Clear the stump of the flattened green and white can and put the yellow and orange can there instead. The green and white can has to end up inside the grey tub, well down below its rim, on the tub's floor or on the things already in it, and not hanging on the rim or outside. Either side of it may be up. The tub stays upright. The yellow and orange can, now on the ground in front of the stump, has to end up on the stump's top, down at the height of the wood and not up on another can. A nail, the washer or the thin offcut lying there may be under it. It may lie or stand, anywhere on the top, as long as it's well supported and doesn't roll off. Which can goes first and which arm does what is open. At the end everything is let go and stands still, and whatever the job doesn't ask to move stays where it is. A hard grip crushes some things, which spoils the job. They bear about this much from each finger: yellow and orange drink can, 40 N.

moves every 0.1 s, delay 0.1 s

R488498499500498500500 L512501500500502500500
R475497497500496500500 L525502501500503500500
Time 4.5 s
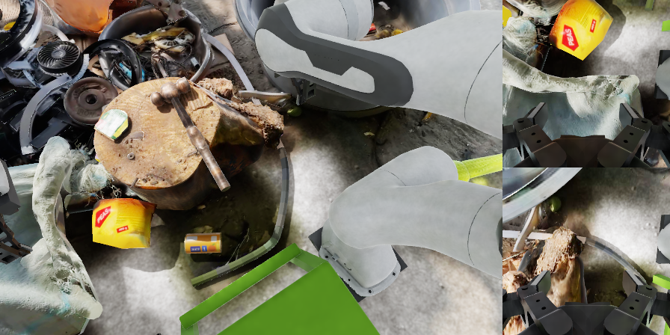C566 R522665371502600498551497414085e582578272 L390665289502600500553499415085e452579189

R461495496501495500500 L539504501500505500500
R451495495500494499500 L551506499500506500500
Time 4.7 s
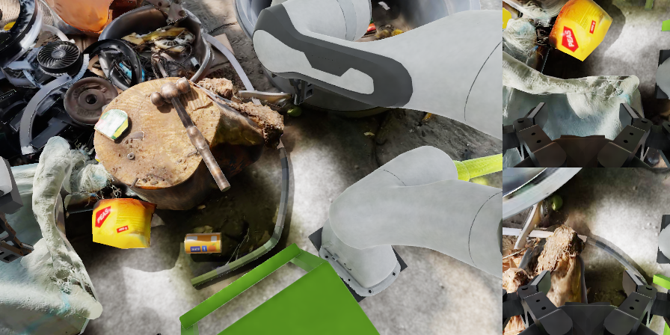C566 R519664371502600499553498415085e582578273 L392665289502600500552499414085e453579188

R452496496500495499500 L551507497500505500500
R450497497499495499500 L552507495500504500500
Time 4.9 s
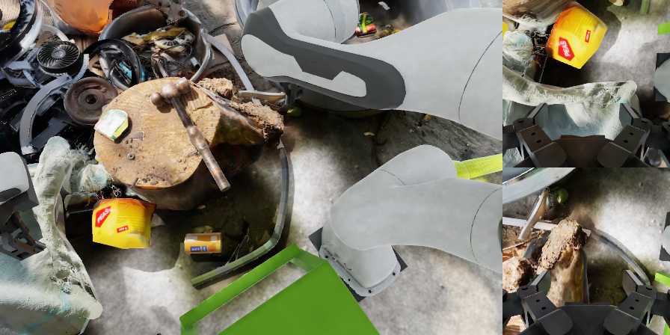C566 R513663370502600501556499417085e582577274 L398665291501600500548499412085e453581186

R449497498499495499500 L553507494500504499500
R447497498499495499500 L554507493500505499500
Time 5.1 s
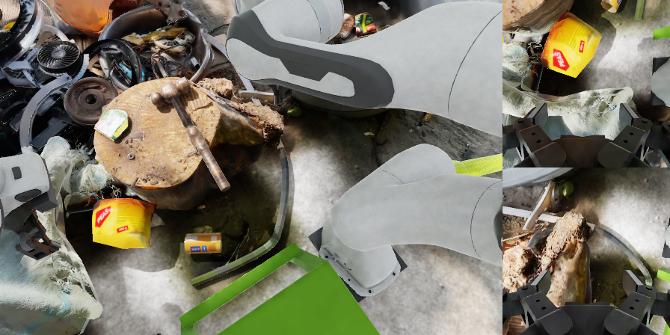C566 R506662369502600501559500419085e580576277 L405665291501600500546499411085e454582183

R459499499498497499500 L541507493500503499500
R458499498498497499500 L541507493501503500500
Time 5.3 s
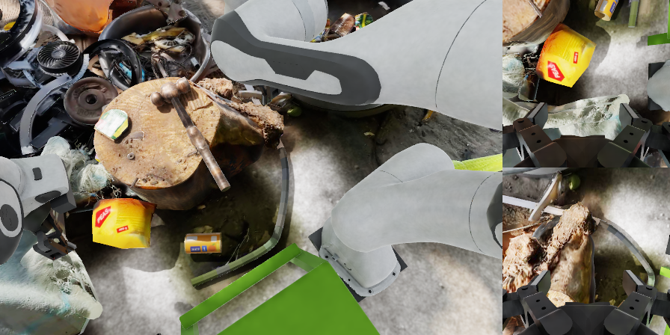C566 R500661368503600502562500421085e578575280 L412666291501600500543499410085e454584180

R456499498498496500500 L543508493500503499500
R450497497499495500500 L550508494500504499500
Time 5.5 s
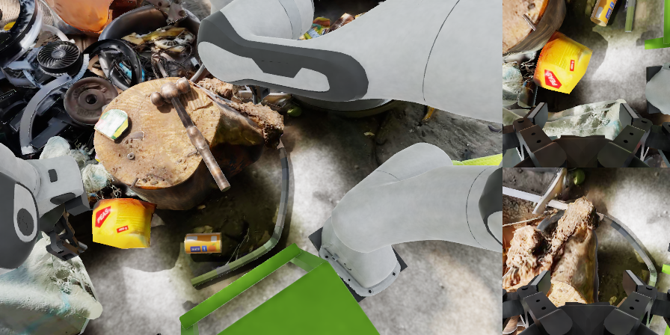C566 R495660368503600502564500423085e575574282 L417666291501600500541500409085e454585178

R460499497499497500500 L540507493
R457500497499497499500 L540508493500503500500
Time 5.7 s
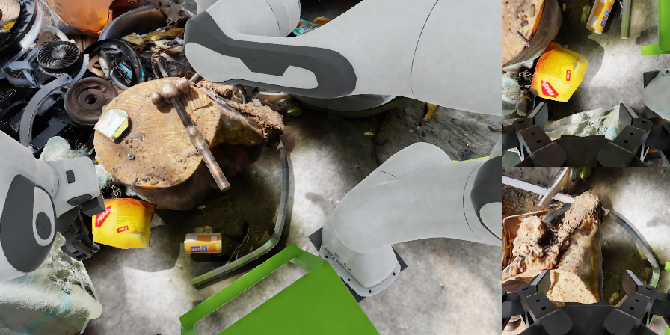C566 R489659367503600503566500425085e573573285 L423667291501600500538500408085e453586176

R455501497499496499500 L542509493500503500500
R449500497499495499500 L548510494500504499500
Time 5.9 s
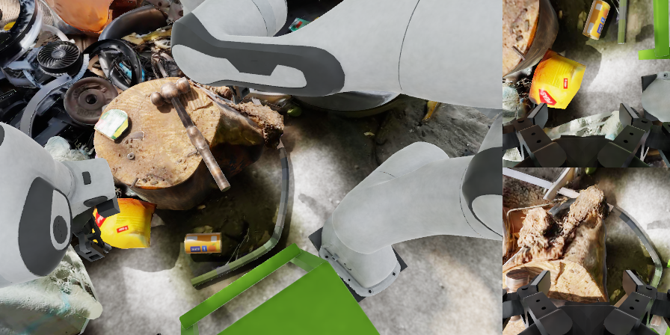C566 R484659367503600503568500427085e571572287 L429667291501600500536500407085e453587174

R459501498499496499500 L538509494499503499500
R457502499499496499500 L538513494500504500500
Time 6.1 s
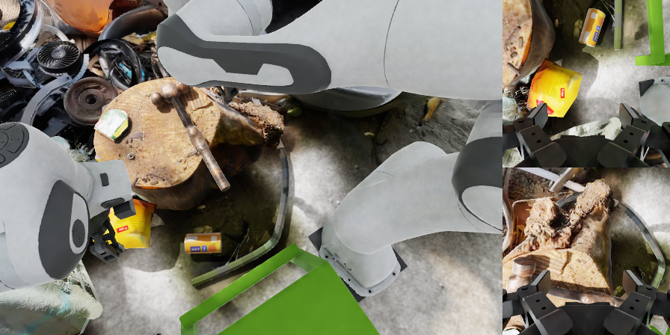C566 R478658366503600503570500429085e568571290 L435668291501600500534500406085e452588173

R455503499499496499500 L539517496500504500500
R450503499500495499500 L544521497500505500500
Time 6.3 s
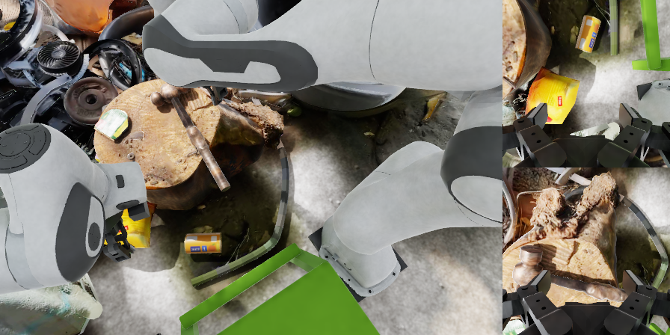C566 R472658365503600503572500431085e565571293 L440669291501600500531500405085e451588173

R460504500500497498500 L534518498500503500500
R459505501500496498500 L532523500500504499500
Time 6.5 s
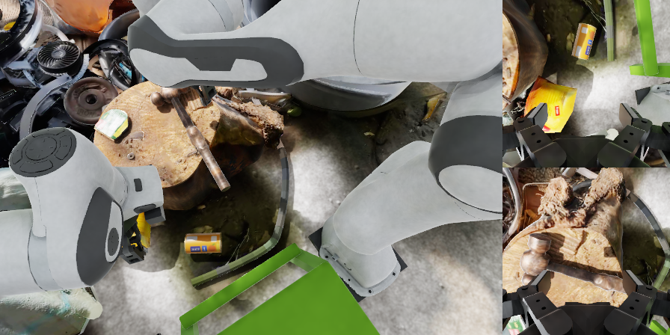C566 R466658364502600503574500433085e562571296 L446671291500600500528500404085e450588172

R456506501501496498500 L532528503500504499500
R450505500501495498500 L536535504500505499500e495487518
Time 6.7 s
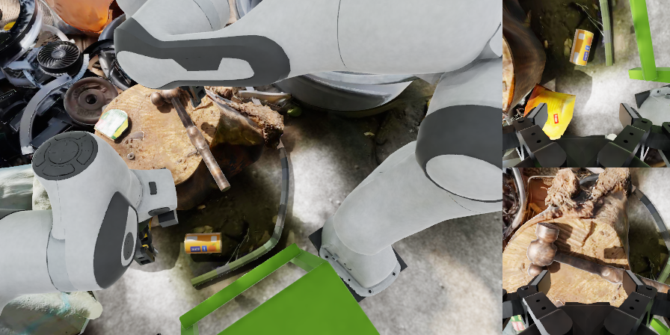C566 R461658364503600503575500434085e559571299 L450673291500600500525500403085e449587173

R460505500501496498500 L529530502499504499500
R458506500500496498500 L526534502499504500500
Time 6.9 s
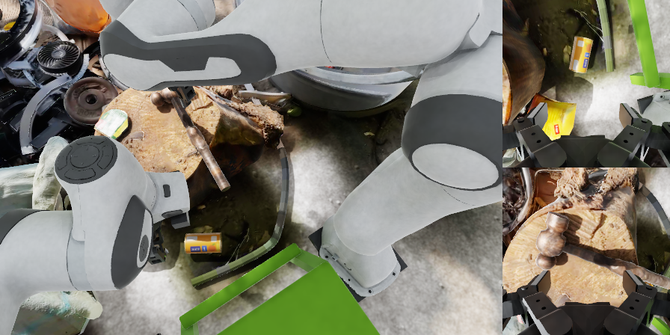C566 R455658363503600504577500437085e556571302 L455677292500600501522500402085e448586175

R456507501501496498500 L524538504500504499500
R450507500501495498500 L525544504500505499500
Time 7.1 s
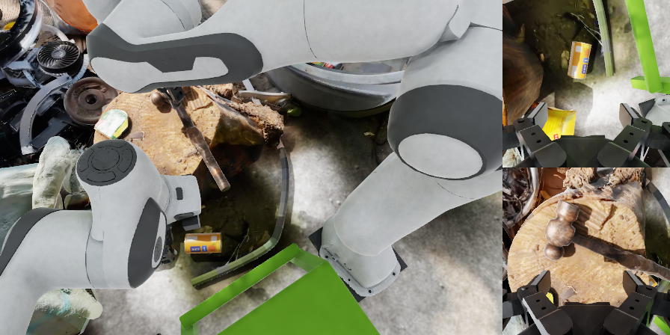C566 R450659363503600504579501439085e552571305 L458680293500600501520501402085e448584177

R460507500500496498500 L520536501499504499500
R458509499500496497500 L517539501498504499500
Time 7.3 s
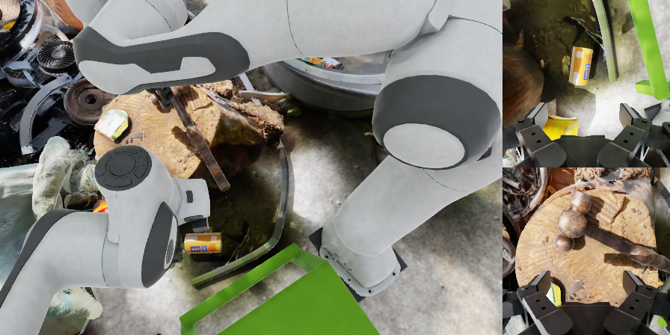C566 R444659362502600505581501441085e549572308 L461685294500600501517501401085e448582181

R457511500500495497500 L515543504499505499500
R452512499501495497500 L516549505499506499500
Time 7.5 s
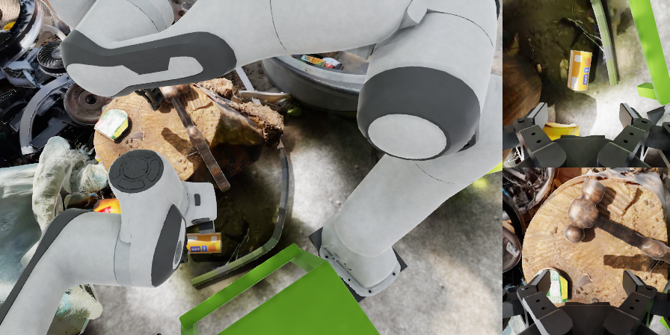C566 R438660362502600506582501443085e545573311 L463690294499600501515501401085e448580185

R463510498500496497500 L513540501499505499500
R465516498500498496500 L511540501498504498500
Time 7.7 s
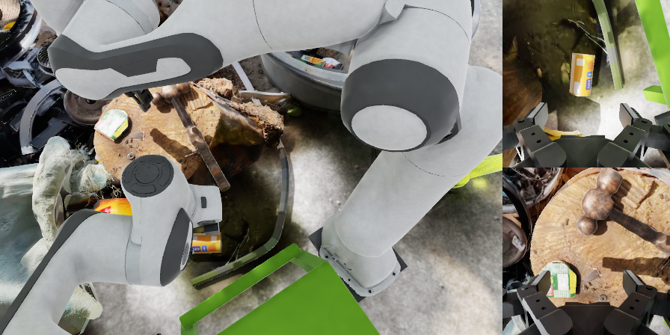C566 R432661361502600507584502446085e541575314 L464696296499600501512502401085e448577191

R470519499500498496500 L509537502499504498500
R471521500500499497500 L507536503499504499500
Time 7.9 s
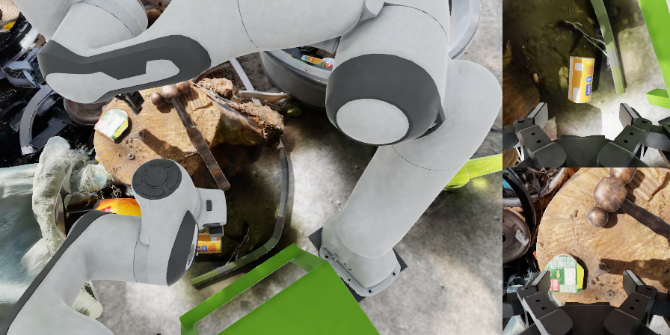C566 R428663361502600507585502448085e537577316 L466701296499600501510501401085e448575197

R473520499499499497500 L506534502499504499500
R480515500 L503526501499503499500
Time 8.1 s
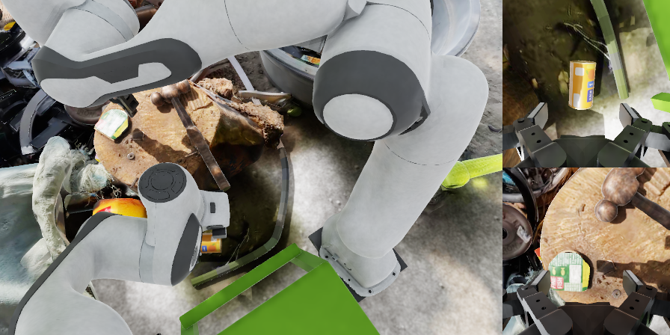C566 R424665360503600507586501449085e534578318 L467705297500600501508501400085e447574203

R483514501 L501523501499503500500
R487513501 L499520501499503500500
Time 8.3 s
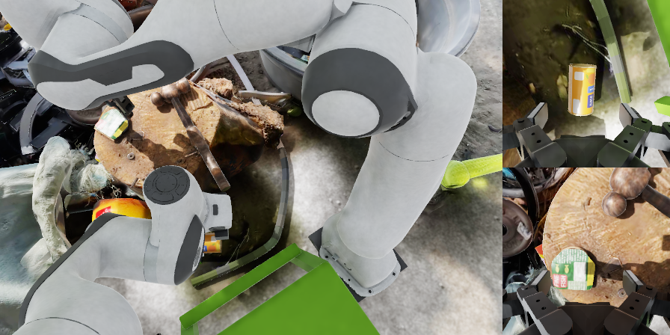C566 R422667360503600506586500449085e532580320 L468708297500600501508501400085e447573207

R488513501 L499518502499503501500
R489513500 L499516502499503501500
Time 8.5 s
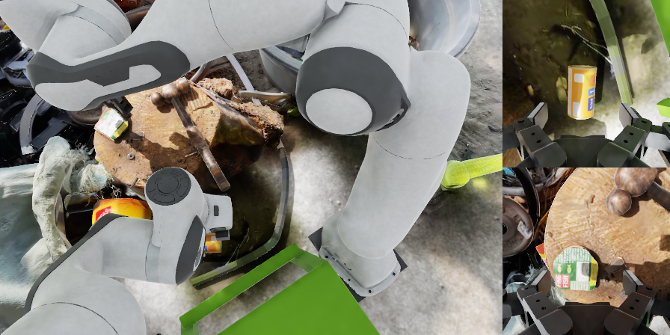C566 R420669360503600506586500449085e530580321 L469710297501600500507500400085e447572210

R489513500 L499515502500503501500
R489513500 L500515502
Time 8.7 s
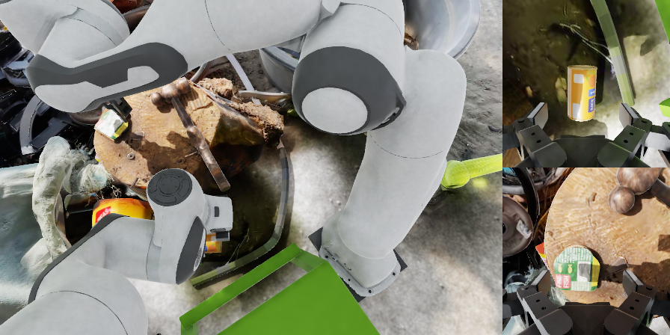C566 R420670360504600506586500449085e530581321 L469712297500600500506500400085e447572213

R488513501 L501514502
R489511501 L500513501
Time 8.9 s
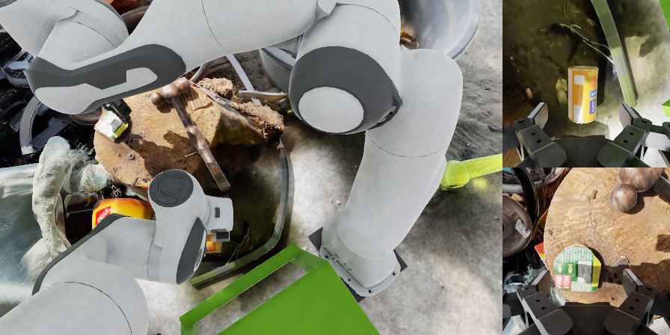C566 R419671360504600505586499449085e529582322 L469714298500600501505501400085e447572215

R490509501 L500510501
R491507501 L499507501
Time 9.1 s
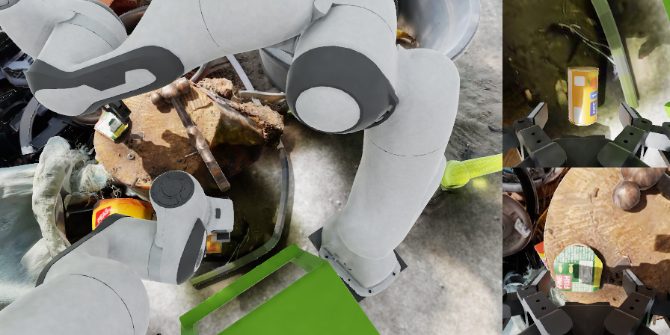C566 R419672360505600505586499449085e528582322 L469715298500600501504501400085e447572217

R492505502 L500505501
R492504502 L500504501
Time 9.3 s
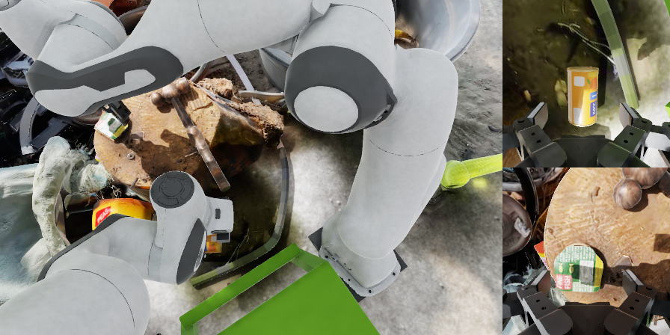C566 R418673360505600505586499449085e528582323 L469716298500600500504500400085e447572218

R493504501 L500503501
R495504500 L500503501
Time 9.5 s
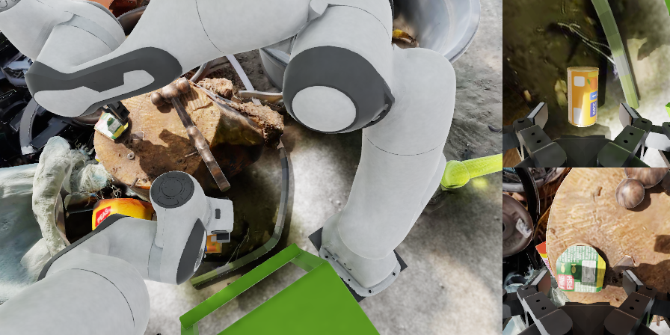C566 R418673360505600506586499449085e527583323 L469716298500600500504500400085e447572218

R498502500 L500503500
L500503500
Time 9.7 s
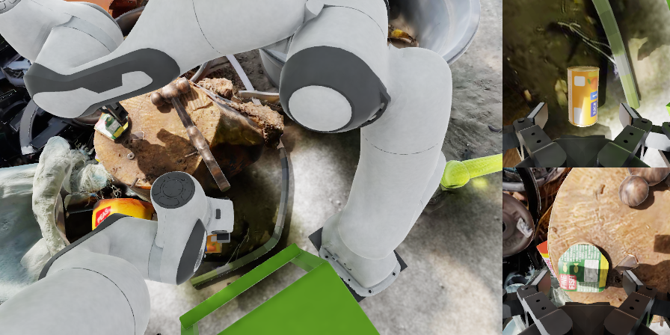C566 R417674360505600506586499449085e526583324 L469716298500600501504501400085e447572219

hold
hold
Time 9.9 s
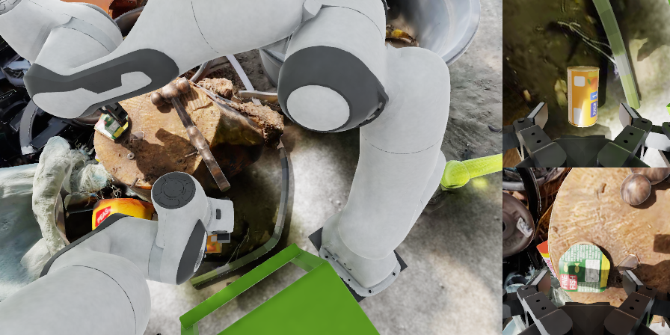C566 R416674360505600506586499449085e526584324 L469716298500600500504500400085e447572219

hold
hold
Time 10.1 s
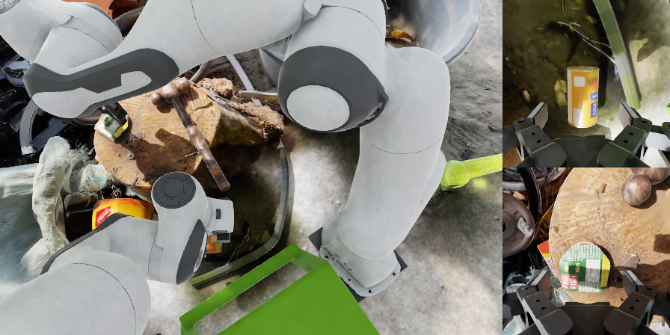C566 R416674360505600506586499448085e526584324 L469717298500600500504500400085e447572220

hold
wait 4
R501508501501501500500 L499513500500501500488
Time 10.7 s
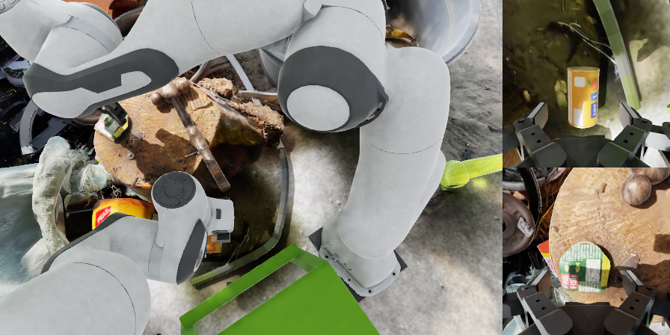C566 R416674360505600506586499449085e526584324 L469717298500600500504500400085e447572220

R501516501501503500500 L497524501500502500488
R500517501 L497526499499501499491
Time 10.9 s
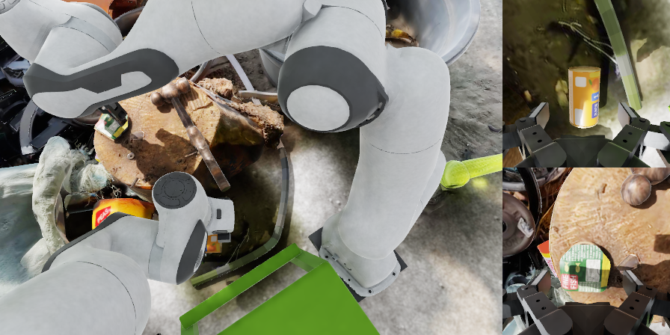C566 R416674360505600506585499448085e526584324 L469717298499600501503501400078e447572222

R500520501 L498531497
R499520502 L499530496
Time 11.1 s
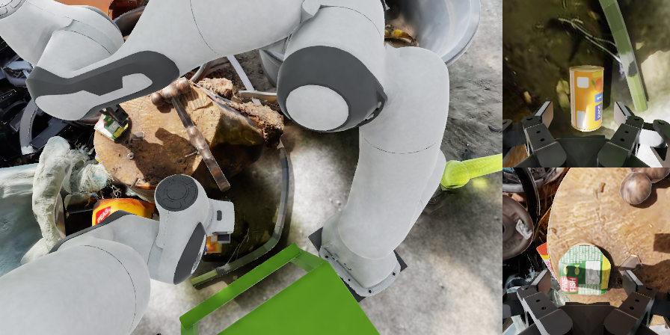C566 R416675360505600507585499447085e526584324 L468720299499600502502502400073e446572225

R499519502 L499528496
R499517502500502501500 L500524496
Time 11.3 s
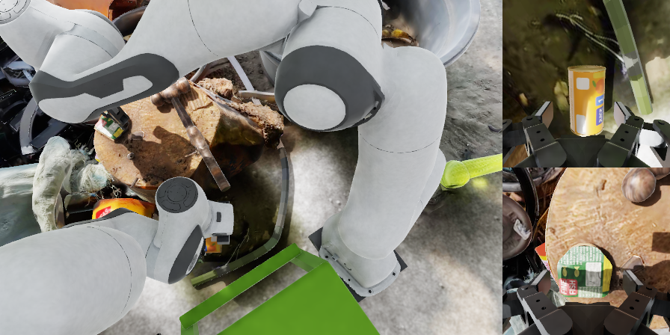C566 R416678360505600507585499447085e525584324 L468725299499600501502501400073e444572233

R500515502 L501520496
R501513503 L501517497
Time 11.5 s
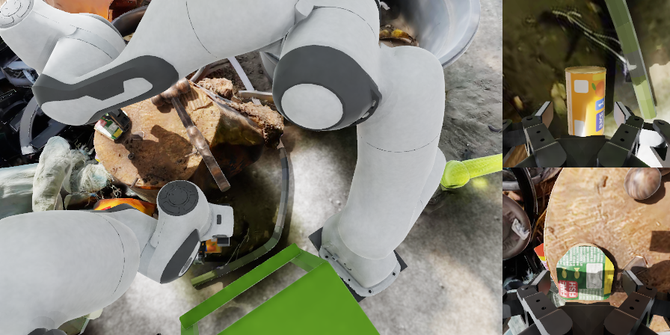C566 R416680360505600506584499446085e525585325 L467727299499600501502501400073e441573238

R501512503 L500514499
R501512503 L500513500
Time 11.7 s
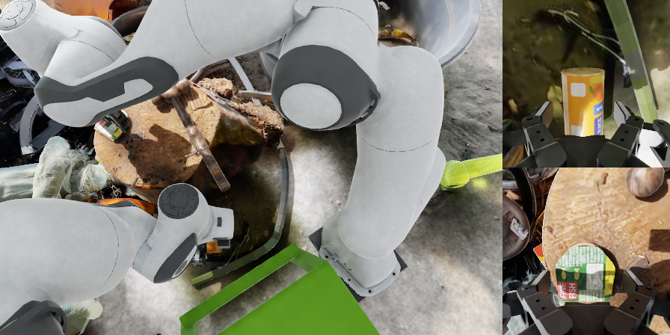C566 R416681360505600506584499446085e524585325 L468730298500600501502501400073e439574243

R501511503 L501511500
R501511503 L502511500
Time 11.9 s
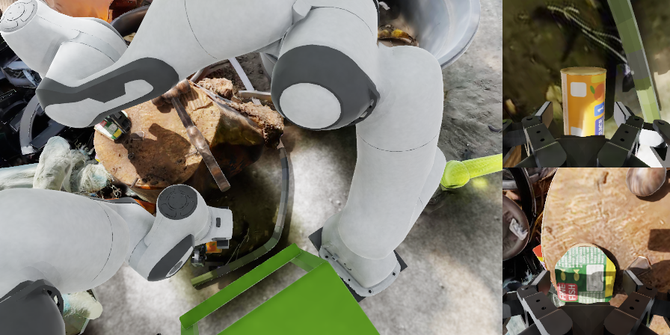C566 R416682360505600506584499445085e524585325 L467732298500600501502501400073e437575246

R501511504 L502511499
R501509504 L502508500
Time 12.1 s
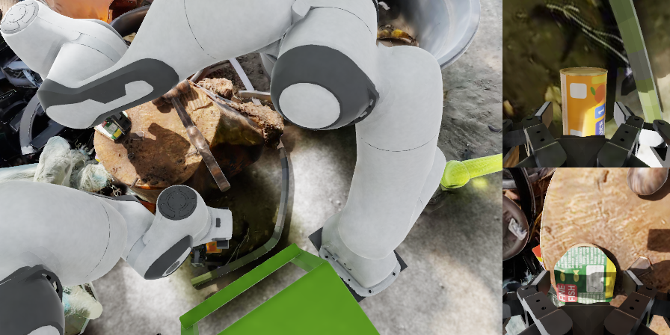C566 R416682360505600506584499445085e524585325 L467733298500600501502501400073e436575248

R501508503 L502506500
R501507503 L501503500
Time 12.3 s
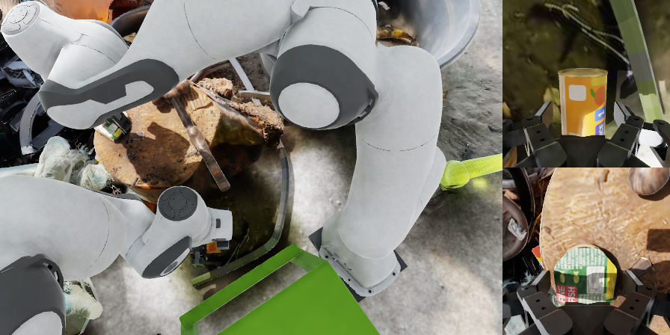C566 R416683360505600506584499445085e524585325 L467734298501600500503500400073e436576250

R501506503 L501502500
R501505502
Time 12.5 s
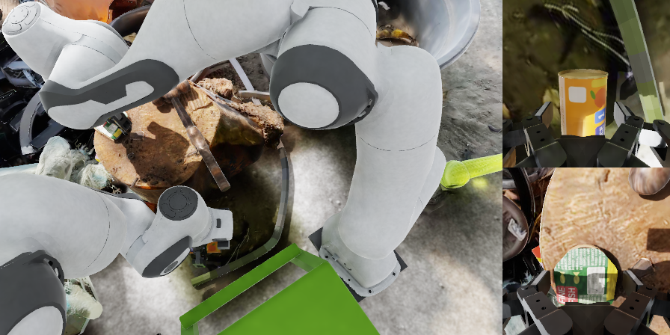C566 R416684361505600506584499445085e524585326 L468734298501600500503500400073e435577250

R501504501
hold
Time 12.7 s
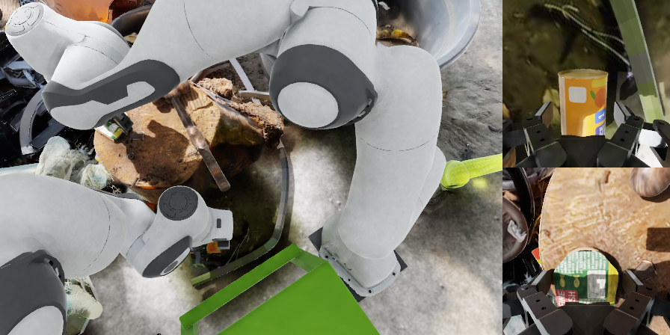C566 R416684361505600506584500445085e524586326 L468734298501600500503500400073e436577251

hold
hold
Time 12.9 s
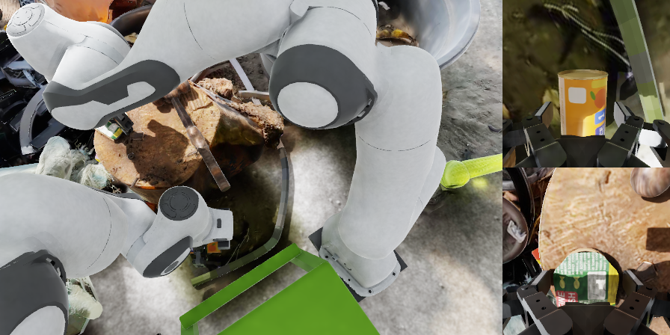C566 R416685361504600506584500445085e524586326 L468735298500600500503500400073e436577251

hold
hold
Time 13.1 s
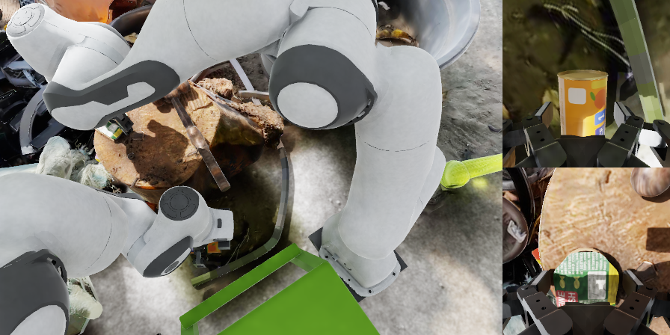C566 R416685361504600506584500445085e524586326 L468735298500600500503500400073e436577251

hold
hold
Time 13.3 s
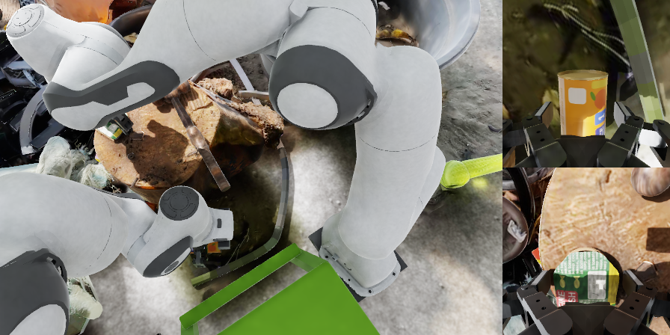C566 R416685361504600507584500445085e524586326 L468735298500600500503500400073e436577251

R500500500500500499460 L500500500500501500460
R500500500500500499460 L500500500500501500460
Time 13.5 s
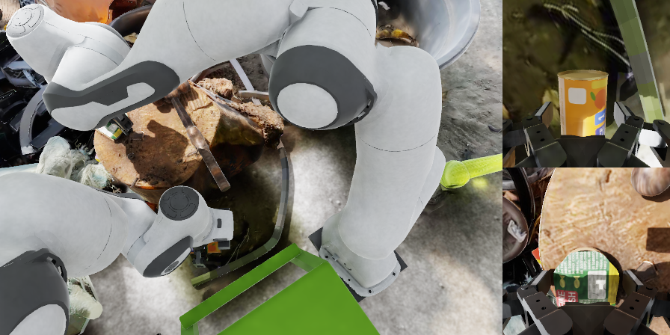C566 R416685361504600507584500445083e524586325 L468735298500600500503500400071e436577251

R501500500500500499460 L500500500500501500460
R501501501500500499460 L499500500500500500460
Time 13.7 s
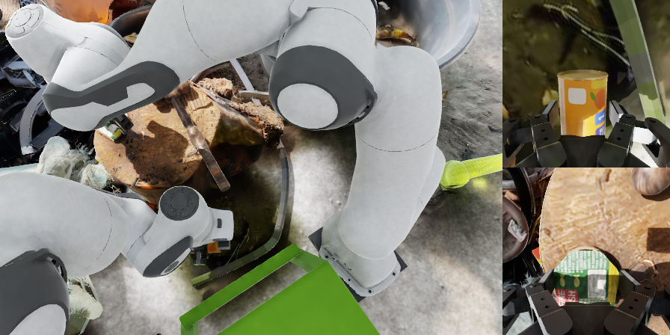C566 R416684361504600507584500445072e524585325 L468735298500600500502500400057e436577251

R502505501499500499460 L499500500500500500460
R502505501499500499460 L499500500500500500460
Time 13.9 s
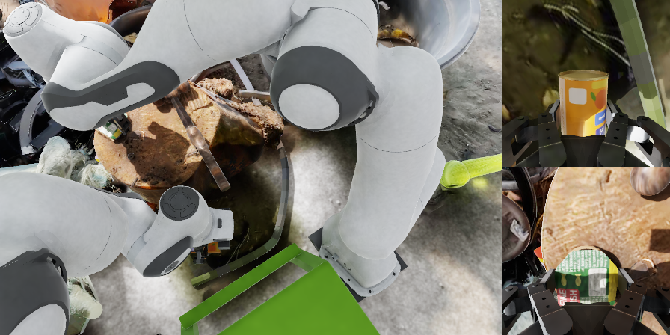C566 R416683361504600507584501445070e524585325 L468735298500600500502500400050e436577251

R502505501499500499460 L499500500500500500460
R502505501 L499500500500500500460
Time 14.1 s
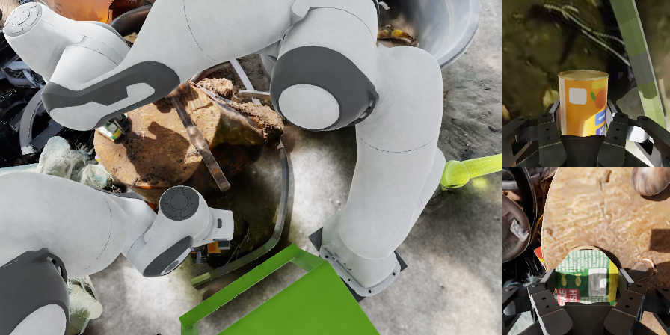C566 R416683361504600507584501445070e524585325 L468735298500600500502500400050e436577251

R502505501
R502505501
R502505501
R502505501
R504492501 L499487500
R505478502499501499490 L499475500
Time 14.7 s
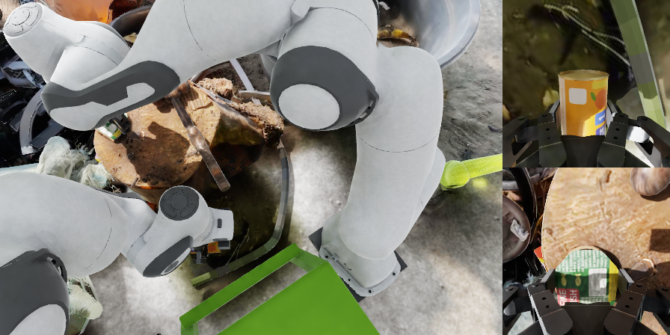C566 R416683361504600507584501445070e524585325 L468735298501600500503500400050e436577251

R509457504499504499490 L497457499
R512436505499506500490 L491444497501502504490e546483394
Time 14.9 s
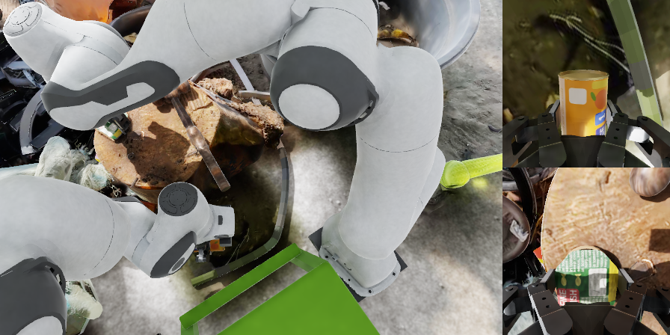C566 R416683361505600507583500445070e524585325 L470732299504600499504499400050e437576248

R526427511499509501490 L488433494502503506490e546487377
R540426516498511502490 L490424494503503505490e540495369
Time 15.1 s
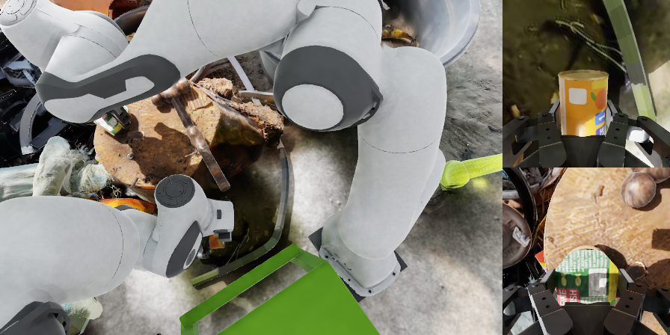C566 R418677363506600508582500442070e526584324 L470727299504600497504497400050e441573239

R549445519498510502490 L494427495504503504490
R552465519498508502490 L496435496504502503490
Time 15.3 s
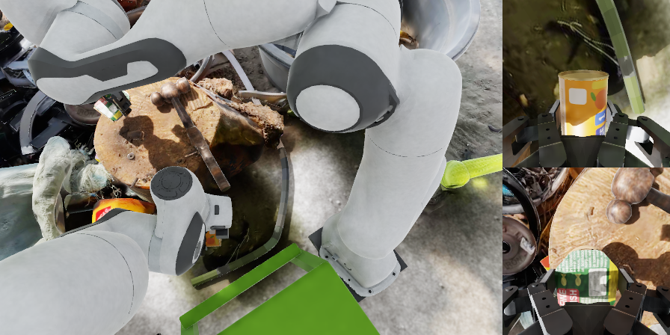C566 R422668367505600507578500438070e530581322 L469718299502600497503497400050e446572224

R554483516497506501490 L497446494503501502490
R543491508497503501490 L498462493
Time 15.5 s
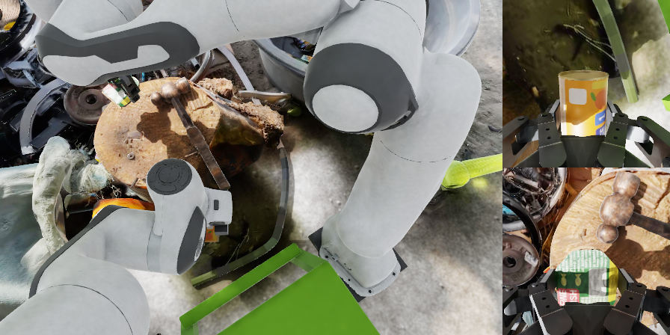C566 R429663371505600507575501433070e535578320 L468708300500600500503500400050e449573211

R541492507497503502490 L500465492500498499490
R540491508498503503490 L501465492500496498490
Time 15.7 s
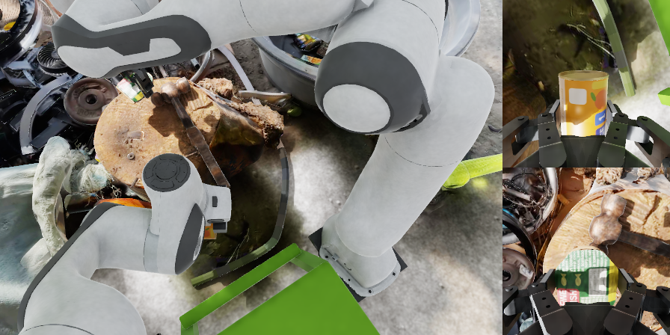C566 R436664374507600506572499431070e538577319 L467703300498600501503501400050e450574203

R543489511499503504490 L503461493500494497490
R536488509499502504490 L504466493500495498490
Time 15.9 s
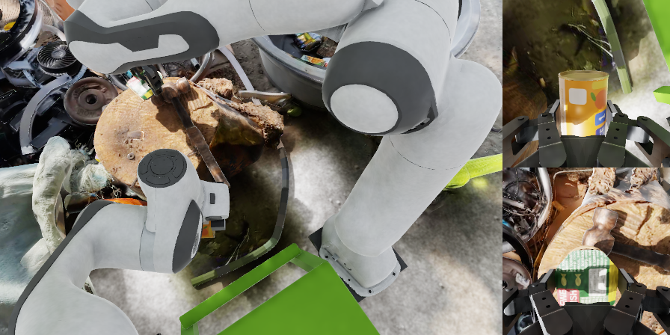C566 R442664377508600505571498429070e540576318 L467698300499600500505501400050e450575199

R537488510499502504490 L505465492500492498490
R538488510499503505490 L506464491500490498490
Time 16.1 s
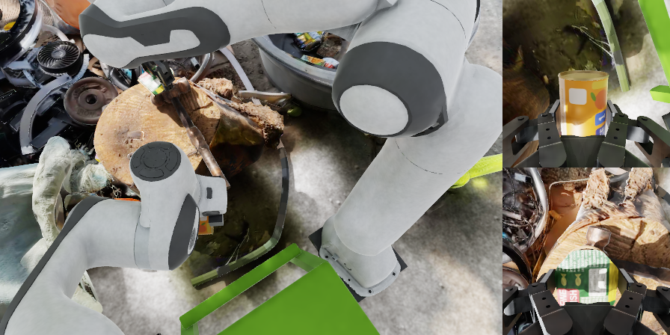C566 R447664380508600505569498427070e543575316 L466693300499600501507501400050e450576195

R542489512499503505490 L506461491500488498490
R535489509499502505490 L506467492500490498490
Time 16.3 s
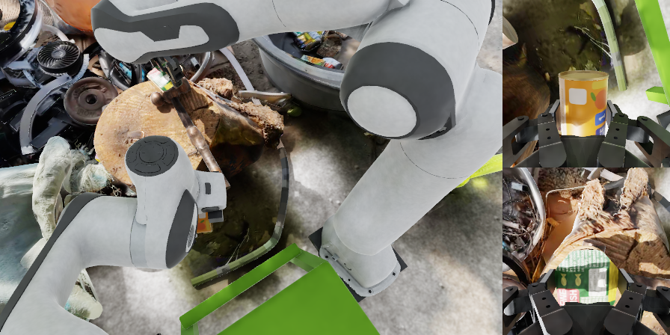C566 R453664382508600504567498426070e546574315 L466689300499600501512501401050e451578191

R536489510500502505490 L504467494501489498490
R537489510500503505490 L503467497500487497490
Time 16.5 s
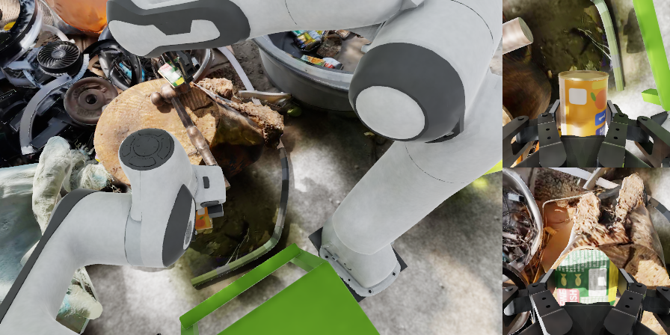C566 R459664385507600504565498424070e548573314 L466684300500600501517501401050e451579188

R540490512500503504490 L501465499500485497490
R533490509500502504490 L500471499500487498490
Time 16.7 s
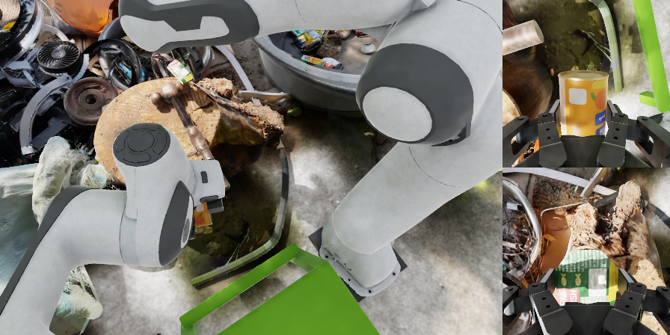C566 R464664388507600504563498422070e550572312 L467679300501600502523502403050e451580186

R534490510500502505490 L497475505500487498490
R535490511499503505490 L493479510499486498490
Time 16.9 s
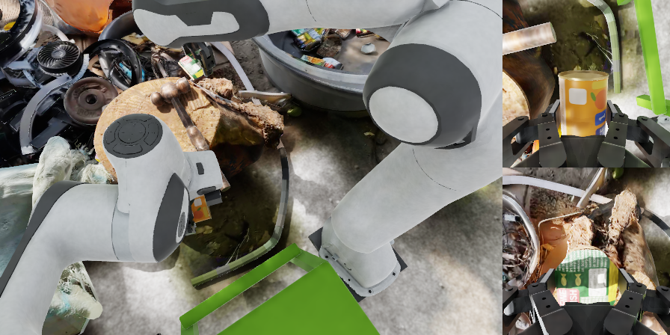C566 R470665391507600504561498421070e552572311 L466675302502600503529502404050e452581185

R539490513499503505490 L491480514499485498490
R532489510500502505490 L492484512498487499490
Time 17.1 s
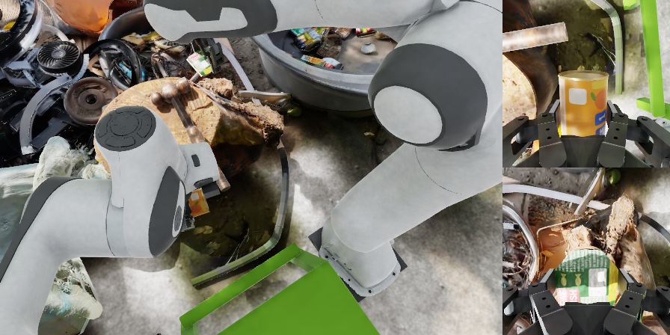C566 R475665394507600503559498419070e554572310 L465672304502600504535503407050e453581185

R532489511500502505490 L491490516498488499490
R533490511500503505490 L490495521498487499490
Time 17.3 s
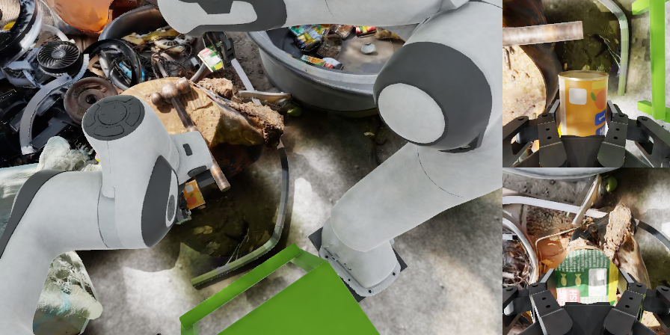C566 R481665397507600502557498418070e556571310 L463670306503600505542504409050e454581186

R537490513500503505490 L487498526497487499490
R530490510500502505490 L490500523498489499490
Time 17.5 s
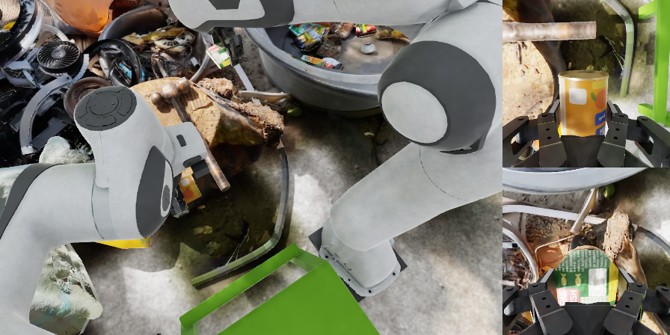C566 R487665399507600502555498417070e557571309 L461669309503600505547503412050e455580189

R531490511500502505490 L490502527498490499490
R532490512501503505490 L491503530499489500490
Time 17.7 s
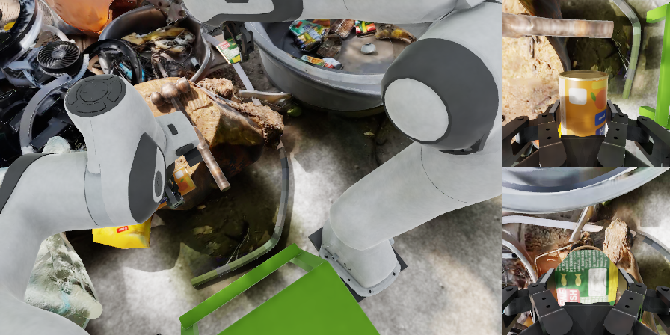C566 R492665402507600502553498415070e558571308 L458668313504600504553502415050e455578193

R536490514501503505490 L489504533499488500490
R530490511501502505490 L492503528499490500490
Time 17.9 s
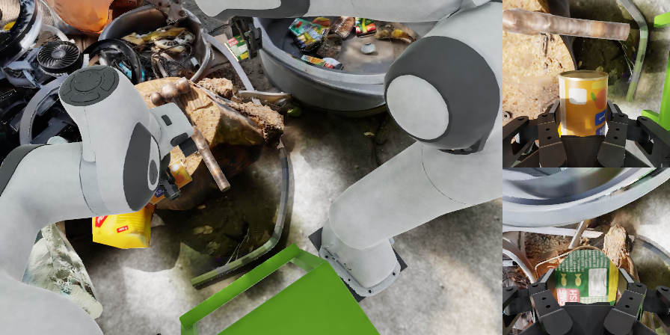C566 R498665405506600501551498414070e559571308 L456669317504600505557502418050e455577197

R531490512501502505490 L492504529499490500490
R532490513501502505490 L491503530499490500490
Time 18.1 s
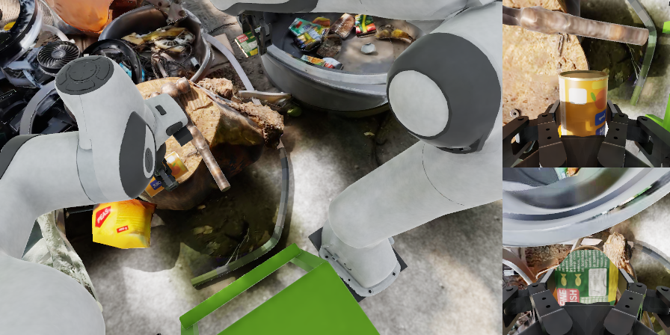C566 R503665408506600501548498413070e560571308 L454669321504600505562501421050e454576202

R536491515501503504490 L490503533500489500490
R529490512501502504490 L493503528500491499490
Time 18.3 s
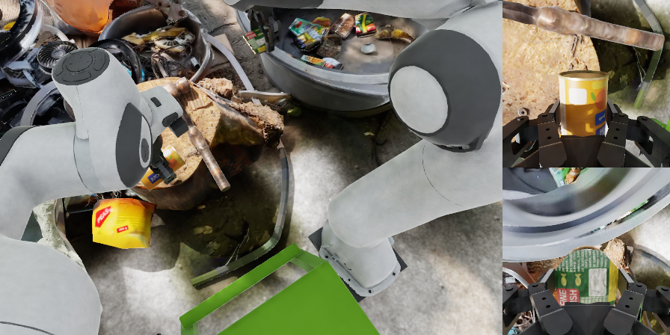C566 R509665410505600501546498411070e561571308 L451669325504600505566501425050e454574206

R530490513501502504490 L493503529500490499490
R532490515501502504490 L492503530499489499490
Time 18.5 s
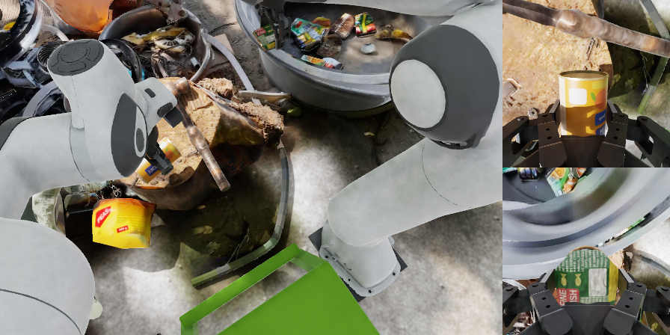C566 R514665413505600500544498410070e562571308 L449670329504600506570501428050e452573210

R535491518501503504490 L490503533499489499490
R529491515502502504490 L493503528499491499490
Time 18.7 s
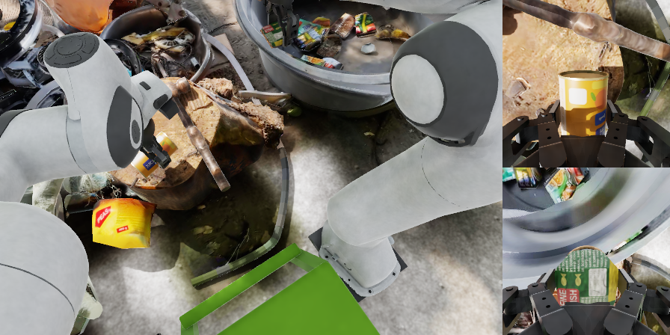C566 R518665414505600500542498409070e562571309 L448670332504600506573501431050e451573213

R530491517502502504490 L495503527500492499490
R530491519501502503490 L496503525500492499490
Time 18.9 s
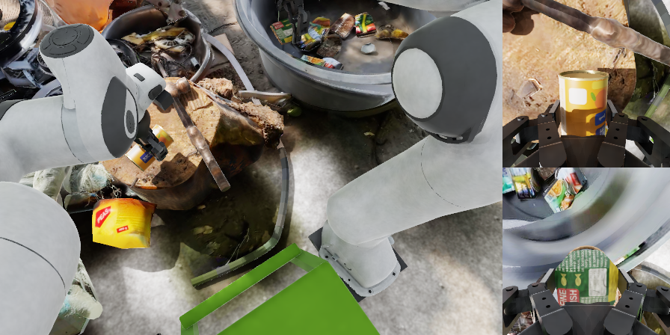C566 R525665418504600500539498408070e563571309 L444670337504600506577501436050e449572219

R534492522501503503490 L496502525500492499490
R528492520501502503490 L498501520500493500490
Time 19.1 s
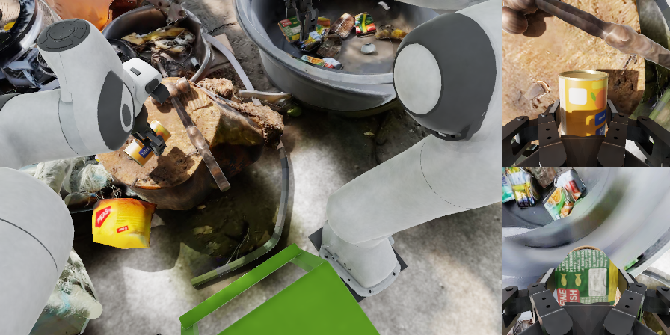C566 R531665420503600500537498407070e564571309 L443671340505600507579500439050e447572222

R528492523501502503490 L501500514500496500490
R526491524501502503490 L505500509
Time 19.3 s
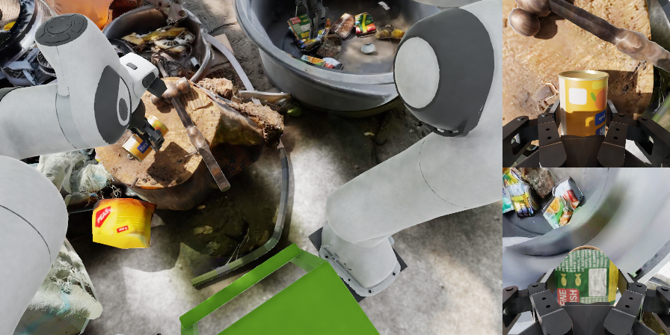C566 R537666422503600499535498406070e564571310 L441671343505600507581500442050e445572225

R524491524501501503490 L506500505
R521491523501501503490 L506499503
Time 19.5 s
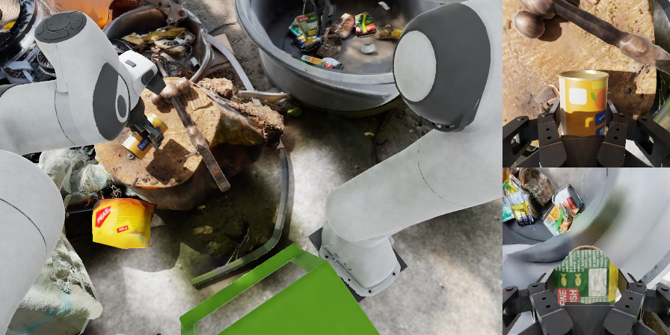C566 R541666424503600499533498405070e565571311 L441671344505600507582500443050e445572226

R513491518 L506499502
R509490516501500503490 L505499502
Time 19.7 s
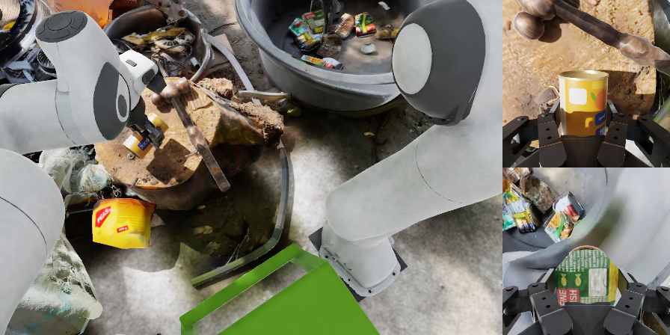C566 R546666426503600499531498405070e565571312 L442671344505600507582500443050e444572226

R506490515501500503490 L504499501
R505490514501499503490 L503500501
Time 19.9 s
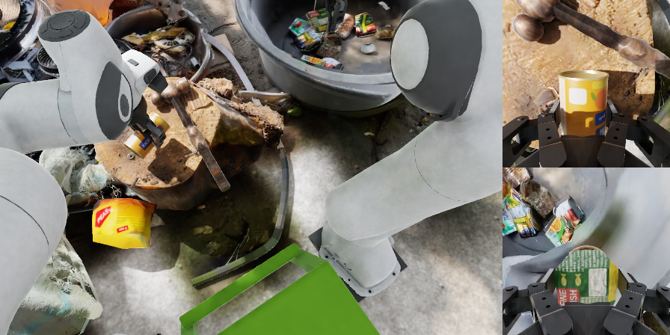C566 R548666427503600499530498405070e565571313 L442671344505600507582500443050e445572226

R505490514501499503490 L501500500
R505490513501499503490
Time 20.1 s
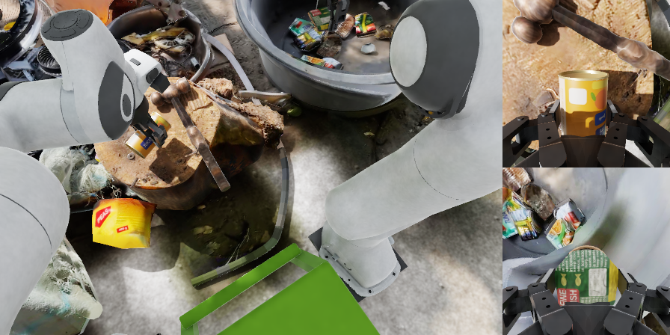C566 R549666428503600499529498404070e565571314 L443671344504600507582500443050e445572226

R505490513501499503490
R505490512501499503490
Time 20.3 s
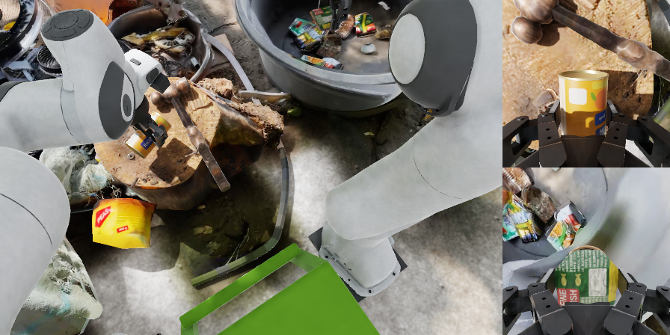C566 R551666429503600499529498404070e565572315 L443671344504600507582500443050e445572226

R504490512501499503490
R501490510501499503490
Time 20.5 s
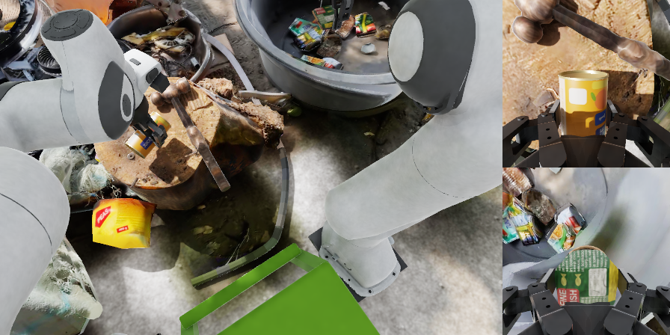C566 R552666430503600499528498404070e565572315 L443671345504600507582500443050e445572226

R498490509501498504490
R496489508501498504490
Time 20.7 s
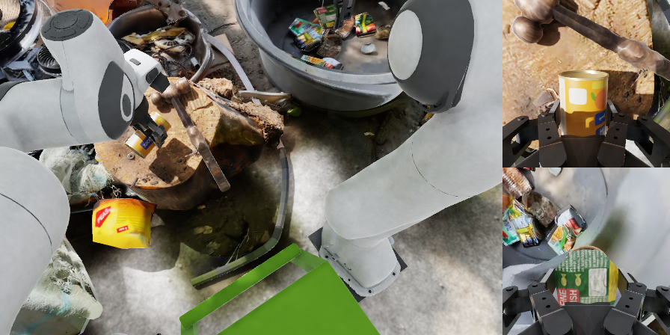C566 R553666430503600499528498404070e565572316 L443671345504600507582500443050e445572226

R496489507501498504490
R496489507501498503490
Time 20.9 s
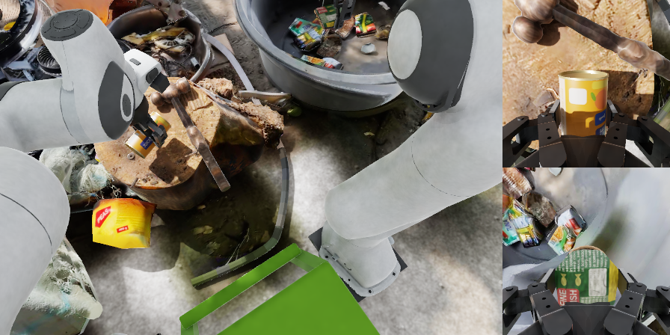C566 R553666431503600499528498404070e565572316 L443671345504600507582500443050e445572226

R496490507501498503490
R496491506501499503490
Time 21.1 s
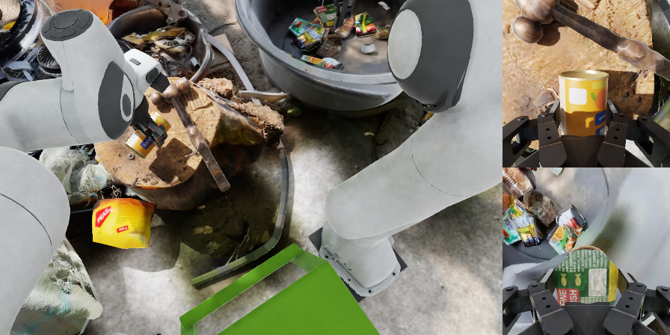C566 R553666431502600500528499404070e565572316 L443671345504600507582500443050e445572226

R497494503
R498497501
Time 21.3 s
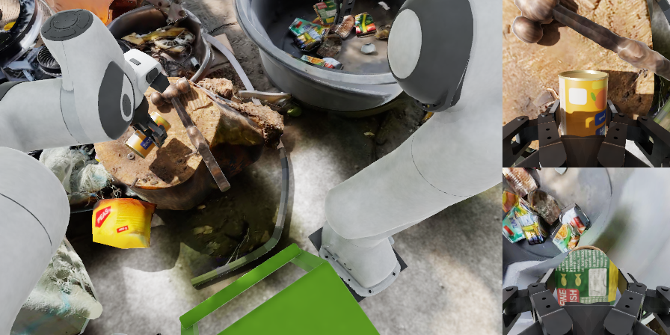C566 R552664432500600501529501404070e565572316 L443671345504600507582500443050e445572226

hold
R499501498
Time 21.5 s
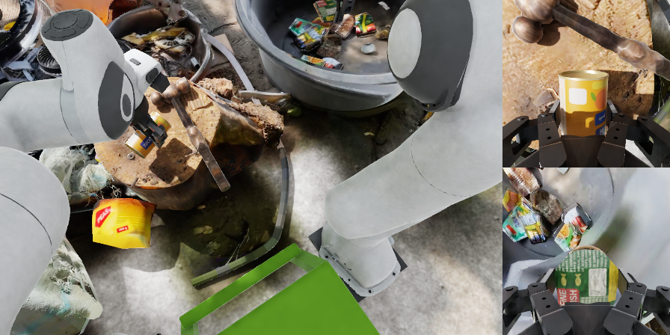C566 R552664433500600501529501404070e565572316 L443671345504600507582500443050e445572226

R499501497
R500500498
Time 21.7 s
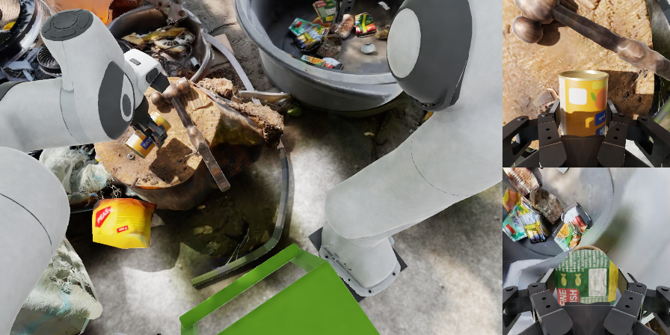C566 R552664433500600501529501404070e564572316 L443671345504600507582500443050e445572226

hold
hold
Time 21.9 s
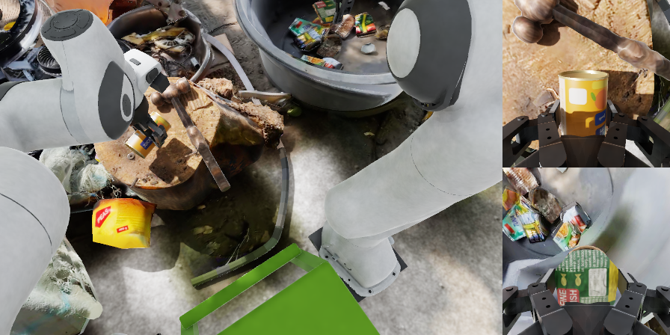C566 R552664433500600500529500404070e564572316 L443671345504600507582500443050e445572226

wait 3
R508509503 L499507499
R516518506 L498515499
R525529510 L498519500
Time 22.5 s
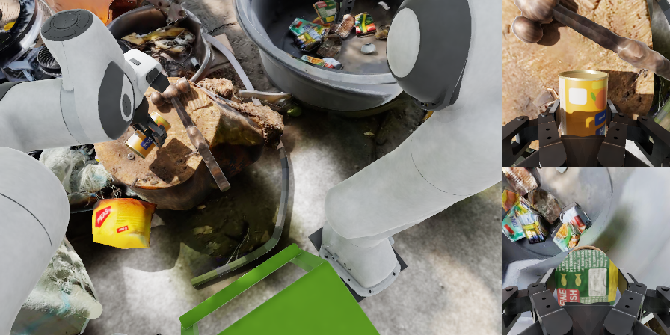C566 R553664433500600500529500404070e564572317 L443671344504600507582500443050e445572226

R530537514 L498521500
R529538515 L498519501
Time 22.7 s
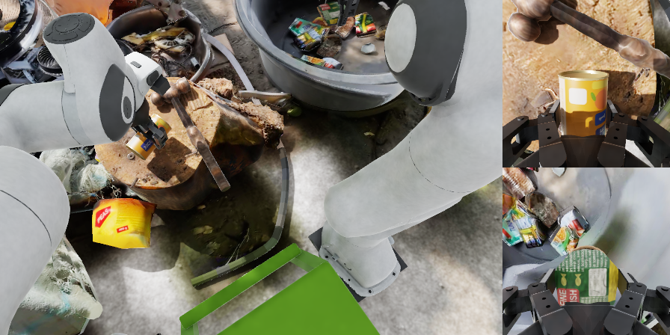C566 R556667433500600499529499404070e564572319 L443673344505600506582500443050e444572227

R529539515 L498515501
R529539515 L498511501
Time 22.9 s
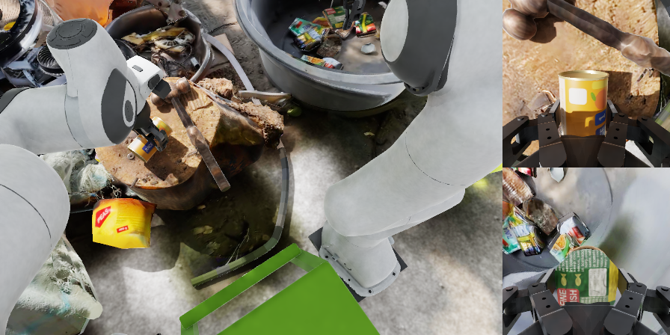C566 R561673436500600498528498404070e564573322 L443676344505600506582499442050e443572228

R530539515 L498509501
R522530511 L498507501
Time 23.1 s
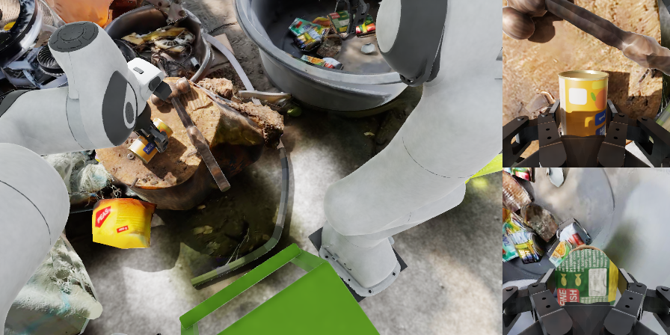C566 R565678438500600498528498404070e564574326 L443677344505600506582499442050e443572229

R523530512 L498506501
R524531513 L498506500
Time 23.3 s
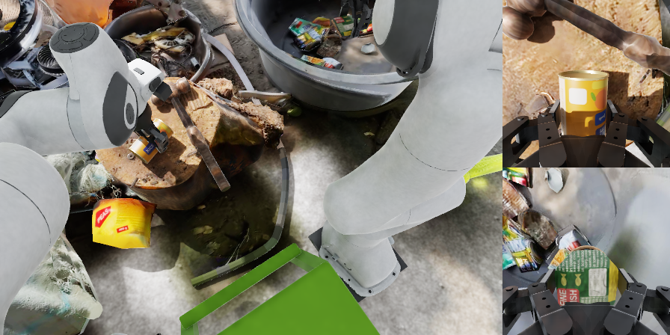C566 R569683439500600498528498404070e564575329 L443677344505600506581499442050e443572229

R528535515 L498506500
R523528513 L498505500
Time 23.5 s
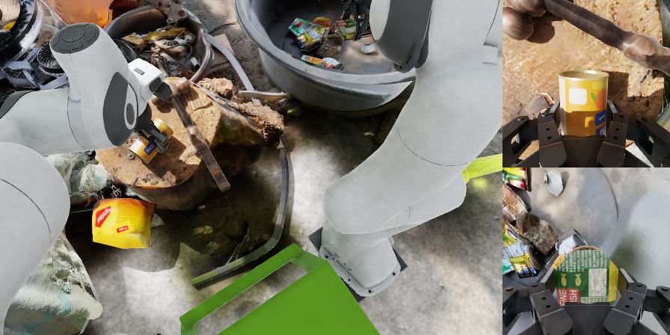C566 R572687440500600498528498404070e564576332 L443678344505600506581499442050e442572230

R524531514 L498505500
R523533516 L498504500
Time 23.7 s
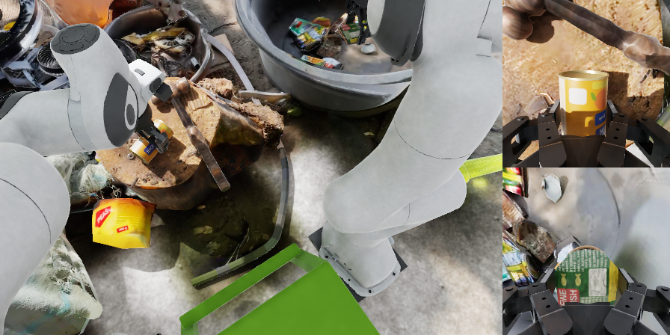C566 R576692441499600498528498404070e564578335 L443678344505600506581499442050e442572230

R526537518 L498504500
R521530515 L498504500
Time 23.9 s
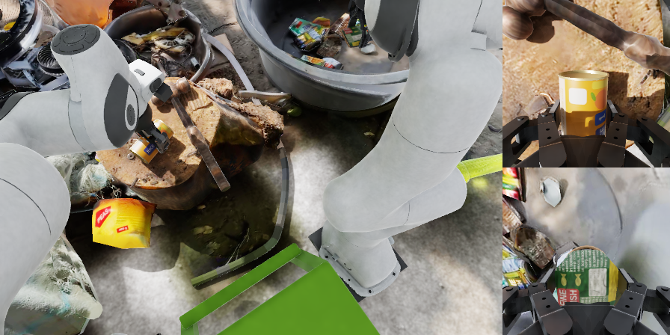C566 R579696442499600498528499404070e564579338 L443678345505600506582500442050e442572230

R521533515 L498503500500499500536
R520536515 L499501500500499500536
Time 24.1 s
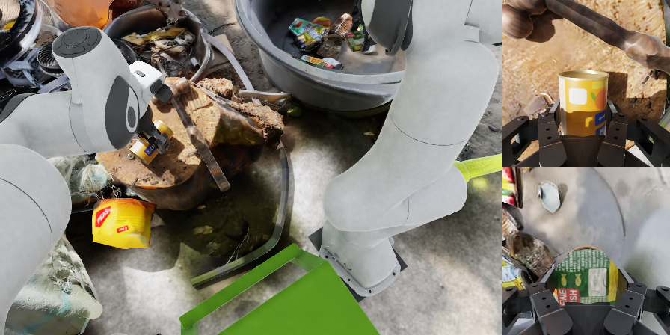C566 R581700443499600498528499404070e564581341 L443679344505600507582500442050e442572230

R521540516502499498490 L499500501500499500536
R517533514 L499499501500500500528
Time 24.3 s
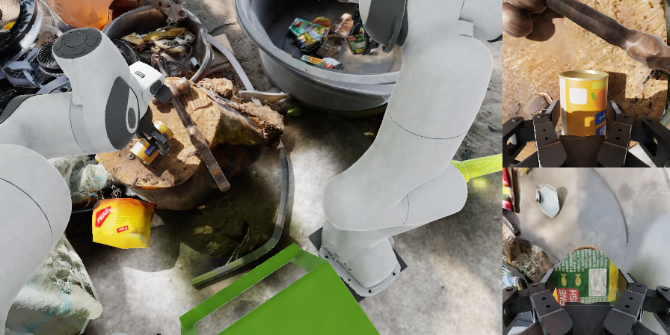C566 R584706445499600498528499404070e564583345 L443679344505600507582500443061e442572230

R515536514 L499491500500500500520
R513539514503499499490 L499483500500500500512
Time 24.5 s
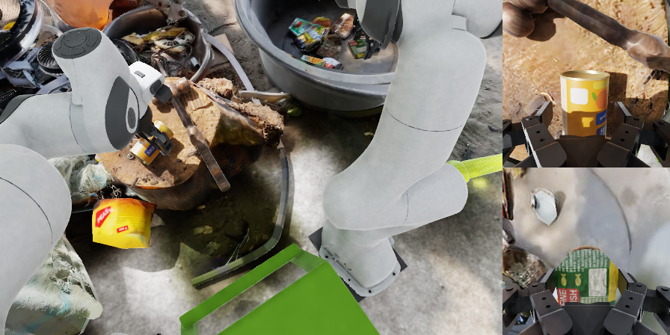C566 R586710445499600498528498404070e564585348 L442679344505600507582500443073e442572230

R513541514503499499490 L499476499
R512543512503499499490 L497464494
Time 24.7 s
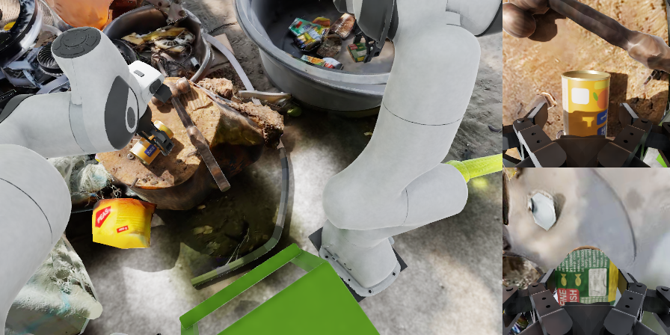C566 R588717446499600498528498404070e565588352 L442678345504600507582501443085e443572229

R510544512503499499490 L495454488
R507535511503499499490 L495456487
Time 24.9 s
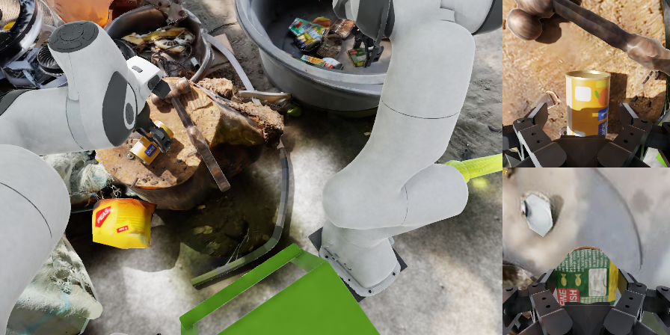C566 R590723447499600498528498404070e565591356 L441675345503600508583502444085e444572228

R505527511503499499490 L494457482
R504519510503499499490 L494462479499502497500
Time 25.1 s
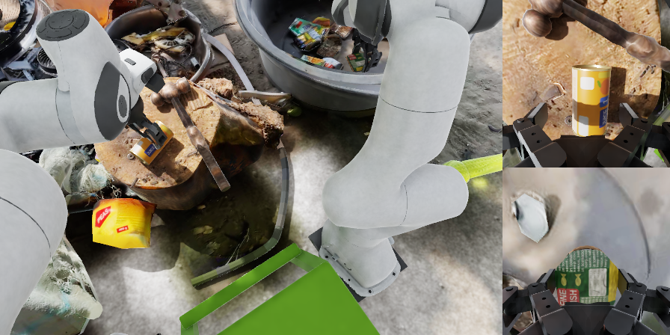C566 R591729447499600497528498404070e565594359 L439669344502600508583503445085e446572225

R504514510503499499490 L495467478499502496500
R504511509503499499490 L497471480499502496500
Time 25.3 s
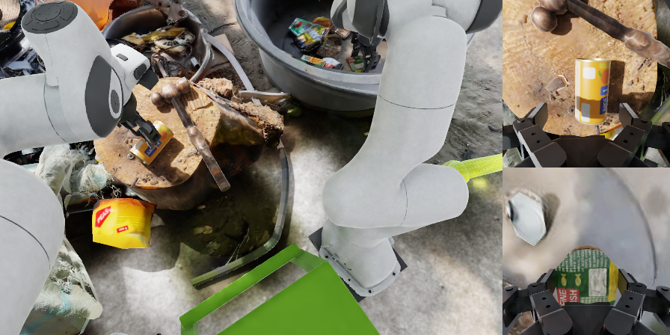C566 R591732448499600497528498404070e566596361 L437665342501600507583503445085e448572222

R504507508503499498490 L501478484499503496500
R503505507503498498490 L503482485499503496500
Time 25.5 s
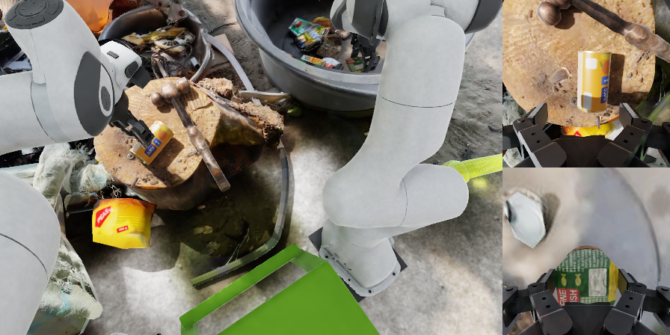C566 R591733448499600497528498404070e566597362 L435661340501600507584503445085e449572219

R503502507503498498490 L505484486499503496500
R503501507503499499490 L505485487499503496500
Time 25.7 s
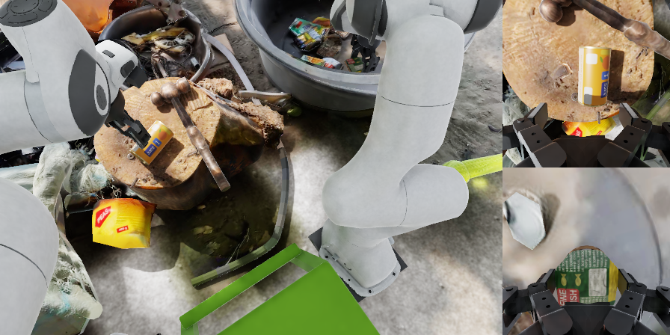C566 R591734448499600497528498404070e566597362 L435660339501600507584503445085e450572218

R503501506503499499490 L505485487499503496500
R503501506503499499490 L505484487499503495500
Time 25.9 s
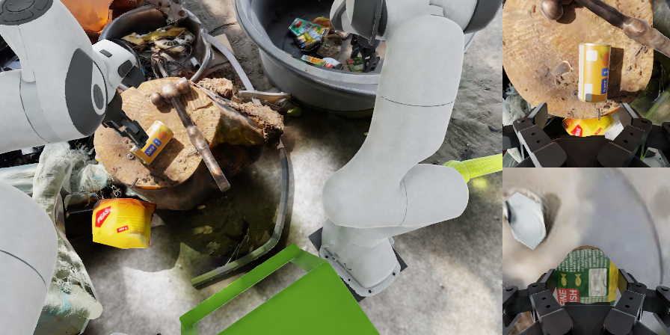C566 R591734448499600497528498404070e566598362 L434659338500600507584503445085e451573217

R502501505503499499490 L505484487500503495500
R501501503 L505484488500503495500
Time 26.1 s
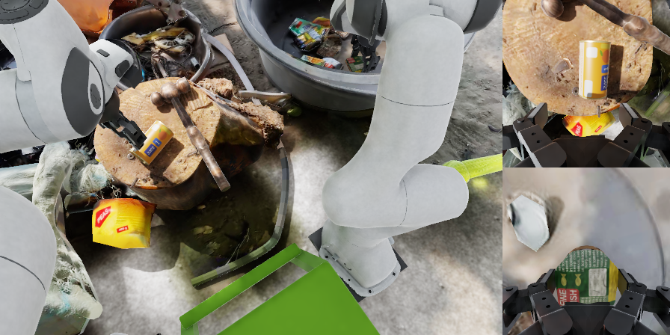C566 R592734449500600499529499404070e566598362 L433658337501600507584503445085e451573216

L507487489500503495500
L509489490500503496500
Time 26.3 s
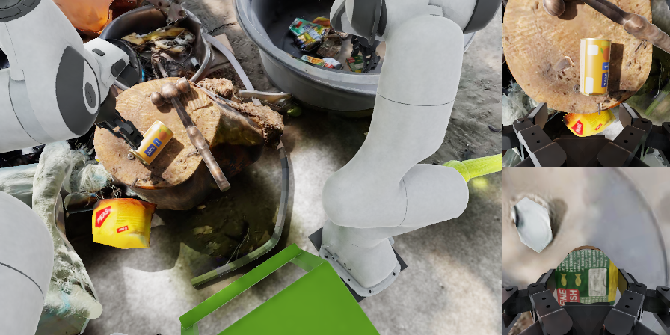C566 R592734450500600500529500404070e566598363 L432657336501600507584503445085e452573215

L510492492499503496500
L511493492499503495500
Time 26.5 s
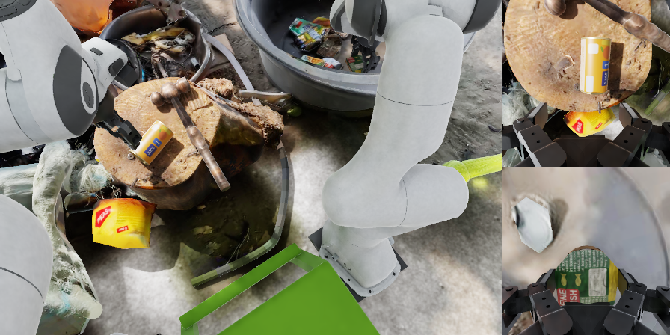C566 R592734450500600500529500404070e566598363 L432656336501600507584503445085e452573215

L511493492499503495500
R500500498 L510493493500503495500
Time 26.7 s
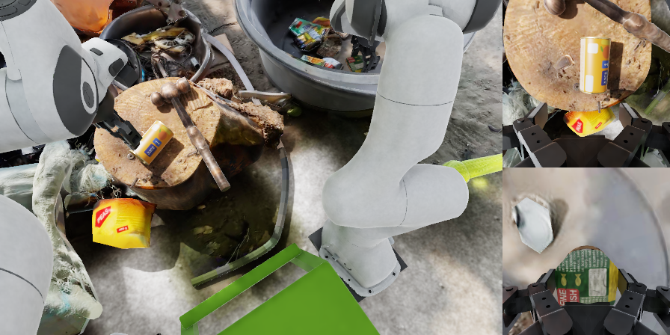C566 R592734450500600500529500404070e566598363 L432656336501600507584503445085e452573214

R500500498 L508493495500502497500
R500500498 L505495496
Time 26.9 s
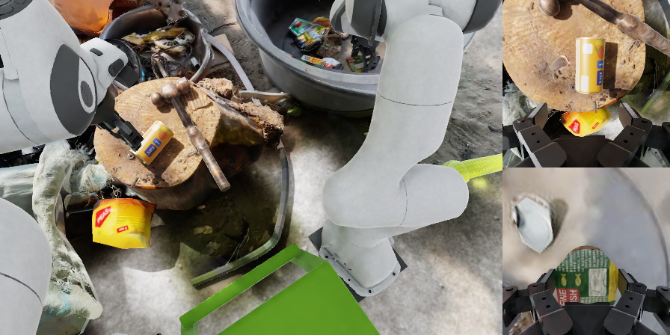C566 R592734450500600500529500404070e566598363 L434655335503600506583501444085e452573214

R500500498 L503497498
R500500498
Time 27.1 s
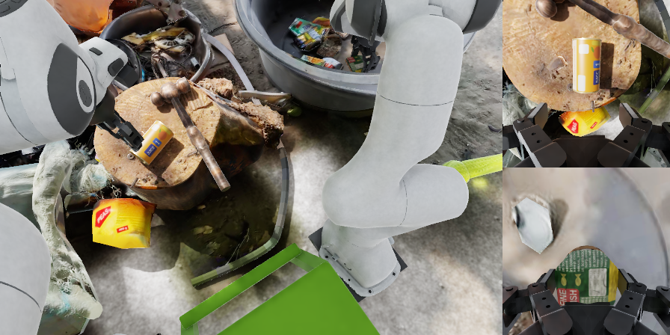C566 R592734450500600500529500404070e566598363 L435654334504600506583500444085e452573213

hold
hold
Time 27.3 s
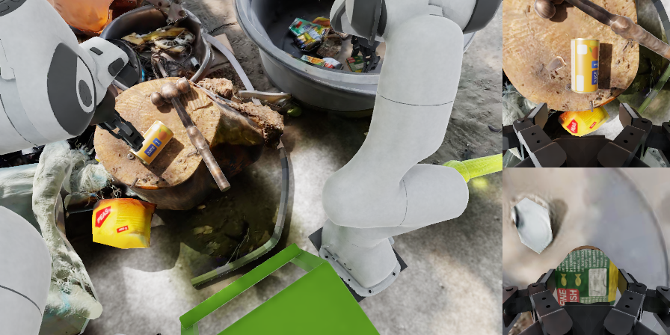C566 R592734450500600500529500404070e566598363 L435654334504600506582500443085e452573212

hold
hold
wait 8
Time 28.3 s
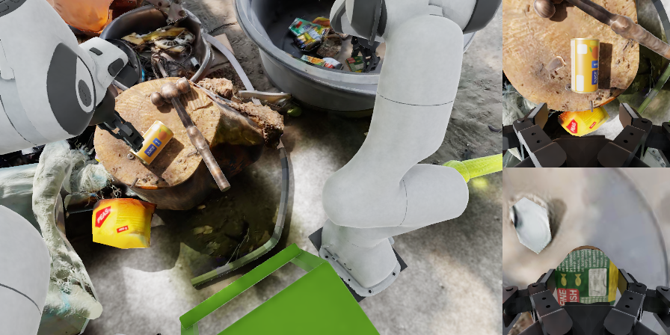C566 R592735450500600500529500404070e566598363 L435654334505600506582500443085e452573213

R499498500500500500515
R499498500500500500515
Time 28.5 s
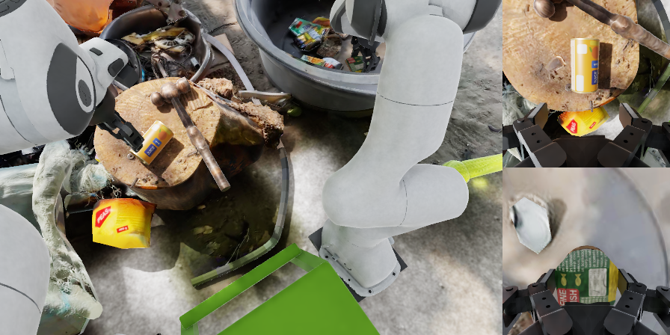C566 R592735450500600500529500404070e566598363 L435654334505600506582500443085e452573213

R499499500500500500515
R500499499500500500509
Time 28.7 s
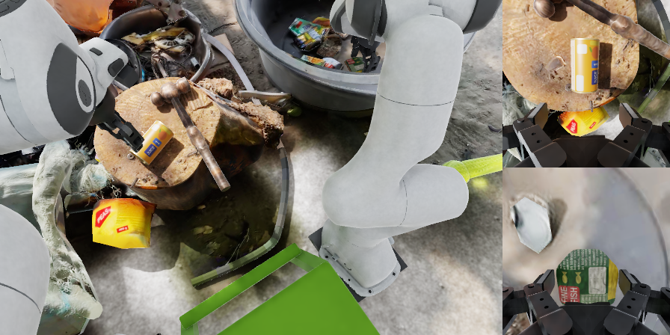C566 R592734450500600500529500404076e566598363 L435654334505600506582500443085e452573213

hold
hold
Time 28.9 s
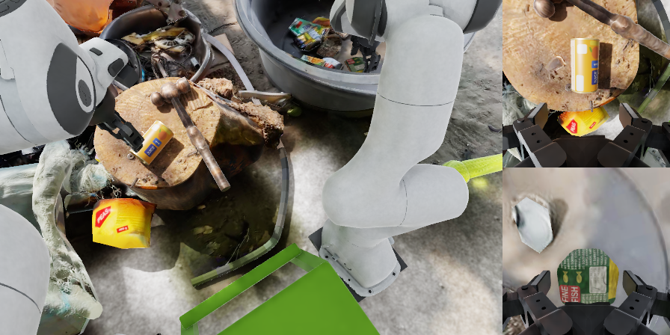C566 R592734450500600500529500404085e566598363 L435654334505600506582500443085e452573213

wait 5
R500488500
R499476500
R498458499
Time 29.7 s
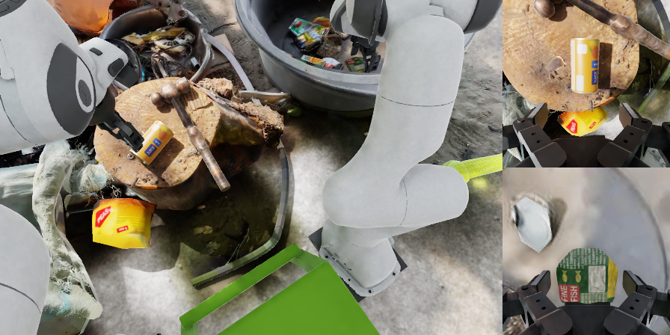C566 R592733450500600501529501404085e566597362 L435654334505600506582500443085e452573213

R498445497
R496434493
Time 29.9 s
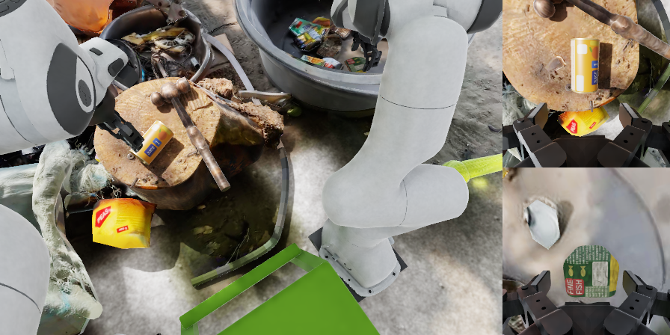C566 R591728451499600502529503404085e566595360 L435654334505600506582500443085e452573213

R495428490497500498500
R491426486497501498500
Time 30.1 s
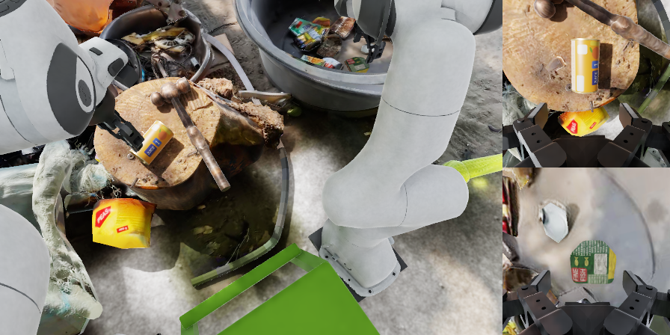C566 R591718452498600503530503405085e566590355 L435654334505600506582500443085e452573213

R488427484497502498500
R486428483497502498500
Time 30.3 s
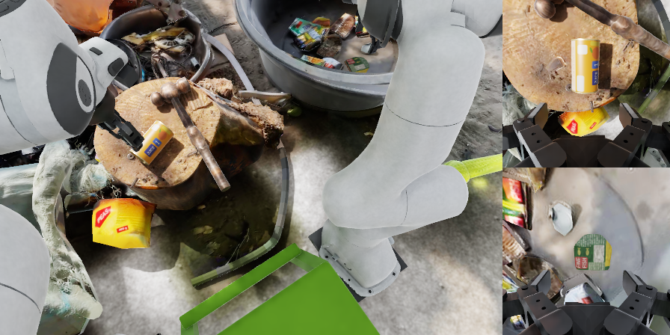C566 R589707451498600503531503405085e566586349 L435654334505600506582500443085e452573213

R485429482497502498500
R486434483497502498500
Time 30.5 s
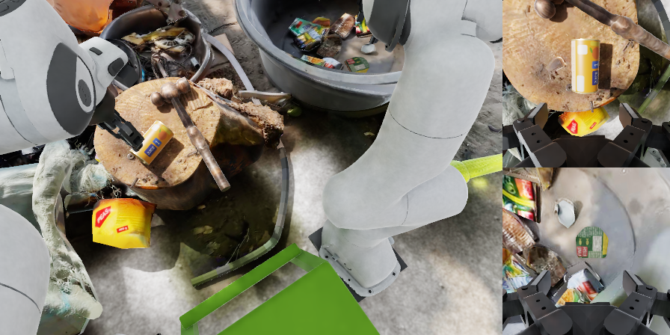C566 R586696450498600503531503405085e566582343 L435654334505600506582500443085e452573213

R488438484497502497500
R491447486497502497500
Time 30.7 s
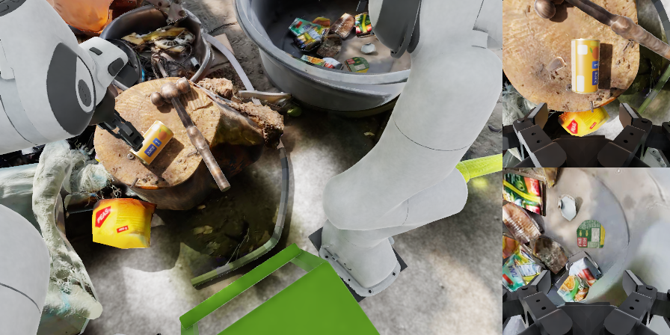C566 R583685448497600503531504405085e566579337 L435654334505600506582500443085e452573213

R494454489497502497500
R499471493497503497500
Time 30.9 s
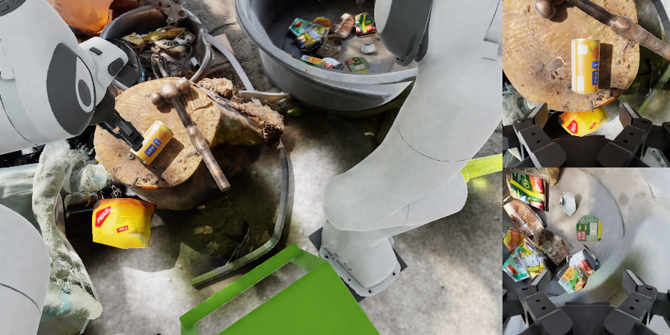C566 R581677446497600503531504405085e566576332 L435654334505600506582500443085e452573213

R502484497497503497500
R505495499496503496500
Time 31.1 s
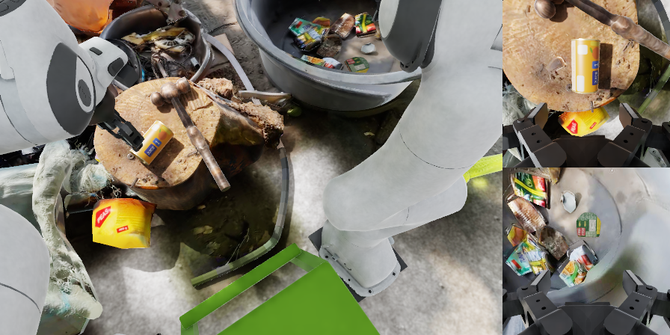C566 R580672445497600503531504405085e566575329 L435654334505600506582500443085e452573213

R505500500496503496500
R505500501496502496500
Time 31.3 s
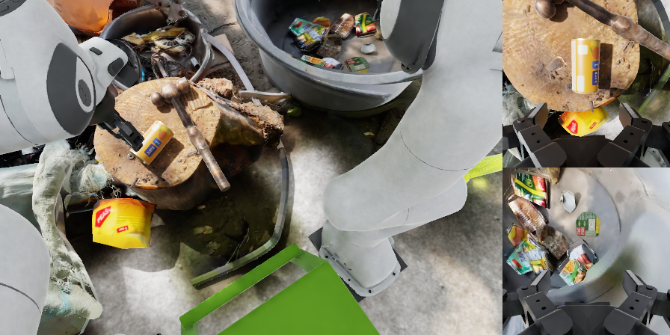C566 R580672444497600503531504405085e566575328 L435654334504600506583500444085e452573213

R505500502497502496500
R504500503497502497500
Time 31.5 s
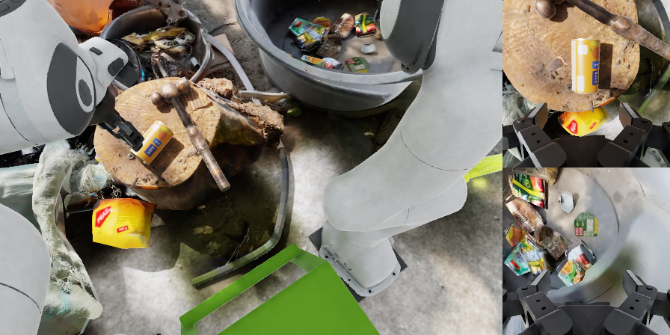C566 R580672444498600502531503405085e566575328 L435654334504600506583500444085e452573213

R504500504498502498500
R503501505
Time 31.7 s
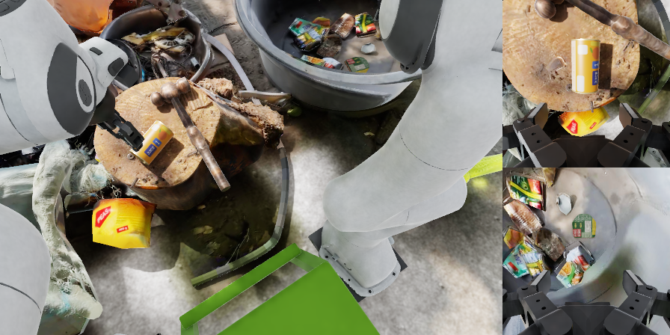C566 R581671444499600501530501404085e566575329 L435654334504600506583500444085e452573213

R502502504
R501501502
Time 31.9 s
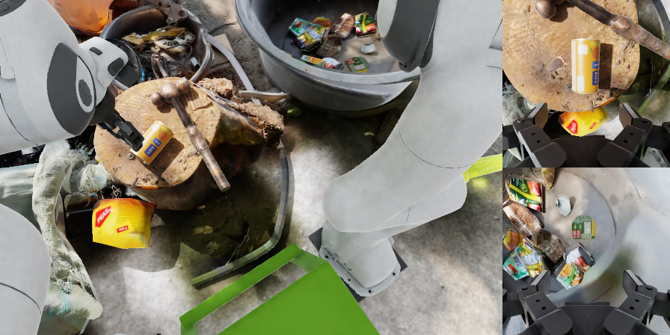C566 R581671445500600500529500404085e566576330 L435654334504600506583500444085e452573213

hold
hold
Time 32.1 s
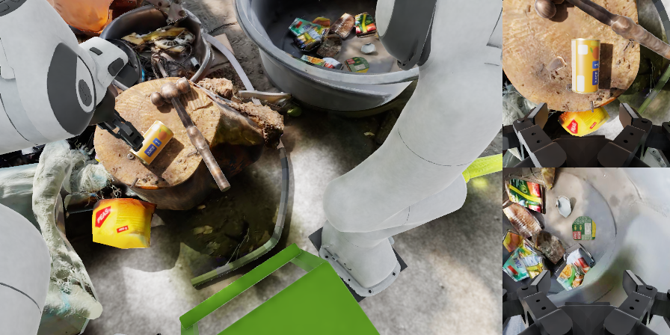C566 R581672445500600500529500404085e566576331 L435654334504600506583500444085e452573213

hold
hold
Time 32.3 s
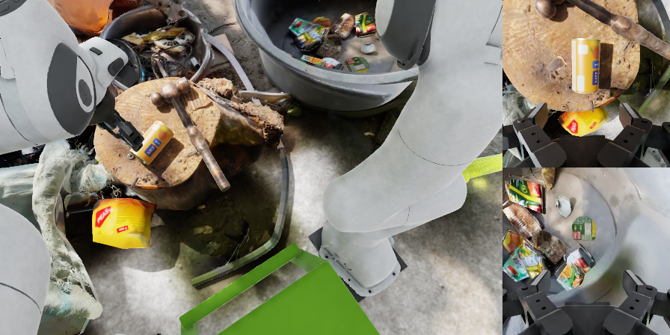C566 R581672445500600500529500404085e565576331 L435654334504600506583500444085e452573213

hold
hold
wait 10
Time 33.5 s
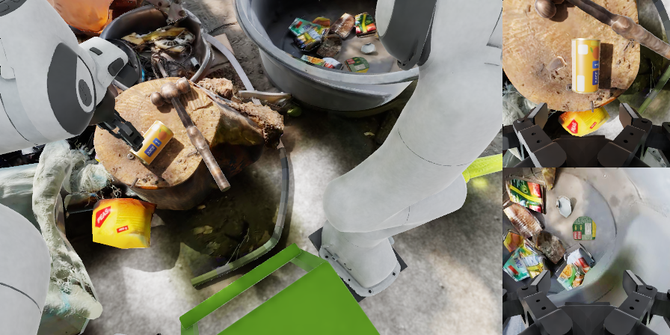C566 R581671445500600500529500404085e566576331 L435654334504600506583500444085e452573213

R499501499
R499502499
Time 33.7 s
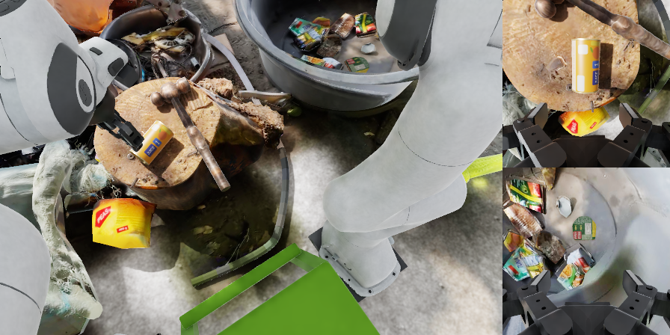C566 R581671445500600500529500404085e566576331 L435654334504600506583500444085e452573213

R499502499
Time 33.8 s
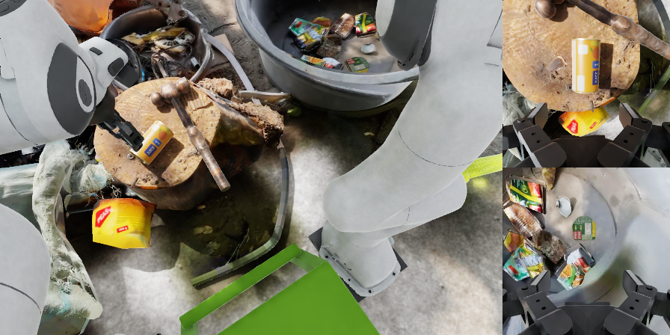C566 R581671445500600500529500404085e566576331 L435654334504600506583500444085e452573213

done
